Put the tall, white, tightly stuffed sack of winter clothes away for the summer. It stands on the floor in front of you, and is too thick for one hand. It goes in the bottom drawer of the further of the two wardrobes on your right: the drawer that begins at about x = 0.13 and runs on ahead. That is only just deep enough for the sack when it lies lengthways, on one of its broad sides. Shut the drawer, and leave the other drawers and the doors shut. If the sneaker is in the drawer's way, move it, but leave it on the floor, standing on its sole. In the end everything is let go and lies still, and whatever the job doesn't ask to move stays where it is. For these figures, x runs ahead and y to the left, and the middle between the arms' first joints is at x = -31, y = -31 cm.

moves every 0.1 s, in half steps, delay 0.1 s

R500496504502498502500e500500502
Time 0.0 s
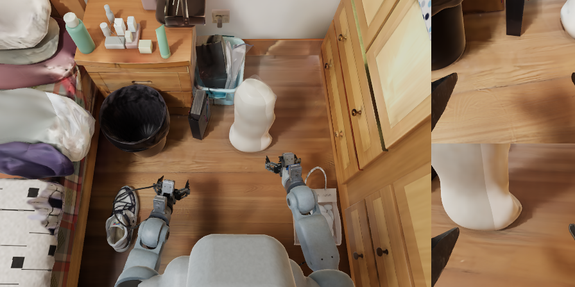C567 R562824378488560579599501514101e591775229 L456820350513557581599499485102e424765202

R500486516506496503500e499500506
R502472532511492505500e499502512
R501458544515488508500e498504520
R504444552521484510500e499504524
R504438550523480509500e497504527
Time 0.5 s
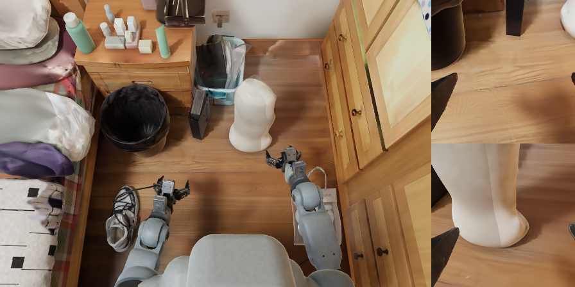C567 R560815385475550583597505525101e591775232 L456820350513557581599499485102e424765202

R505434544523476507500e497504529
R506432536525474505500e498504531
R509438525525472503500e498502531
R508448513520472500500e498502531
R508456503516474498500e497502529
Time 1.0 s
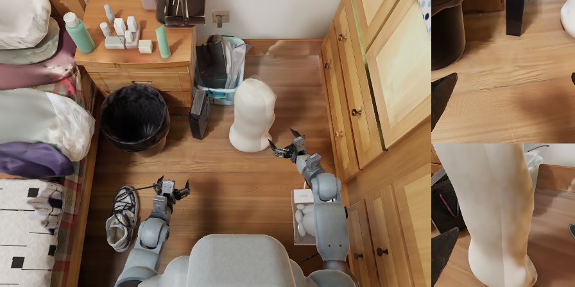C567 R559799392451531582586501551101e591776239 L456820350513557581599499485102e424765202

R507464495514476498500e497502525
R507476491512480497500e498500520
R507486493508486497500e498500516
R505492495506492497500e499500510
R504496500e499500506
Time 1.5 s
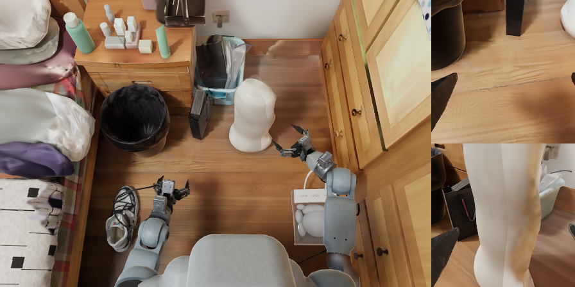C567 R560793390439525575576493564101e590776243 L456820350513557581599499485102e424765202

hold
hold
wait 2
L524488517504508498500
L546478533507514493500
L555472542509518493500
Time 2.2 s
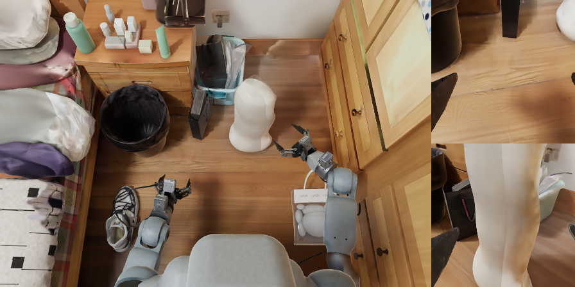C567 R560793390439525575576493564101e590776244 L460818354518554582598497480102e423766205

L557474541509518493500
L557472541509518493500
L557474541509518493500e478510551
L555474542509518493500e478510553
L555474540509518493500
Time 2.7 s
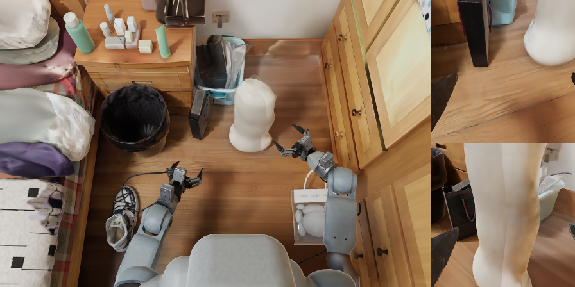C567 R560793390439525575576493564101e590776244 L475811364535546582593493464102e419770217

L557474539509518493500
L555476542509518493500
L555474542509518493500
L553474542509518495500
L555474542509518495500
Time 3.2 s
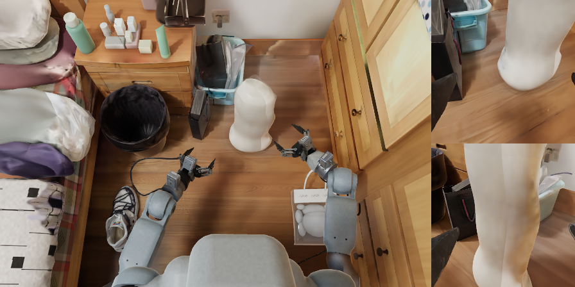C567 R560793390439525575576493564101e590776244 L489804374551536578585491448102e419773231

L555476542509518493500
L555476542509518493500
L555476542509518493500
L555474542509518493500
L551478538507516493500
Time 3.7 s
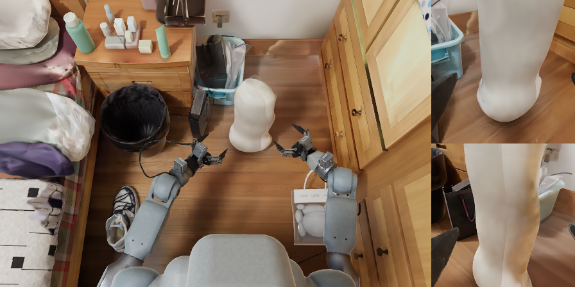C567 R560793390439525575576493564101e590776244 L504797384565526571575491434102e421774245

L533486524503510496500
L526490519504508498500
L528488519506508497500
L527488521503508496500
L522492515502506498500
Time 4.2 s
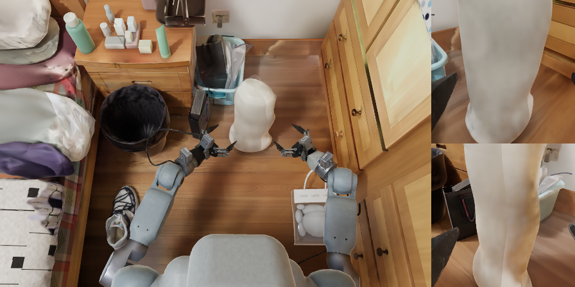C567 R560793390439525575576493564101e590776244 L512793389572520566569491428102e424775255

L516494512502504498500
L515492508504506498500
L513496508
L513496510502504500500
L515494508
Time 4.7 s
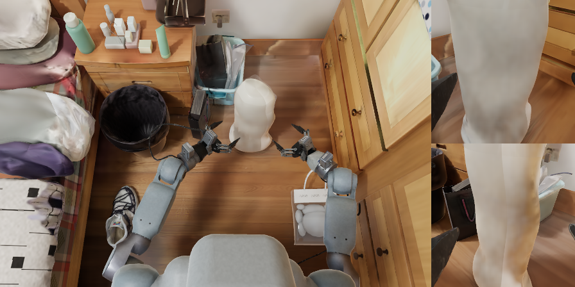C567 R560793390439525575576493564101e590776244 L515792392575518564566492425102e425775260

L511494509502504498500
L508496503
hold
hold
hold
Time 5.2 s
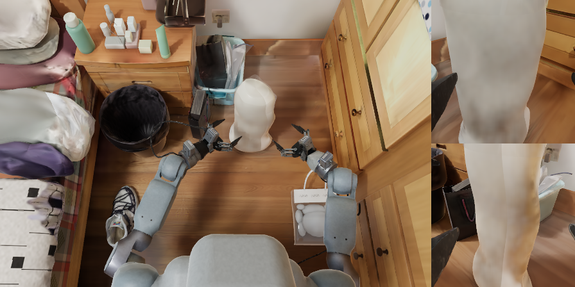C567 R560793390439525575576493564101e591775247 L516791393576517563565492424102e427774263

R488500522500488500500 L509506521500498500500
R477502543500478500500 L513510545
R477498557500476500500 L517512554500496500500
R474502555498476500500 L513514555
R474506551498478500500 L515516544500496500500
R475506547498480500500 L513514539
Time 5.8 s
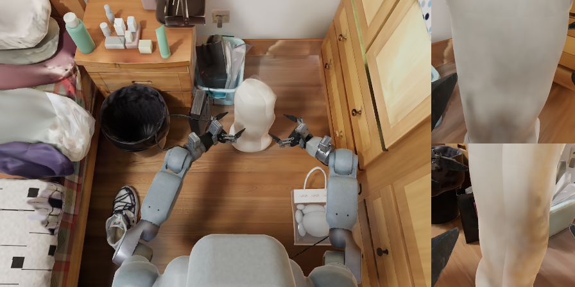C567 R552793401424524561561493579101e593771265 L520793405574516565566492426102e432774271

R474510537498484500500 L516512530e502486536
R474510531500488500500 L513508527e496484535
R482510516500492500500 L508506515
R484508514498494500500 L507506511
R482508514498494500500 L509504511
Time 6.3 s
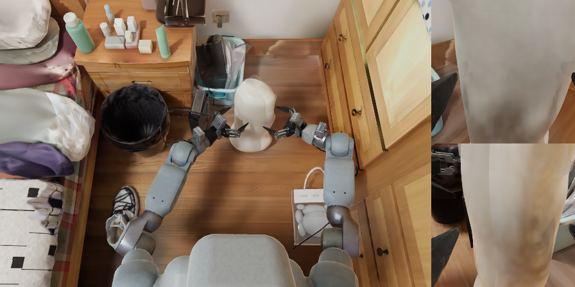C567 R547795408418525552552493585101e592766280 L524795410574517565567492426102e434771278

R481506512 L509502511
R485506510500496500500 L507502507e490490515
R487506508 L509502505e488490514
R487504510e506490513 L508502503
R491504505e509492507 L504502503
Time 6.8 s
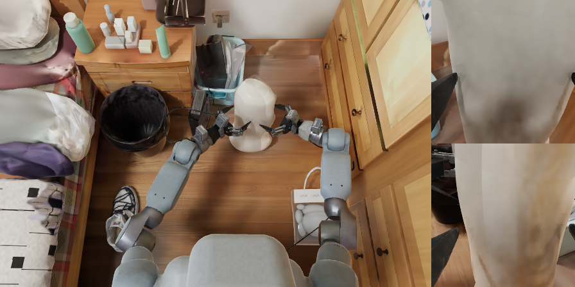C567 R543796411417524550550493586102e591763285 L526795411574517565567492426102e434770280

R490506501 L506500503
R486506504 L510500501
R484506504 L512498501e493492509
R488504499 L510498499e491492509
R490504497 L508500497
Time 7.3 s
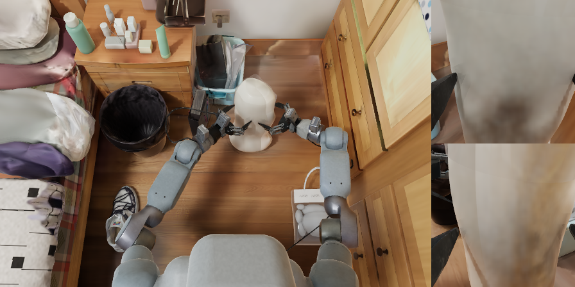C567 R543796412417525551551493586102e591763286 L527796412573517566567492427102e434770281

R489502495 L508500497
R489502495 L508500497
R489502495 L506500497
R489502495 L506500497
R491502495 L506500497
R492502497 L506500497
R492502497 L506500497
R494502497 L504500498
R494502497 L504500498
R494502497 L506500497
R494502497 L506500497
R494502497 L504500498
R494502497 L504500498
R496502497 L506500497
R496502497 L506500497
R496502497 L504498498
R496502497 L504498498
R479502496 L522500497
R463502496 L538500499
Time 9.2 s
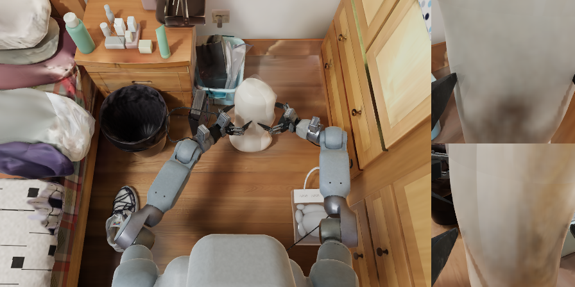C567 R542796413418525551551493586103e591763286 L527796412573517566568492427102e433769282

R461490493 L538488497
R458478485500494502500 L533478492
R460466483500492502500 L531464488e489492511
R462454484502490504500 L529452488e483490512
R442440469504498503500 L509436475502516500500
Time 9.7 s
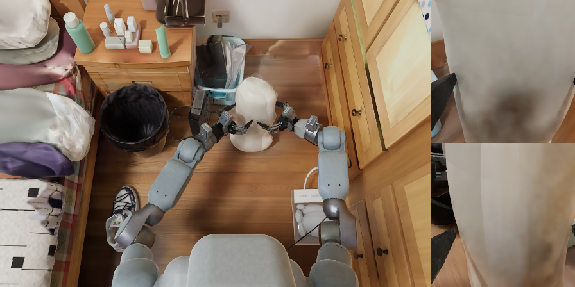C567 R541795413420528553554494584106e590766281 L528795413571520567569491429102e431768283

R422434453504510503506 L489422461502526500500
R410448440506514503500 L476428455502530502500
R410462440506514503500e477544408 L478440452502530500500
R430472452504508503500e488526437 L495450462504522498500
R428476452502508504500 L493456463504524498500
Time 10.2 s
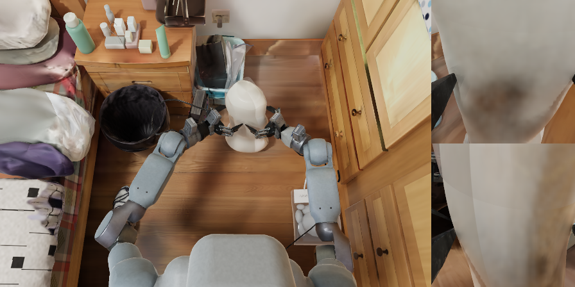C567 R530788405430527566567493574106e586774264 L517789405581526553556492418102e418762284

R419476447502514504500 L484458454502530498500
R422478453505510505500 L489464459502524498500
R424478451505510505500e481514446 L491470457502524500500
R419478447504514503500e481512440 L484474450500530500500
R422478451504506503500 L489474455500526500500
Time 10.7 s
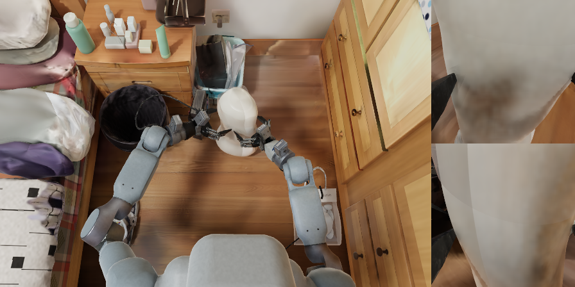C567 R519788396444528578580492560106e580779249 L506786397588530537541492409102e410756285

R424478453505508505500 L491482455500526500500
R420480451504514503500 L484484448500530500500
R424480457503508506500e492502471 L488486453500526500500
R431490462503506506500e512498482 L497500456500524500500
R433500462504508503500 L496510454500524500500
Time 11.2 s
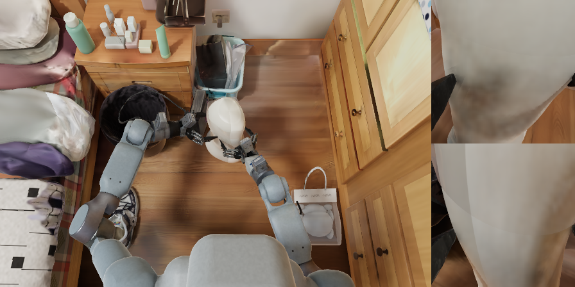C567 R509790387456528585587492548106e574780238 L497787391591534523527492404102e405750287

R431502464505506505500 L496512454500522500500
R449504478505500505500e512498501 L512516466500516498500
R463504490505494505500e541496521 L525516475502512496500
R469508494502492502500 L529516476500508496500
R476510487500492502500 L523518477498508496500
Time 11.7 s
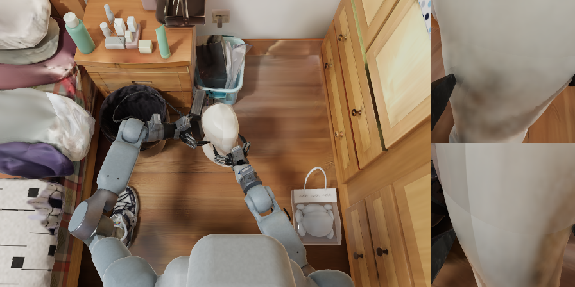C567 R504793384461525589590492542106e576780237 L492791389592535518521494402102e405749289

R482512482500492502500e533494508 L521518477498510496500
R485514480498494502500e541492509 L517520478496508498500
R486516482498494500500 L514522480496506500500
R490514481498494500500 L510520483496506500500
R496514482496494500500 L504516485496506500500
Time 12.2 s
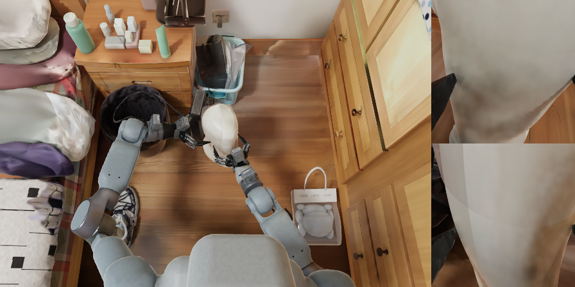C567 R504793383459523588590492543105e582779238 L492792389593533516519494402102e406749290

R498512482e528492501 L503514488496506500500
R498512486e522494501 L507512489
R497512492 L509510489e496494502
R495510495 L509510489e496496500
R495510495 L507510489
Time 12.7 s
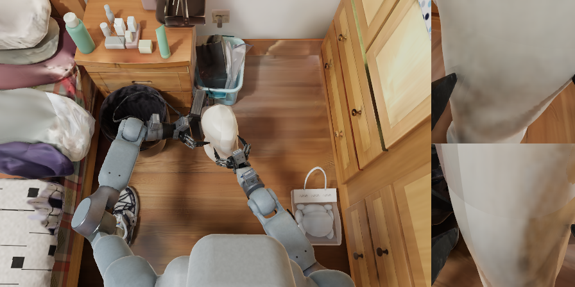C567 R504794381458524587589493545104e585778238 L492793388593533514518493402102e407748292

R497510494 L507508489
R497510494 L507508489
R497510494 L507508491
R497510494 L507508491
R497510494 L507508489
R497510494 L507508489
R497510494 L507508489
R497510494 L507508489
R495510495 L507508489
R497510510 L509512507499502506500
R499512528 L509518523497502510500
R499514542 L512518537497502512500
R500514548 L511518543497504512500
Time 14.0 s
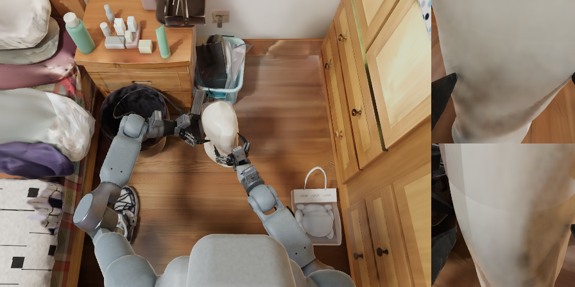C567 R505794387458524587589493545104e584778242 L492795394591539514518493402102e410746297

R502514546e506496550 L511514539495504511500
R501512540e510494547 L510512535497504510500
R503510524 L505506524499504506500
R505508511 L502502514
R511504489 L485498508500492500500
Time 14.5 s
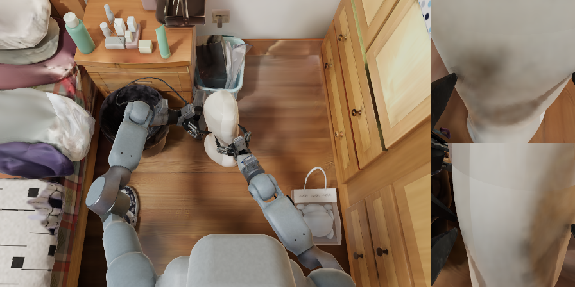C567 R505796395457524587589493545104e585777249 L493798402588546511516493402102e415742304

R519500474 L471494508500482502500e452502468
R530492452e544488462 L457486497502480496500e433508448
R539484443e550484450 L452484486503482494500
R538488449 L460490483503482492500
R545492456501506494500 L469486476505480489500
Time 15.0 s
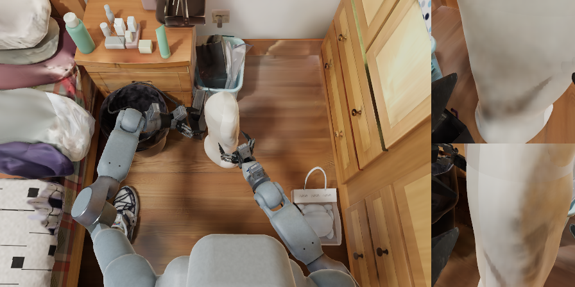C567 R509793383455525586588494547102e592775242 L484796401587543526532493406102e405744294

R560494461503510488500 L476484467507476489500
R570504475503512477500 L488492453507474489500
R573510491503514471500 L504494447507474487500
R574512499503516471500 L513494442507476487500
R572512499505516471500 L509494442508476487500
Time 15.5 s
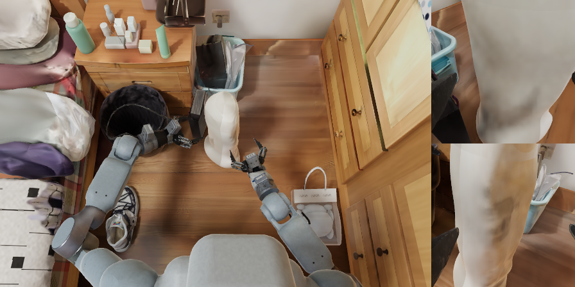C567 R524794378470530591589476538102e598772234 L482794392582531549553493415102e394749273

R546508500502510482500 L506496463505486493500
R540508499502510486500 L504498469503488494500
R548508500504512481500 L497488478507482493500
R548512498502510482500 L500500468503484494500
R532506500501506488500 L501498478502490496500
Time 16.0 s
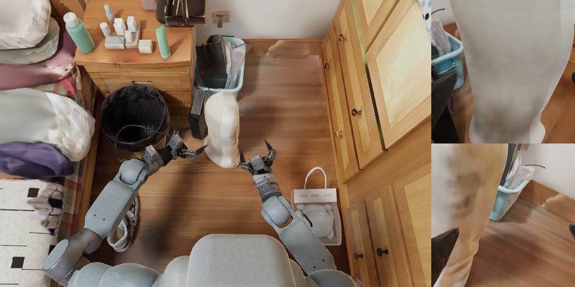C567 R534797377483531593587461529102e600771233 L484793383576523561564493424102e390751259

R529504503501506490500 L496494486504492498500e501508472
R531504502503506490500 L495494489504490498500
R531504502503506490500 L497498488502490496500
R530508500501506490500 L499498488503492496500
R528508501499506490500 L495496493504492498500
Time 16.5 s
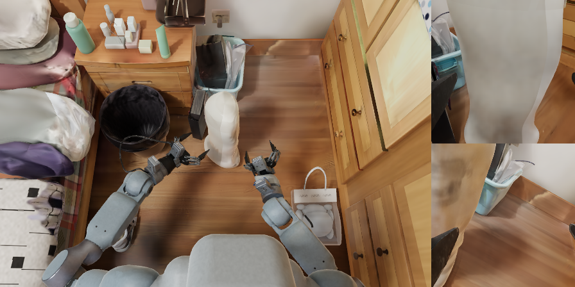C567 R538797377488531594585455526102e601771232 L484792379572519567569492428102e390752252

R528506501501506490500 L497500490502494498500
R528504501501506492500 L497496490502494498500
R524506501501504494500 L495498495502494500500
R520504502 L496498498
R516502502 L494498503
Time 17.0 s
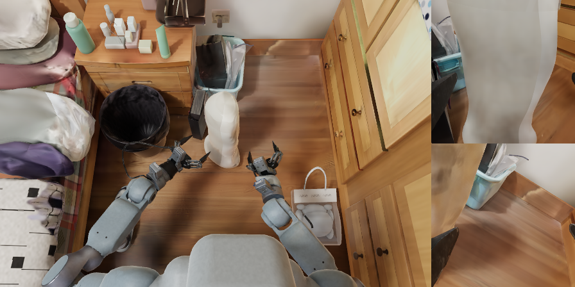C567 R541798377492531595584451524102e601771232 L485792377570517570572492431102e390753249

R514502502 L493498505
R514502502 L493498505
R514502502 L494498503
R510500501
R506500501
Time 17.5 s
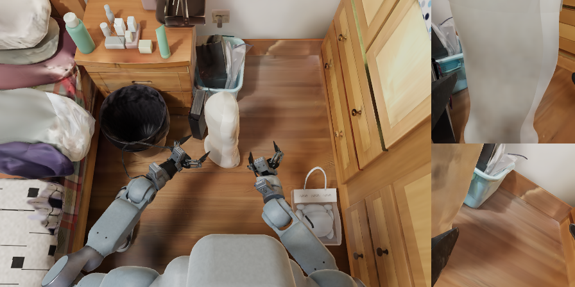C567 R542798377492531595584450523102e602770232 L484792377569517570572492431102e390753248

R504500502
hold
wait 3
R502498502e498500500
R507492507503500496500e496502500
R514486514505498489500e492504499
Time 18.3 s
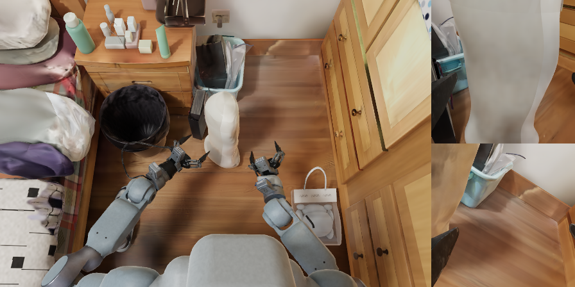C567 R544797378493530595583448522102e601771232 L484792377569517570572492431102e390753248

R521484522506498485500e486508498
R532480528510500483500e481508496
R538484530510500479500e479510496
R546488529509500473500e477510495
R554492530506500469500e475510493
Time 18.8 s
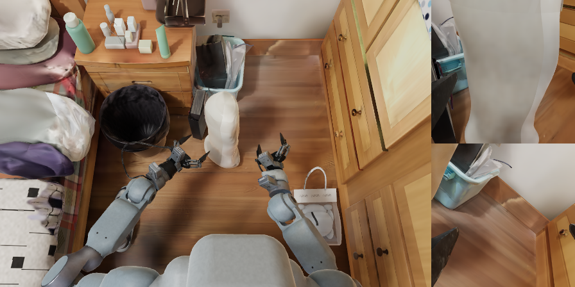C567 R551792385497522597570431518102e597772231 L484792377569517570572492431102e390753248

R562502527504502467500e473512493
R571510524502502464500e471512493
R577522519495504462500e471512491
R588530512491508461500e469510494
R593538505487508461500e469510494
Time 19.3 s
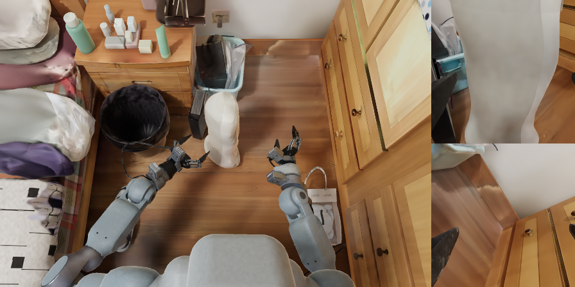C567 R569794391506522597542411518102e590775230 L484792377569517570572492431102e390753248

R598548498483510462500e471510491
R602552490482512464500e471508493
R599554482480512466500e473508493
R598554476478512470500e475506493
R591550471479512474500e477506493
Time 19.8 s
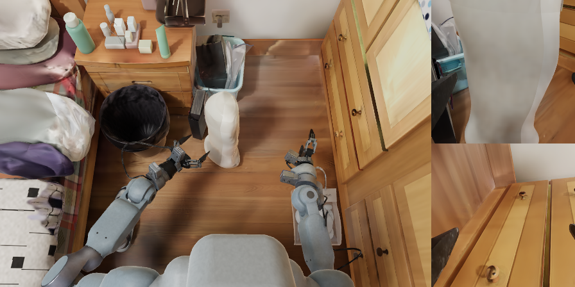C567 R594807388524533591512406531102e584777228 L484792377569517570572492431102e390753248

R581544470481512478500e479504494
R565538472484510484500e483504496
R547528476488506487500e487502495
R528518484493504493500e492502497
R509510493e496502498
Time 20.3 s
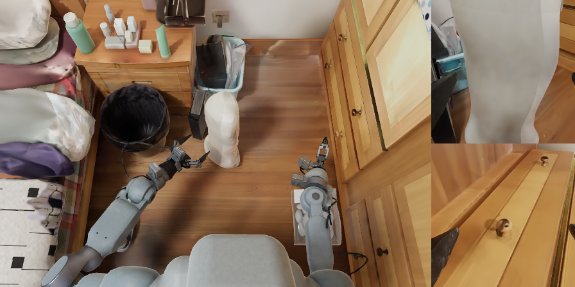C567 R609814382535539585500409542102e580778227 L484792377569517570572492431102e390753248

R500504498
hold
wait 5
R522510517500500500490
R546520535
R562520543500500500482
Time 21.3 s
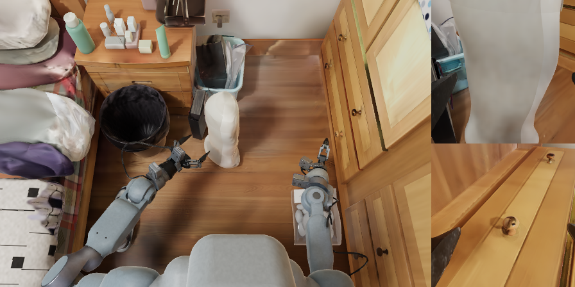C567 R613818385535540585501410543094e581778230 L484792377569517570572492431102e390753248

R540512527500502500487e538492530
R538514528500502500475e538492532
R537518536500498498481
R541516535500498498488
R525510521
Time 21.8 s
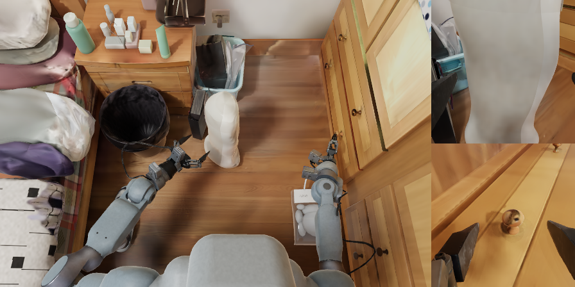C567 R623822393536540584500410543065e588777239 L484792377569517570572492431102e390753248

R521508520500500500490
R519508522500500502491
R521506522502500500494
R518506518
R512506515500500500494
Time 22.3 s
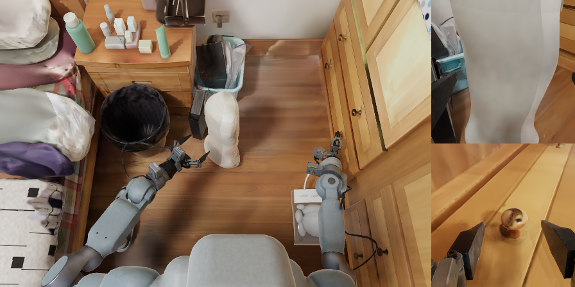C567 R628824397536540585500409542056e589776244 L484792377569517570572492431102e390753248

R510502515500500500494
R508502515e512494517
R508504515e514494516
R508504513
R505500509
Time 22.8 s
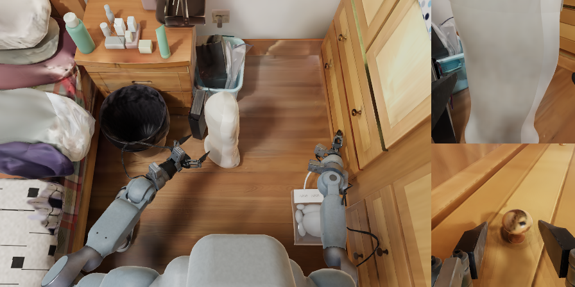C567 R630826400536540584500410543050e591776248 L484792377569517570572492431102e390753248

R503498506500500500460
R500498504500500500460
R500498502500500500461
R500502500500500502472
R500502500500500502472
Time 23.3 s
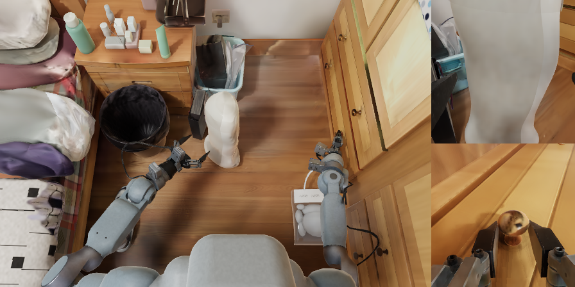C567 R630825401536539585500409542029e590776249 L484792377569517570572492431102e390753248

R500502500500500500472
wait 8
R478502501500498502490
R454502500
R428502501500496502490
R409502501502492504490
R416502502502492504490
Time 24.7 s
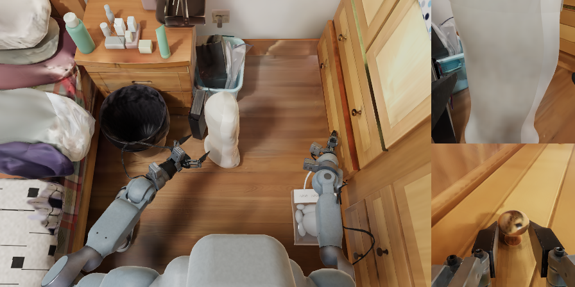C567 R620825401535539585501409542029e588777248 L484792377569517570572492431102e390753248

R420502502500494502490
R420502502500494502490e493502493
R413502500502492504490e497502492
R438502501502492502490
R438502501500494502490
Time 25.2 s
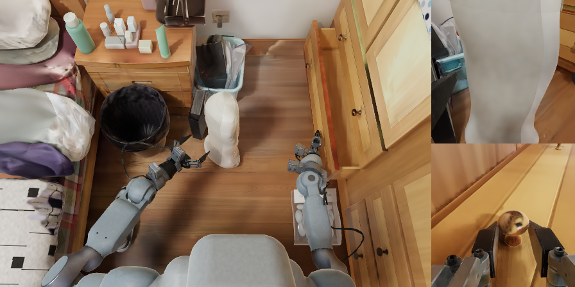C567 R604825401530539587500409540029e584778246 L484792377569517570572492431102e390753248

R432502500500496502490
R416502502500494504490
R434502500500492504490e500500500
R432500500500492504490e502500500
R428500501502494502490
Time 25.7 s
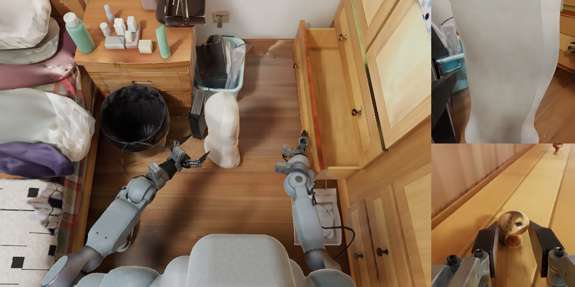C567 R590825402527539588501408540029e581779246 L484792377569517570572492431102e390753248

R422502501
R440502501
R434502500500492504490
R428500501500492502490e491502505
R418500502500494502490e487502508
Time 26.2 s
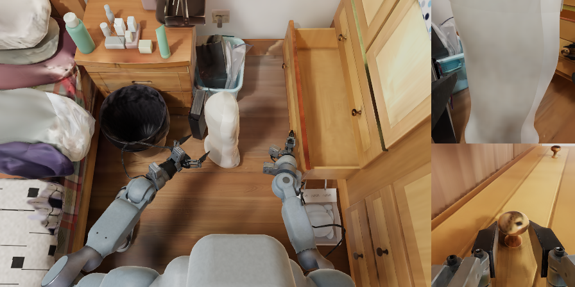C567 R577825402525538589500408539029e577780247 L484792377569517570572492431102e390753248

R434500502500494504490
R430500500502492504490
R430500500502494502490
R434500500500494502490
R444500501500494502490
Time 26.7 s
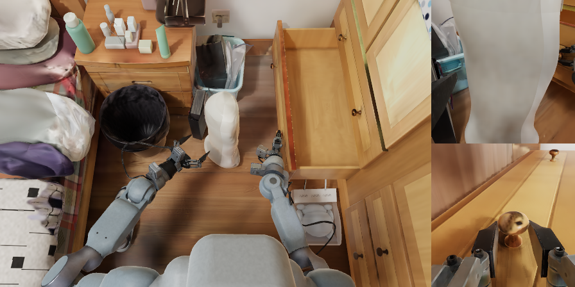C567 R562825402522538590500408538029e573780248 L484792377569517570572492431102e390753248

R452500500
R458500501500496502490
R464500500
R468500500
R474500499e505498507
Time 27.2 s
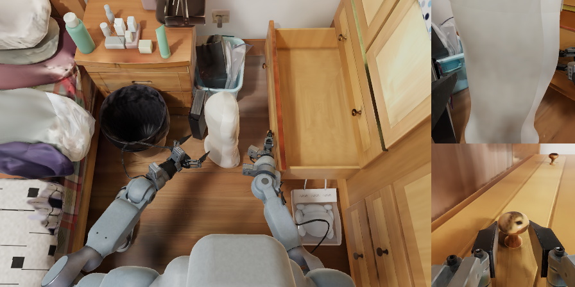C567 R554825402520538591500408538029e570780249 L484792377569517570572492431102e390753248

R474500501e507498507
R476500501502496502490
R476500499
R474500499
R472500499
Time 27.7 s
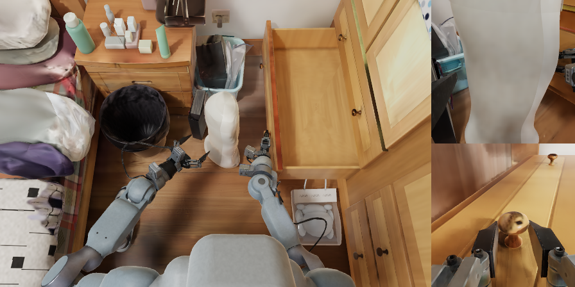C567 R551825402519537591501407538029e570780250 L484792377569517570572492431102e390753248

R478500501500496500517
R484500500500496500517
R490500499500498500515
R498500500500500500505
hold
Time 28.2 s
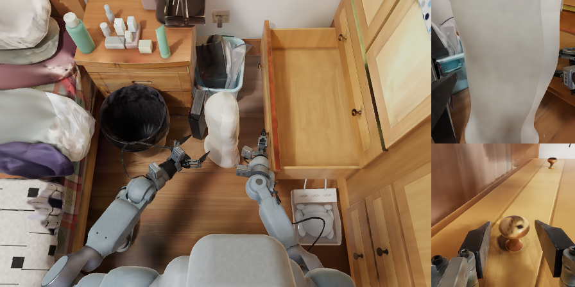C567 R548825402518537591500407538045e570781249 L484792377569517570572492431102e390753248

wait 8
R489484475
R480472450500498502500
R475468443
R484442450503492510500
R485412460506488517500
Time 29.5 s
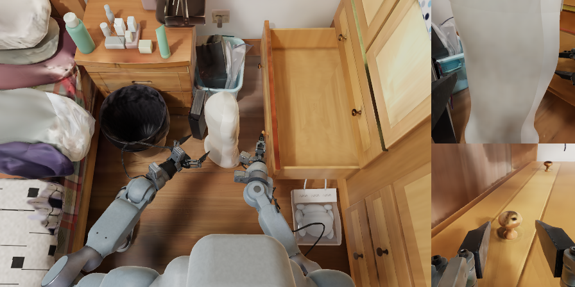C567 R544819392514538592502407538045e573780242 L484792377569517570572492431102e390753248

R494394464508486519500
R494392468509484521500e534490450
R497406472507486523507e529490456
R499418476505488524507
R498436482501486524508
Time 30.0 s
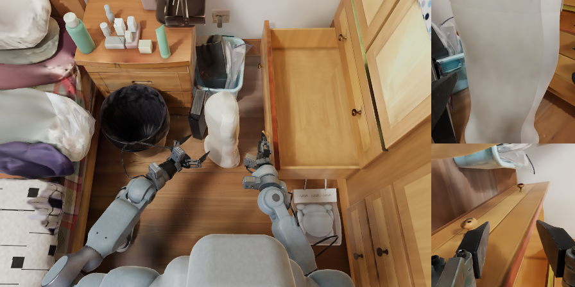C567 R541796385494534594516408535050e582778231 L484792377569517570572492431102e390753248

R498450486497486527505
R503468492495488529507
R503480496494488531505e528490499
R504488500492488531508e529492505
R504488502491488529506
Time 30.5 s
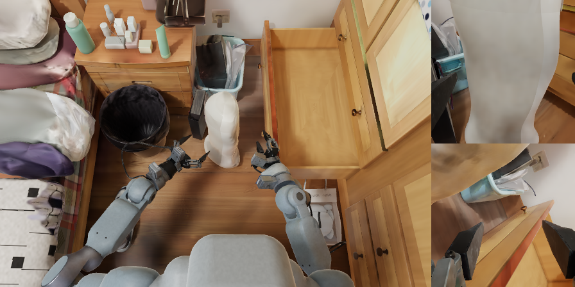C567 R539789382472535590536417543060e587776229 L484792377569517570572492431102e390753248

R502490504491488529508
R504492503491488529506
R504492503490488531508
R506492503490490531506
R505494505489490529508
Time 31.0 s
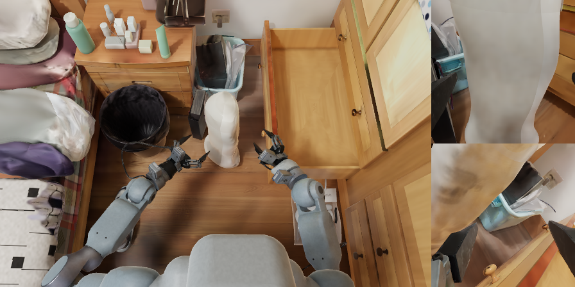C567 R537786382452531582552436556072e589776232 L484792377569517570572492431102e390753248

R502496504489488527506
R499498506489486526508e516498532
R497502508487484526505
R493508509483482522508
R491510511480482519506
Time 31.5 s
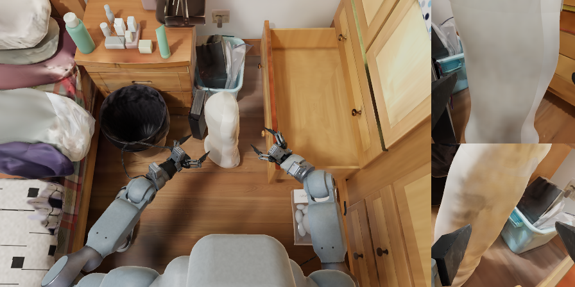C567 R534787382433527569556458571083e591775241 L484792377569517570572492431102e390753248

R490512513480480517509
R486514514480478517506
R486516514480480515508
R488514514483484512506
R491510511487488510500
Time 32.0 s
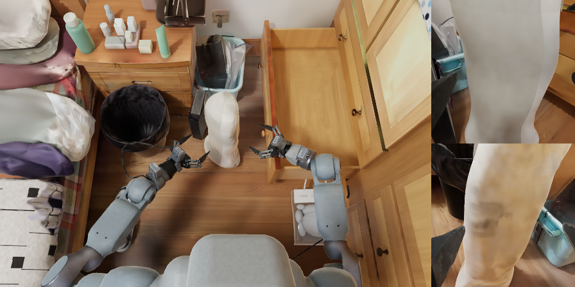C567 R530790384418527550546479586095e593774255 L484792377569517570572492431102e390753248

R497506506493494505500
R495504507493494505505
R490506503489490509505
R489506507489488509500
R491508507489488507500
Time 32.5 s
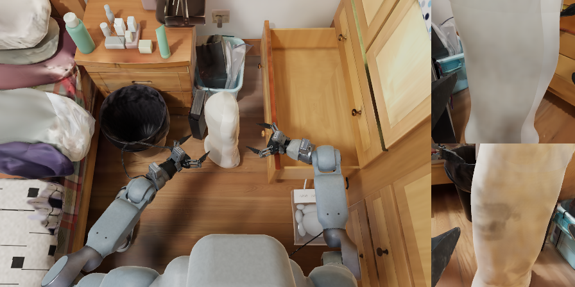C567 R527792385412526540539490592100e593772263 L484792377569517570572492431102e390753248

R495504507495494505500
R499500506
hold
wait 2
R482502502500512500500 L502504520500514500500
R462506503500524500500 L505506540500528500500
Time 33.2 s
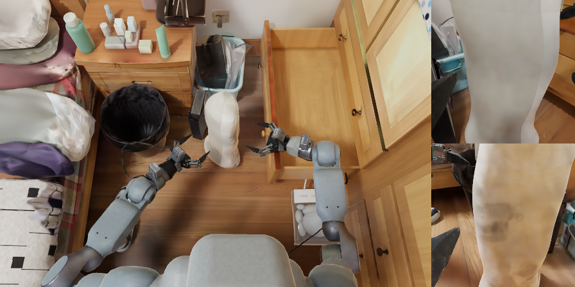C567 R526792387412525541541493591100e590772265 L485792377573517566568492427102e391753252

R449510492500526502500 L493504559500530500500
R453510494500524502500 L493508559500530500500
R460508501500518500500 L499510557500524500500
R463506509500512500500e488506485 L503510556500520500500
R468506516500506500500e501498506 L515510544500514502500
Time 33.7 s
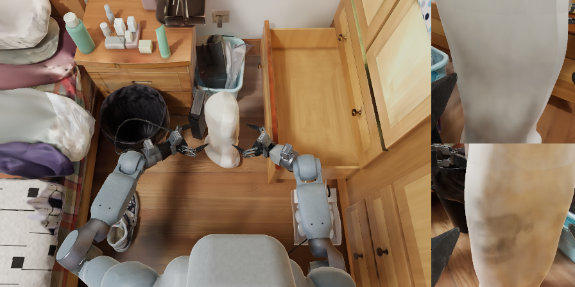C567 R515795389422524557558493581100e583777256 L486793389588516545547492412102e398755270

R471510514 L519510538
R484506514 L517508520500502500500
R487504512 L517506510
R489504509e516494512 L517504508
R489502507e520492512 L521502508
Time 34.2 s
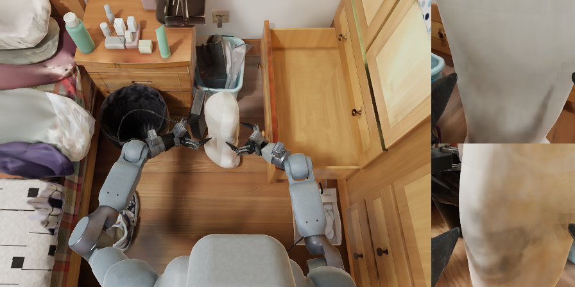C567 R510796391422524558558494581100e582777258 L491795395589517543545492411102e404756278

R491504505 L517504506
R488502501 L515504504
R484500500 L514502502
R482500498 L516500500
R484502498e515494506 L514500498
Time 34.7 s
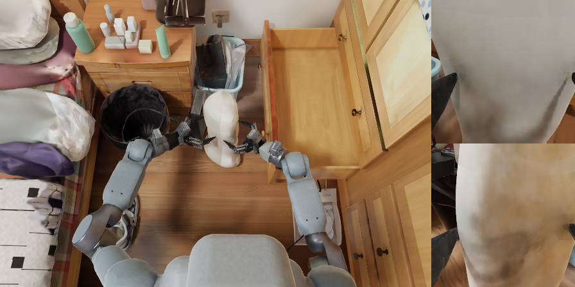C567 R508796393423525558559493581102e584776259 L493795396588517544545492411102e406756280

R487502495e519494504 L512500497
R489504493 L511498495
R491502493 L511498495
R491502493 L511498495
R491502493 L509498495
R491502493 L510498497
R491502493 L508500497
R491500495 L508500497
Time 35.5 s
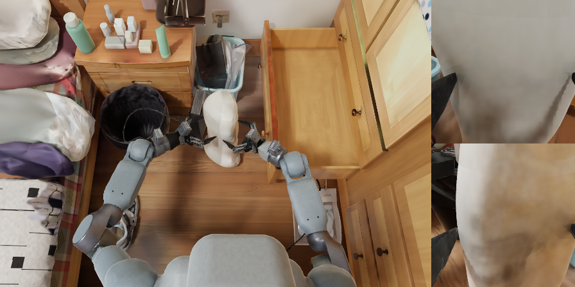C567 R508797393423525559559493581103e586775260 L494795396588517544546492411102e406756280

R491500495 L506500497
R491500493 L504500498
R489500493 L504500498
R489500493 L504500498
R489500495 L504500498
R489500495
R489500493
R489500493
R489500493
R489500493
R489500493
R501500494 L492500503500506500500
R513500492 L481500508500510500500
R510498497500502502500 L482500516500514500500
R504498503 L487500526500514500500
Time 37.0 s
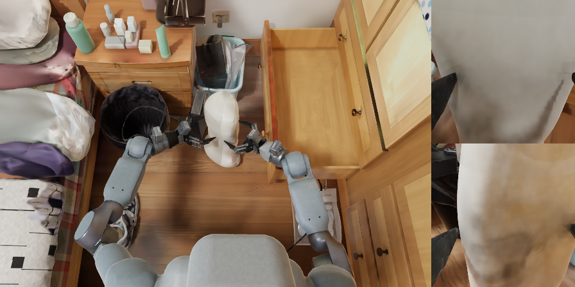C567 R509797393423525558559493581102e587775260 L494795396592517536537492408102e408755284

R491500505e504498502 L497502523500506500500
R480498504e503498508 L508502513
R467500494 L525502491
R454500485 L541500475
R454486469 L537488457
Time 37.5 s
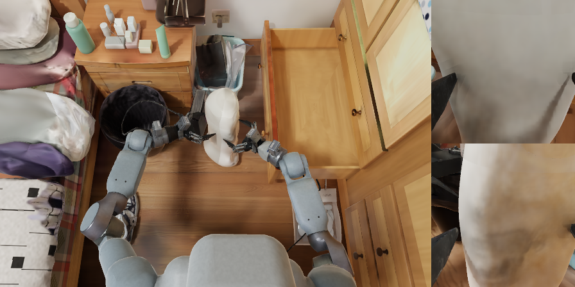C567 R508797395425525562562492578104e587775259 L495795399591517537538493408102e410754287

R454474453 L536478445498508500500
R458454449502494504500 L535458443500510498500
R462438450505492505500e519498476 L536442445502510496500
R463404464510492513500e516498484 L537410457505510489500
R463378476514494516506 L537384471508512485500
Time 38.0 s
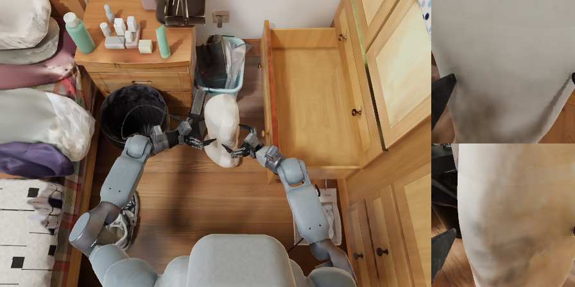C567 R508791388426526562563494577106e589776254 L495789392591519537539491408102e403754281

R465368480516496518500 L540376477510514483500
R467368478516496518500 L541378475510516483500e504500503
R469370478514498518500 L543380473508516483500e507502507
R471370479514498518500 L545380472508516481500
R475370479516498518500 L547380470508516481500
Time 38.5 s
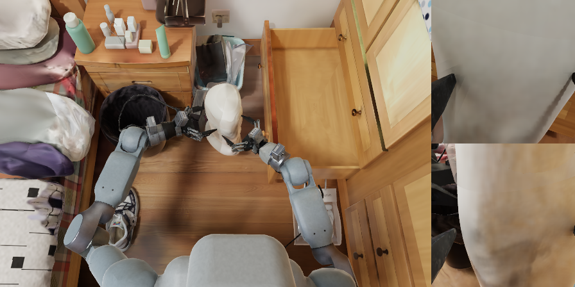C567 R509767388428513568568493573106e589776251 L497764392594507534535491407102e401752281

R477372477516498516500 L547382470508518483500
R479374476516498516500 L550380468508520483500
R481374478516498516500 L550378468506520483500
R485374478516500518500e495500509 L554374467508520481500
R487370477518500518500e497500512 L558368467508522481500
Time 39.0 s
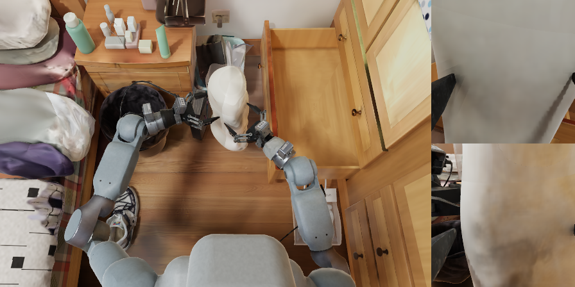C567 R512741388432497574574494567106e586777251 L501740393596495528528490404102e403750286

R493374477518500514500 L562372464508522483500
R495376476518500514500 L564378462508522483500e539498542
R501390476516500512500 L570396461506524485500e545498543
R505402475513500510500 L572408461505524489500
R517422476511502507500e519494506 L586424459503524494500
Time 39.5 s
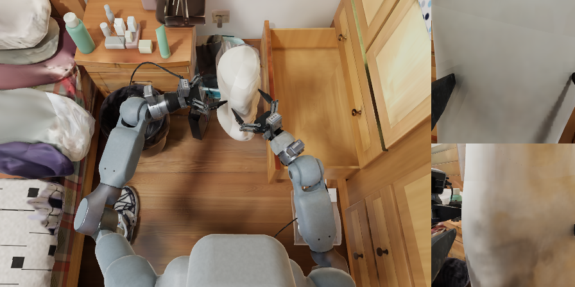C567 R520717387440483578580493560106e586777252 L509716394597485519518490402102e410747296

R527434475509502505500e528492499 L595434456503524496500
R535452474506500503500 L603450453504524498500
R537462473504500503500 L603460451504522498500
R533472476504498502500 L599468452502522498500
R536476478504498502500 L601474454502520498500
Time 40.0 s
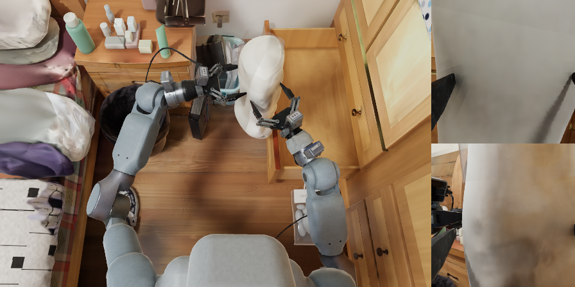C567 R536707386448478582585493552106e590776250 L526706393598483511509491401102e420744305

R540482479502498500500 L603478453502520500500
R532486480502498500500 L597482454502520500500
R532488482502498500500 L595484454502520500500
R536492482502498500500 L599488456502520500500
R534492482502498500500 L597488456502520500500
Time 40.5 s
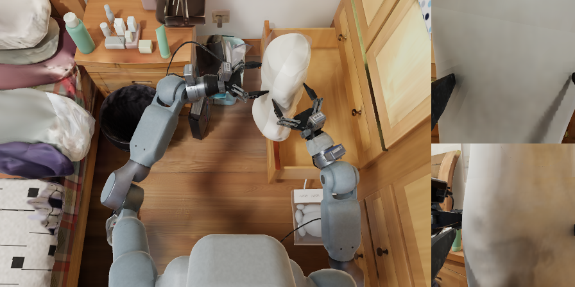C567 R553705385453477585588493546106e594774246 L543705393599484504502490401102e430741312

R534492484502498500500 L595488456502520502500
R537492486502496500500 L597488456504520503500
R533492486502496500500 L593486455504520503500
R533492486502498500500 L593488455503520506500
R537492486 L597488454503520508500e552454530
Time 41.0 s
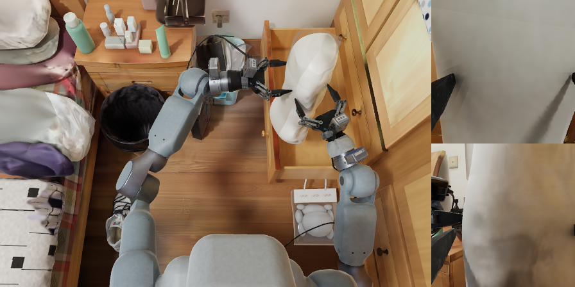C567 R569705384459477588591494541106e598773242 L560705393599488498496490401102e442735319

R523492487502496500500 L581486454503518506500e537458526
R519508488 L577502454503516506500
R523524487500496498500 L583518456503518508500
R511520489 L569514455503516506500
R495532489500494496500 L551524456503514506500
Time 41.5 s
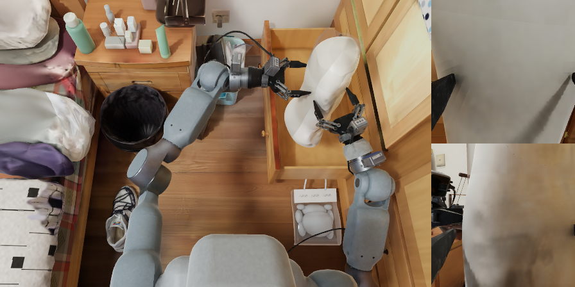C567 R583709384462478590593494538106e600772238 L574710393600496493492490401102e451728323

R489550489498492496500 L547542454505514507500e521482508
R489558491496492497500 L547550456503514508500e523482507
R479562492494492497500e486506482 L537552457503514510500
R471564491491492495500e484506482 L529550456503514508500
R469552492492492497500 L525536457502514504500
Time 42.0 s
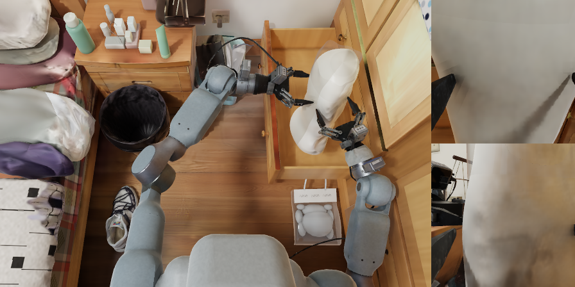C567 R586724383462484591593493537106e599772232 L578727392599506491491491401102e454726324

R469552492492492497500 L527536456502512504500
R467562492491492495500 L525544459502512504500
R467562494491492495500 L525542459502512504500
R467562494491492495500 L525542459502512504500e516496500
R467562492494492497500 L525544459502512502500e518496502
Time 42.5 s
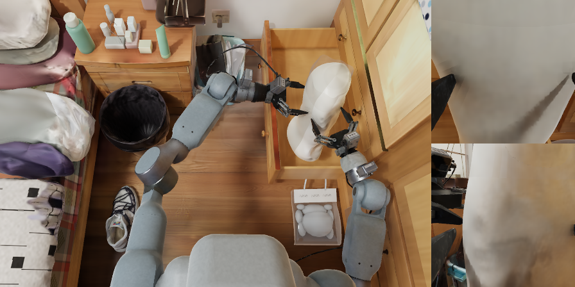C567 R586740383462493592593493537106e597772228 L578742392599513490491491401102e455728323

R467556492496492498500 L525538461502512502500
R466556484498492498500 L526536452504512502500
R467558478500492496500 L528538444508512501500
R467554478498492496500 L528534444506510499500
R465522458500500496500 L523504425514516502500
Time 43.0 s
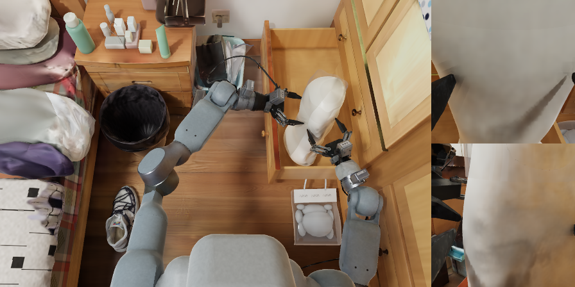C567 R587757380463498593593492537106e594771220 L578758389597520490491494401102e454729323

R464494436503506494500e453498429 L523476407523524503500
R465478428507510493500e448494420 L526458398525528503500
R468474433505512493500 L526460400525528505500
R467478440503512496500 L523466405525526507500
R467480444504512498500 L521468409525526507500e479464513
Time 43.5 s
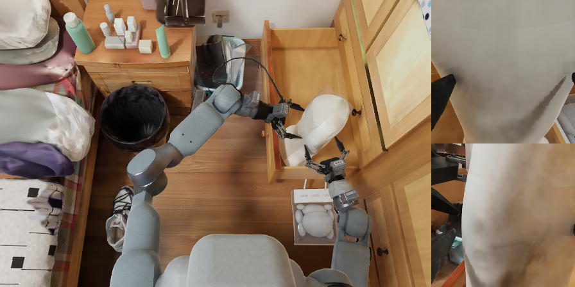C567 R585759365478501597597488522106e584769204 L577758375593533482477512403102e447727323

R468480453504512500500e482470438 L520472417523526509500e490458515
R467478462504512500500e499466444 L519474425524526511500
R462480468502510502500 L516478434524524511500
R462480472502510504500 L515482438522524512500
R465482476505510505500e500476468 L515484440522524512500
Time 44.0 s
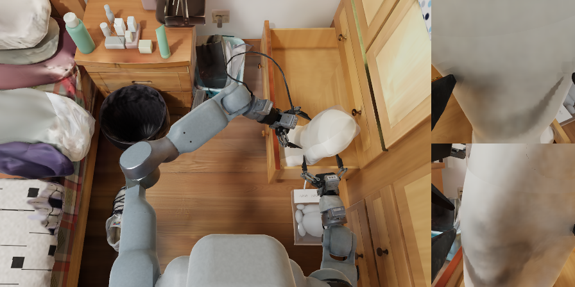C567 R585761355495503600599489505106e577763190 L577757366584550478461527412102e444718326

R469484478505510505500e517472470 L517486440522524512500
R469488478503508506500 L517490438522522513500
R469488480505510507500 L517494440522520513500
R474486483507510509500e504484483 L519496441522520513500
R474486485507510511500e525482487 L517498444520520514500
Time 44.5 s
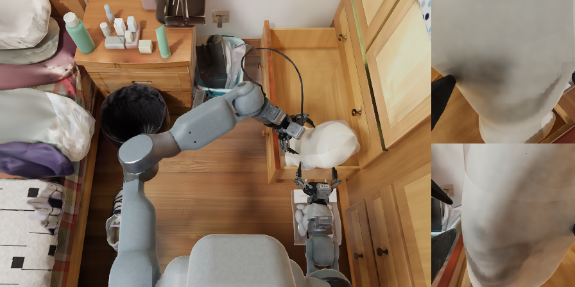C567 R583765349511504599599496490106e572758183 L578758360572567482446538425102e446709328

R474490487505508511500 L516502446520520514500
R474492489507508511500 L512506448520518516500
R479492492507508511500e512498501 L512510450522518515500
R483496496507508511500e533498506 L513514454522518515500
R482500500507506511500 L511518458522514515500
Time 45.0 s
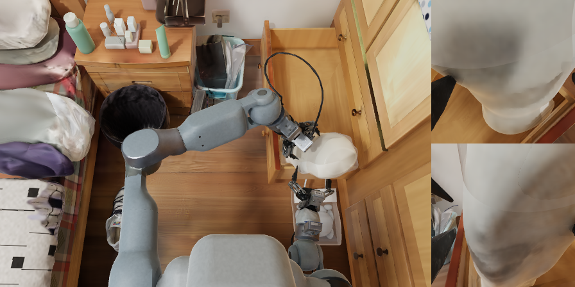C567 R581771345522506597597507478106e574756182 L578761355559580491433543440102e450700330

R482502502510504513500 L510522463522514515500
R485506508510504513500e524512519 L508524467520514514500
R485508512507502511500e545512525 L507526471516512512500
R484504514507498507500 L503524475511508511500
R486496514507498505500 L503520477509506509500
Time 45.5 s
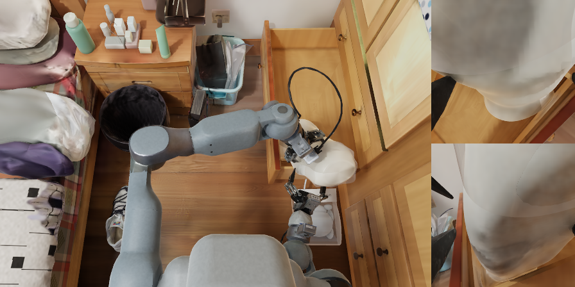C567 R580778344527506596594518472106e578757184 L580765353549587504424545453102e455694330

R492490513507500505500e537510524 L504518479507506507500
R494486515509500505500e548508526 L502516484505506505500
R492486515508498503500 L500516486505504505500
R494486515508500503500 L500518486507504505500
R495484513506500503500e521508520 L502516486505504505500
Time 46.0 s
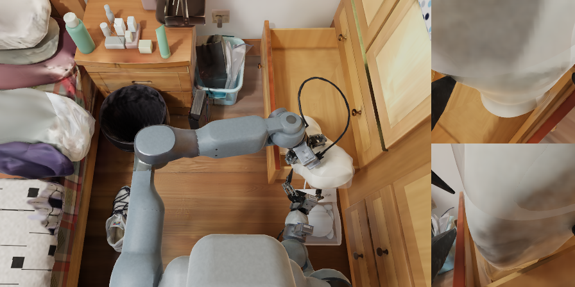C567 R579782345528507596593524471105e583759187 L580768353544589511421544459102e458692330

R497478512506498501500e526504517 L500512486e504514500
R497472512508498497500 L499508488e498516500
R499470512508498497500 L500506486
R497468512508498497500 L499506488
R497468510508498497500 L499506488
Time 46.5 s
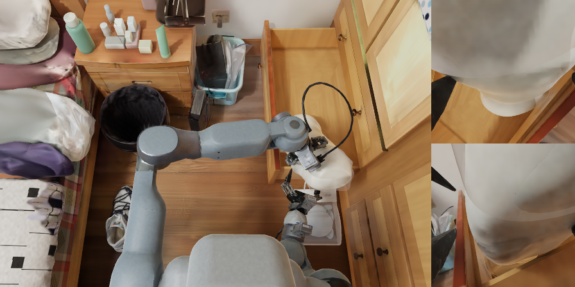C567 R578783345528508596592525471105e585759188 L580768353543590512419544460102e459692330

R499468510508498497500 L499506488
R499468510508498497500 L499504488
R499468510508498497500 L499504488
R499468510508498497500 L499506488
R499468510508498497500 L499506488
R499468510508498497500 L499504488
R499468510508498497500 L499504488
R499468510508498497500 L499506488
R501476510508498497500 L497500492
R503484508505498495500 L498496496
R507492505503500494500 L490486503
R508496503501500494500e521500510 L485478510
R508500503e526498511 L473458509
R506504501502500496500 L463440511
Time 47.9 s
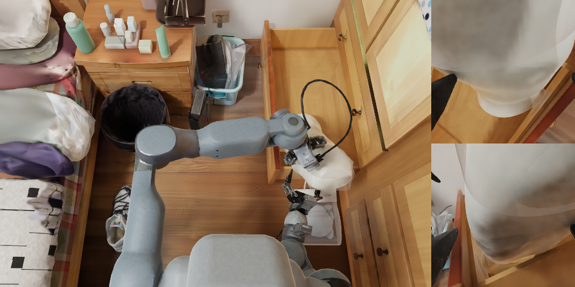C567 R579784345528507596593522471103e587759189 L577766352542591509418541461102e457691330

R506504501 L467440512e460486499
R510510497498500496500 L467444510499496494500e453494498
R513514492496502497500 L461442507497494492500
R513514492 L463450511497494494500
R520520485495502495506e515488494 L465462512491488489500
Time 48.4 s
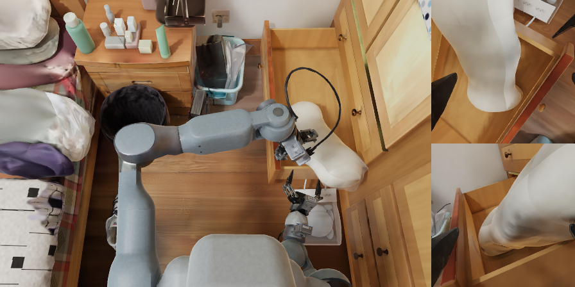C567 R580786344528508596593520470102e589758189 L567753353544590509420543458102e445689329

R528526479493502493500e521482489 L461472515484480484500
R535532470491502493490 L455482526481476480500
R540532465489502493495 L460486521479476478500
R550530462489502489490 L458490521479474476500
R556526461487504490493 L460490523479472476500
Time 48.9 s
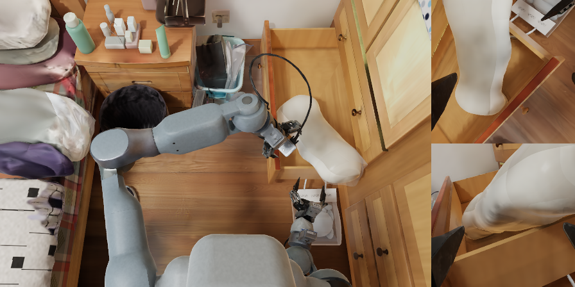C567 R588793337530513594594512468092e593752186 L557749355556583503436545437102e430694327

R564518464484504488474 L464492520481476480500
R571506467484504488478 L468492520484480484500
R571500471486504488485e521460477 L472492519486482486500
R542496483493502493500e506478483 L465492524484478482500
R515496494 L459490525479474480500
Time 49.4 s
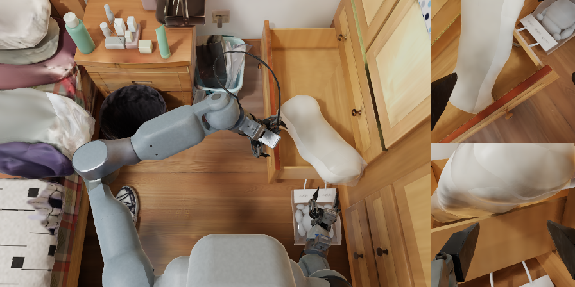C567 R603797330534521591594500465066e599745181 L550748357567574500455541421102e417704321

R504496500 L453492528479472480500
R504498500 L457490525479472478500
R504498500 L455492526479472478500
R504498500 L453494526479474478500
L453494526479474480500
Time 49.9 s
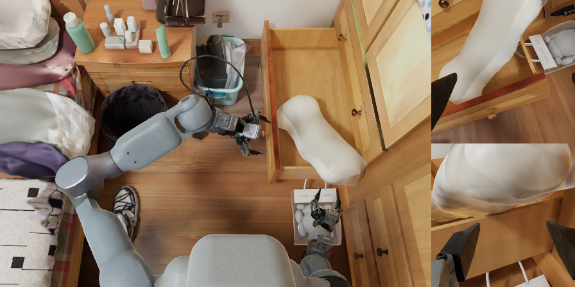C567 R603797330534521591594500465066e599744181 L539747361579561503481529406102e404713311

L451494528479472480500
L455494526482474482500
L460496523484478486500
L468496520486482488500
L478496519493488493500
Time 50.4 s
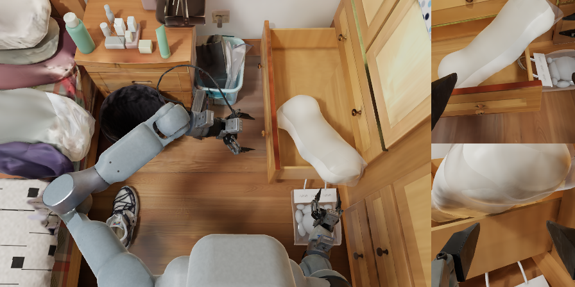C567 R603796330534521591594500465066e599744181 L531746364586550509501515401102e396720302

L478498519495490495500
L478494517495488493500
L474498519493488493500
L478498517493488493500
L476496519493488493500
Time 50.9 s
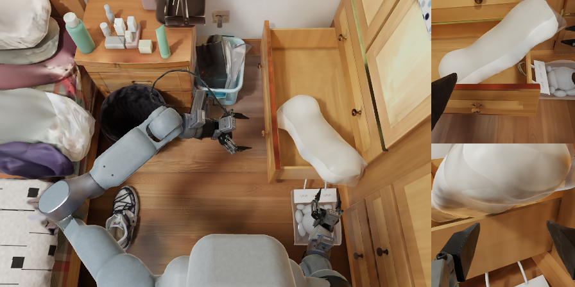C567 R603796330534521591594500465066e599744181 L528745365588545512509508401102e393721299

L476498517493488495500e482490486
L484498516498492498500e487488492
L488500514
L492496513
L491498511
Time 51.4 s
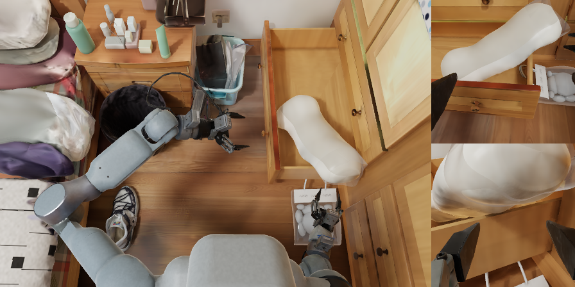C567 R603796330534521591594500465066e599744181 L526745366589544513512505401102e391721297

L491498511
L492498513
L491498511
L495498507
L497498504
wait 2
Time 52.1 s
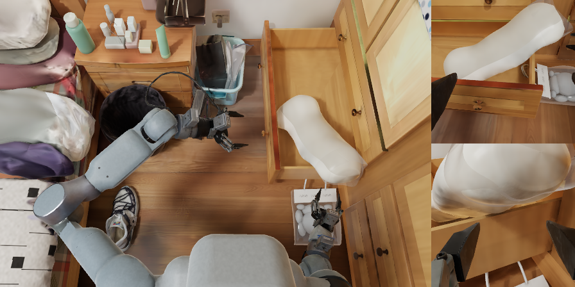C567 R603796330534521591594500465066e599745182 L525745367589544515514505401102e391721296

hold
R520514518496504497500
R541528535493508493500
R536520534495506493500
R531518539495504495500
R534524548496504497500
R529510557
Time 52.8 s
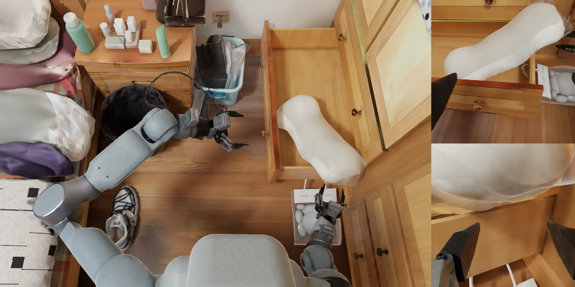C567 R611803339540525588592494461066e599751188 L525745367589544515514505401102e391721296

R519500554
R507482543500500500500e495524527
R504470534498500500500e494516517
R498462536498500502500
R492458547500498502500
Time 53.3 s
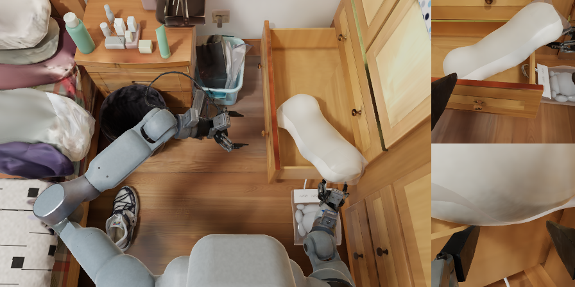C567 R613802347540530587591493460065e600758196 L525745367589544515514505401102e391721296

R485466560500496504500
R482476569497494504500
R477484573495492507500
R479490575495492507500
R479500575495494505500
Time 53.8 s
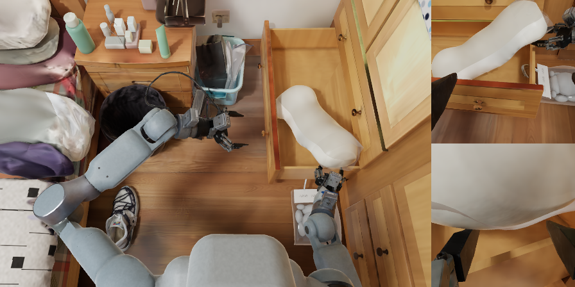C567 R609800362534538586594495465065e600764207 L525745367589544515514505401102e391721296

R481508577495494505500e485538572
R486502552497496504500e483526546
R490506548497498504500
R485516560493496505500
R484508550497496504500
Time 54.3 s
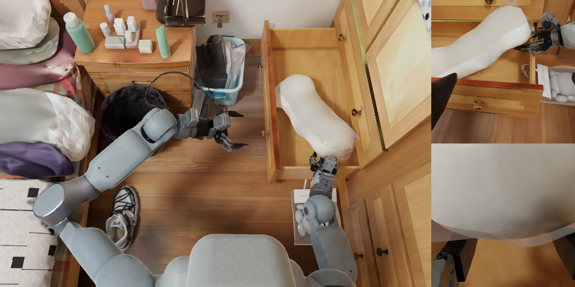C567 R605806375529546584595497469065e599770221 L525745367589544515514505401102e391721296

R486510548497496504500
R484530554493496505500
R485516546
R485518544496498502500
R482534551492496503500e507502562
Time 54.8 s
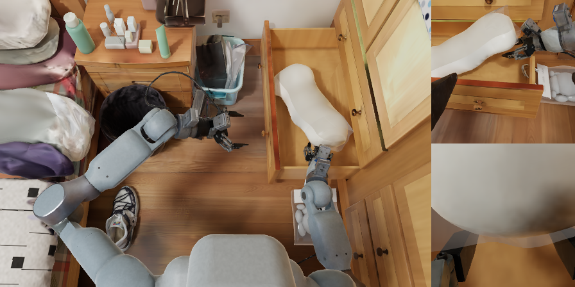C567 R602812385526551582596498471065e598772233 L525745367589544515514505401102e391721296

R485520544497496504500e516496550
R491518545496496502500
R488528554494496503500
R489516544
R489518546496498502500
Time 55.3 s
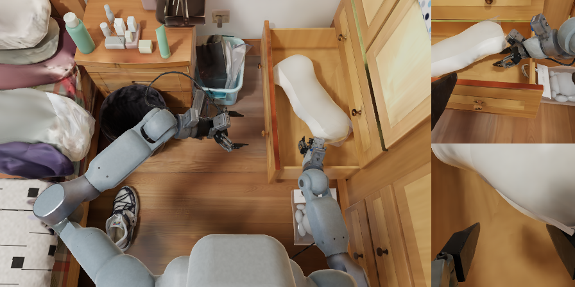C567 R598821395520557579597500475065e598772246 L525745367589544515514505401102e391721296

R488532552492498501500e502492566
R483544556488496501500e501488574
R486548554488494501500
R488548552490496503500
R486548548490496501500
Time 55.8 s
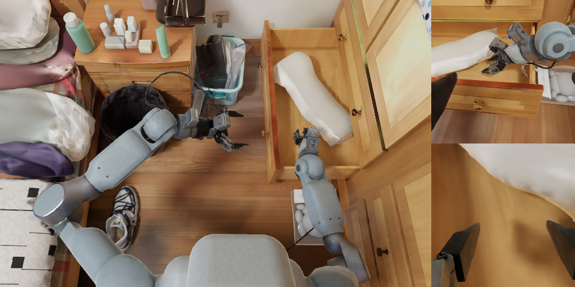C567 R595830408517564575598501478065e597771261 L525745367589544515514505401102e391721296

R487544542490496501500
R492538537492496501500
R494538533492496501500e494482553
R492538531492498501500e494480553
R495520507494498499500
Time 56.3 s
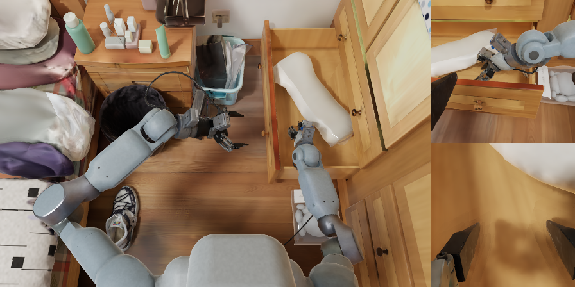C567 R592841417513569571598501481065e594769272 L525745367589544515514505401102e391721296

R494506483494500499500
R494504468
R492502469496500500500
R496500466
R496494468498500502500e525496477
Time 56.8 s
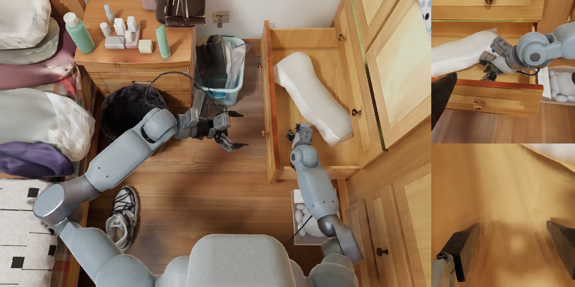C567 R590842410513572568598500481065e595769270 L525745367589544515514505401102e391721296

R494486466e531494474
R494474468502500498500
R488464469504502500500
R488460467504504502500
R496472482e520496479
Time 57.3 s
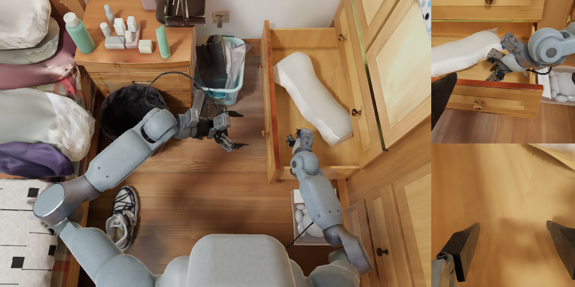C567 R589835402514571568598501478065e600769264 L525745367589544515514505401102e391721296

R495490495e516492496
hold
R498496504
R500496504
R500496504
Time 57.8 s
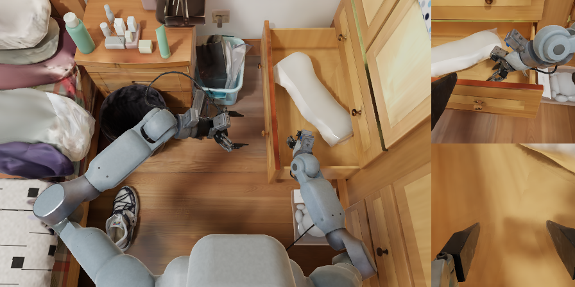C567 R589834401514571569598501478065e602768260 L525745367589544515514505401102e391721296

hold
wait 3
R494456487510500499500
R489412473520502496500
R484392466526502495510
R480390468528500495510
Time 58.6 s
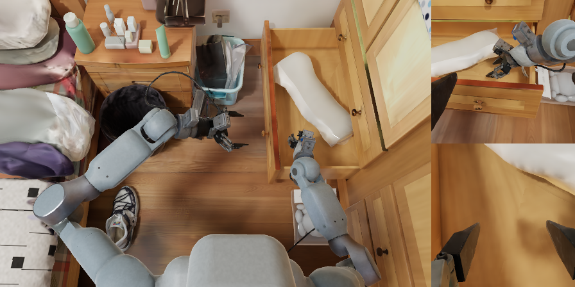C567 R588820398517562576597501477068e604768255 L525745367589544515514505401102e391721296

R483390472529500492516
R483392476529500492511
R463412480525498493513e511494473
R448428486521496493509
R428460491514492496508
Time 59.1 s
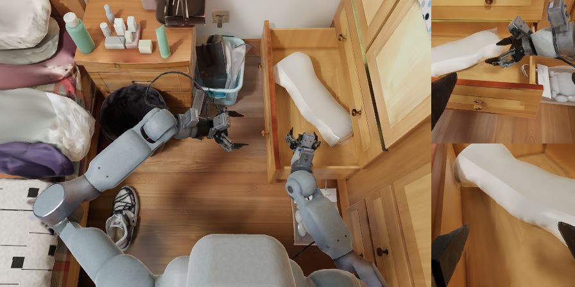C567 R582794393521540589597500477089e607768245 L525745367589544515514505401102e391721296

R425484493508492499505
R427494497504492502500
R428492501504492502500
R428490501504492500500e460522505
R421496499504492500500e456522505
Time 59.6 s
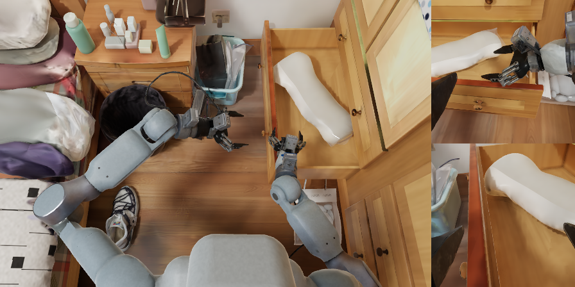C567 R564791393515535592599500484094e602770246 L525745367589544515514505401102e391721296

R449502498
R452502500502496500505
R442496503504494500505
R422498501504490500500
R454500500
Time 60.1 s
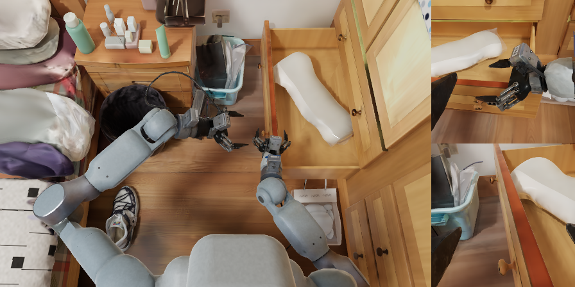C567 R548790393509532594600500490098e595774248 L525745367589544515514505401102e391721296

R452506500502494500500e470512502
R440512501502494500500e464514504
R437518499500494502500
R458538499498492500500
R468556502498492498500
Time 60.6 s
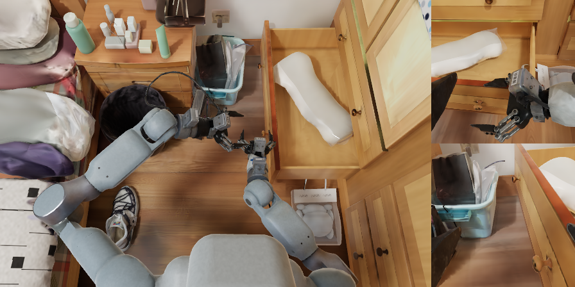C567 R535793393503531595600501496098e589776250 L525745367589544515514505401102e391721296

R478554501498494498500
R486558500496494498500
R494566501496494498500
R498578498494494499500
R500554498496496498500
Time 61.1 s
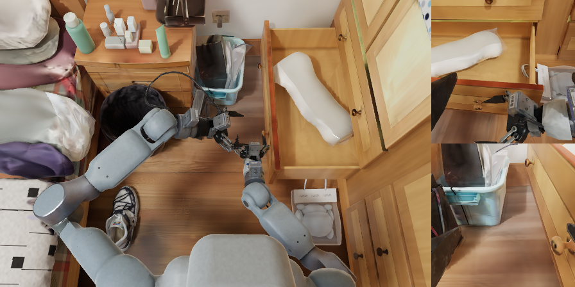C567 R531809393498534594600500502098e589776250 L525745367589544515514505401102e391721296

R524522499496502498500
R544504499496506500500
R566500500498510500500
R574502497498512500500
R564504498500510498500
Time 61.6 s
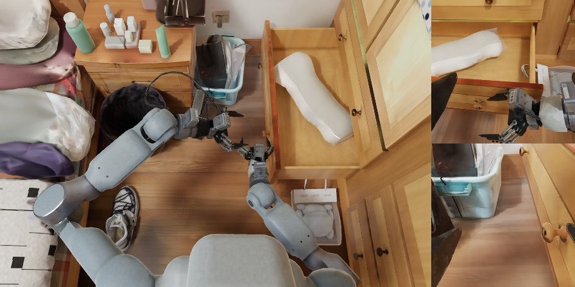C567 R539811393501536593600502499097e591775249 L525745367589544515514505401102e391721296

R572504499500514496500
R574504497500516498500e499502476
R578504497500516500500e497502474
R586504496500518500500
R588504497500518498500
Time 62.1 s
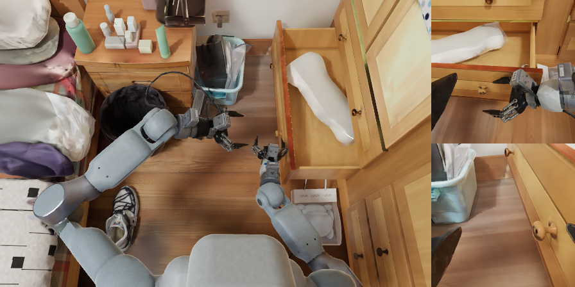C567 R556811393512535593599501487098e593775245 L525745367589544515514505401102e391721296

R588504497500518498500
R560504497500512498500
R558504495500512498500
R566504496500512500500
R580506494500514500500e496502482
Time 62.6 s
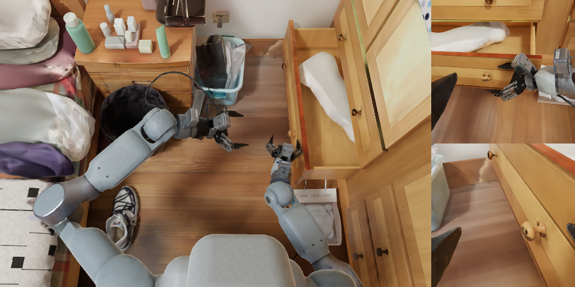C567 R571811393522535591597501476098e594774243 L525745367589544515514505401102e391721296

R566506494500512498500e494502485
R570508494498514498500
R570506496498512498500
R580504496500512498500
R560504495500510498500
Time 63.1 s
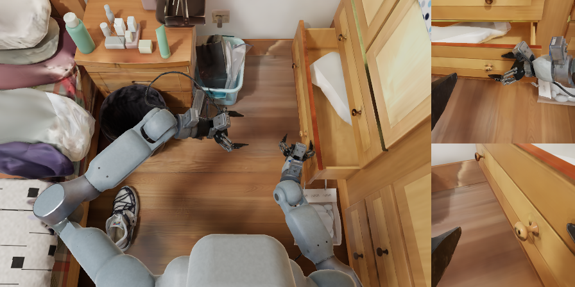C567 R586811393530534589595501468098e595774241 L525745367589544515514505401102e391721296

R568506494498512498500e499500492
R572506495498512500500
R582504494500514500500
R562506495500510498500
R566506492498510498500
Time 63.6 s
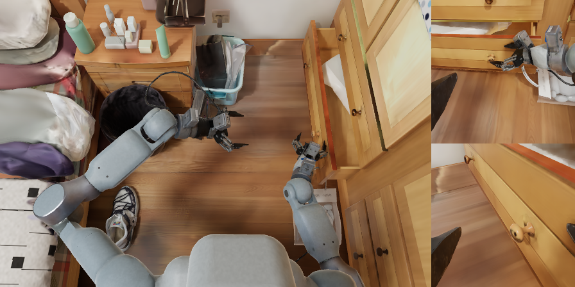C567 R602811392538534586591501459098e596774240 L525745367589544515514505401102e391721296

R572506493498512498500
R574504495498512498500
R556504495498508498500e498502496
R552502496500506498500e497502494
R546504494
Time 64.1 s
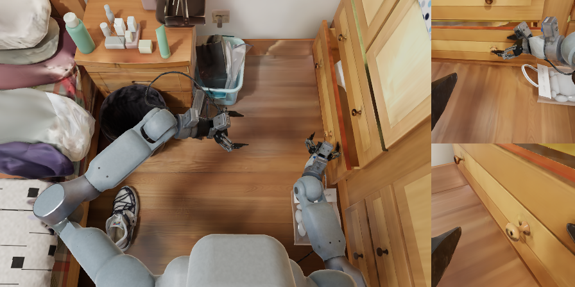C567 R615811392543534583589501454098e598773240 L525745367589544515514505401102e391721296

R537506493
R536504494498504498500
R536504494
R532504494
R528504495
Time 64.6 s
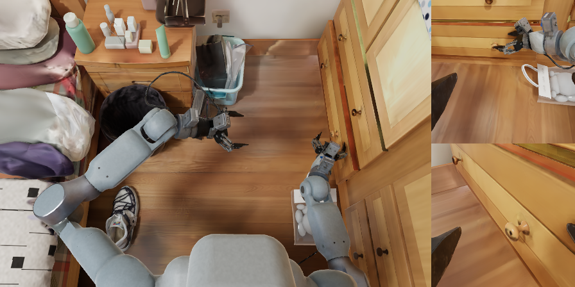C567 R620812392544534583588500453098e599772240 L525745367589544515514505401102e391721296

R526504495
R526504495
R526504495
R522502495
R516502496
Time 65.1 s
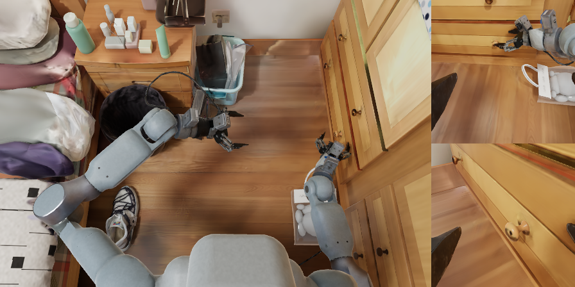C567 R624812392544535583588500453098e600772239 L525745367589544515514505401102e391721296

R509504495
R509504495
R509504495
R508504497
R508502497
R508502497
R508502497
R508502497
R508502497
R506502497
R506502497
R508502497
R508502497
R478494488
R451488478500498500500
R437484479500494502500
R423484483500492502500
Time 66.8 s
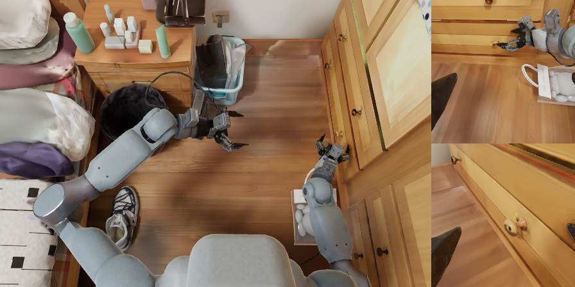C567 R620810388545535582588499453098e599772237 L525745367589544515514505401102e391721296

R423480483502492502500
R425484483500492502500
R450490490e478508487
R455488495e476510489
R459490493502496502500
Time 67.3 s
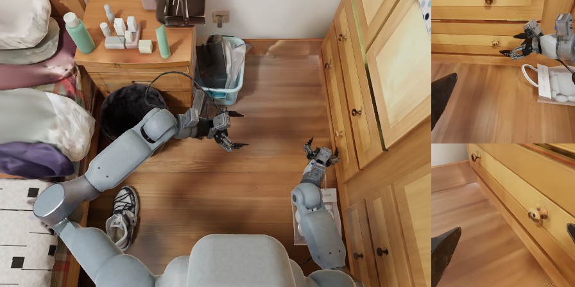C567 R608807384542535584589499455098e596773233 L525745367589544515514505401102e391721296

R459488493
R463492492
R465492496
R469494498500496502500
R471494497
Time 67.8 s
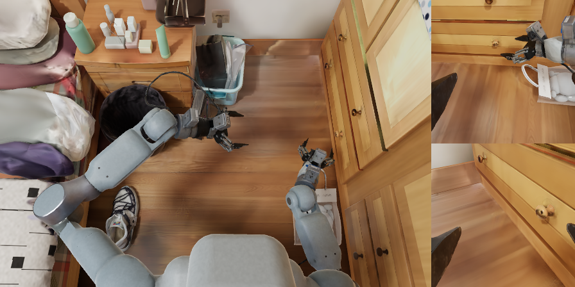C567 R602805382541534584590500456098e594774231 L525745367589544515514505401102e391721296

R473494497
R471494497
R473496497500496502500
R480496500
R486498502
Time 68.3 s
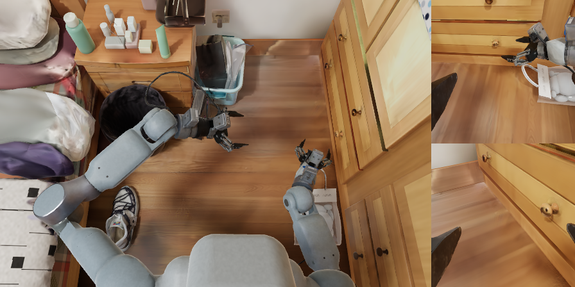C567 R600805381541535585590500457098e594774230 L525745367589544515514505401102e391721296

R486498502
R486498502
R486498502
R490498501
R494498501
hold
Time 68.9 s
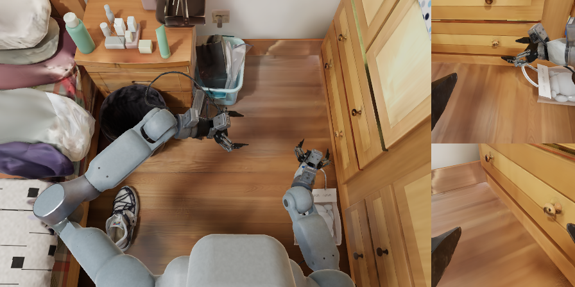C567 R598804382540534585591500458098e594774230 L525745367589544515514505401102e391721296

hold
hold
hold
hold
hold
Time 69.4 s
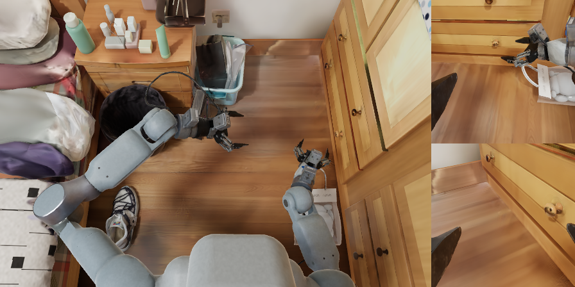C567 R598804382539535585591500458098e594774230 L525745367589544515514505401102e391721296

hold
hold
hold
hold
hold
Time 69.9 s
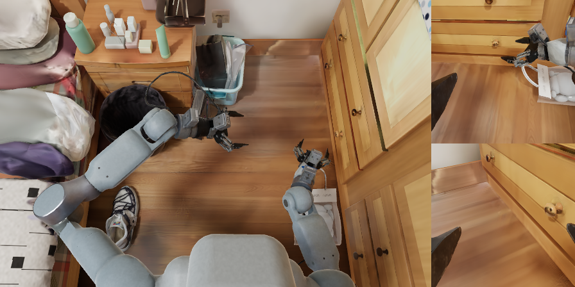C567 R598804382539535585591500458098e594774230 L525745367589544515514505401102e391721296

hold
hold
hold
hold
hold
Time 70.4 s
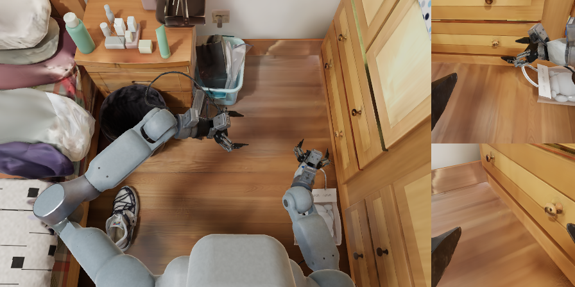C567 R598804382539535585591500458098e594774230 L525745367589544515514505401102e391721296

done
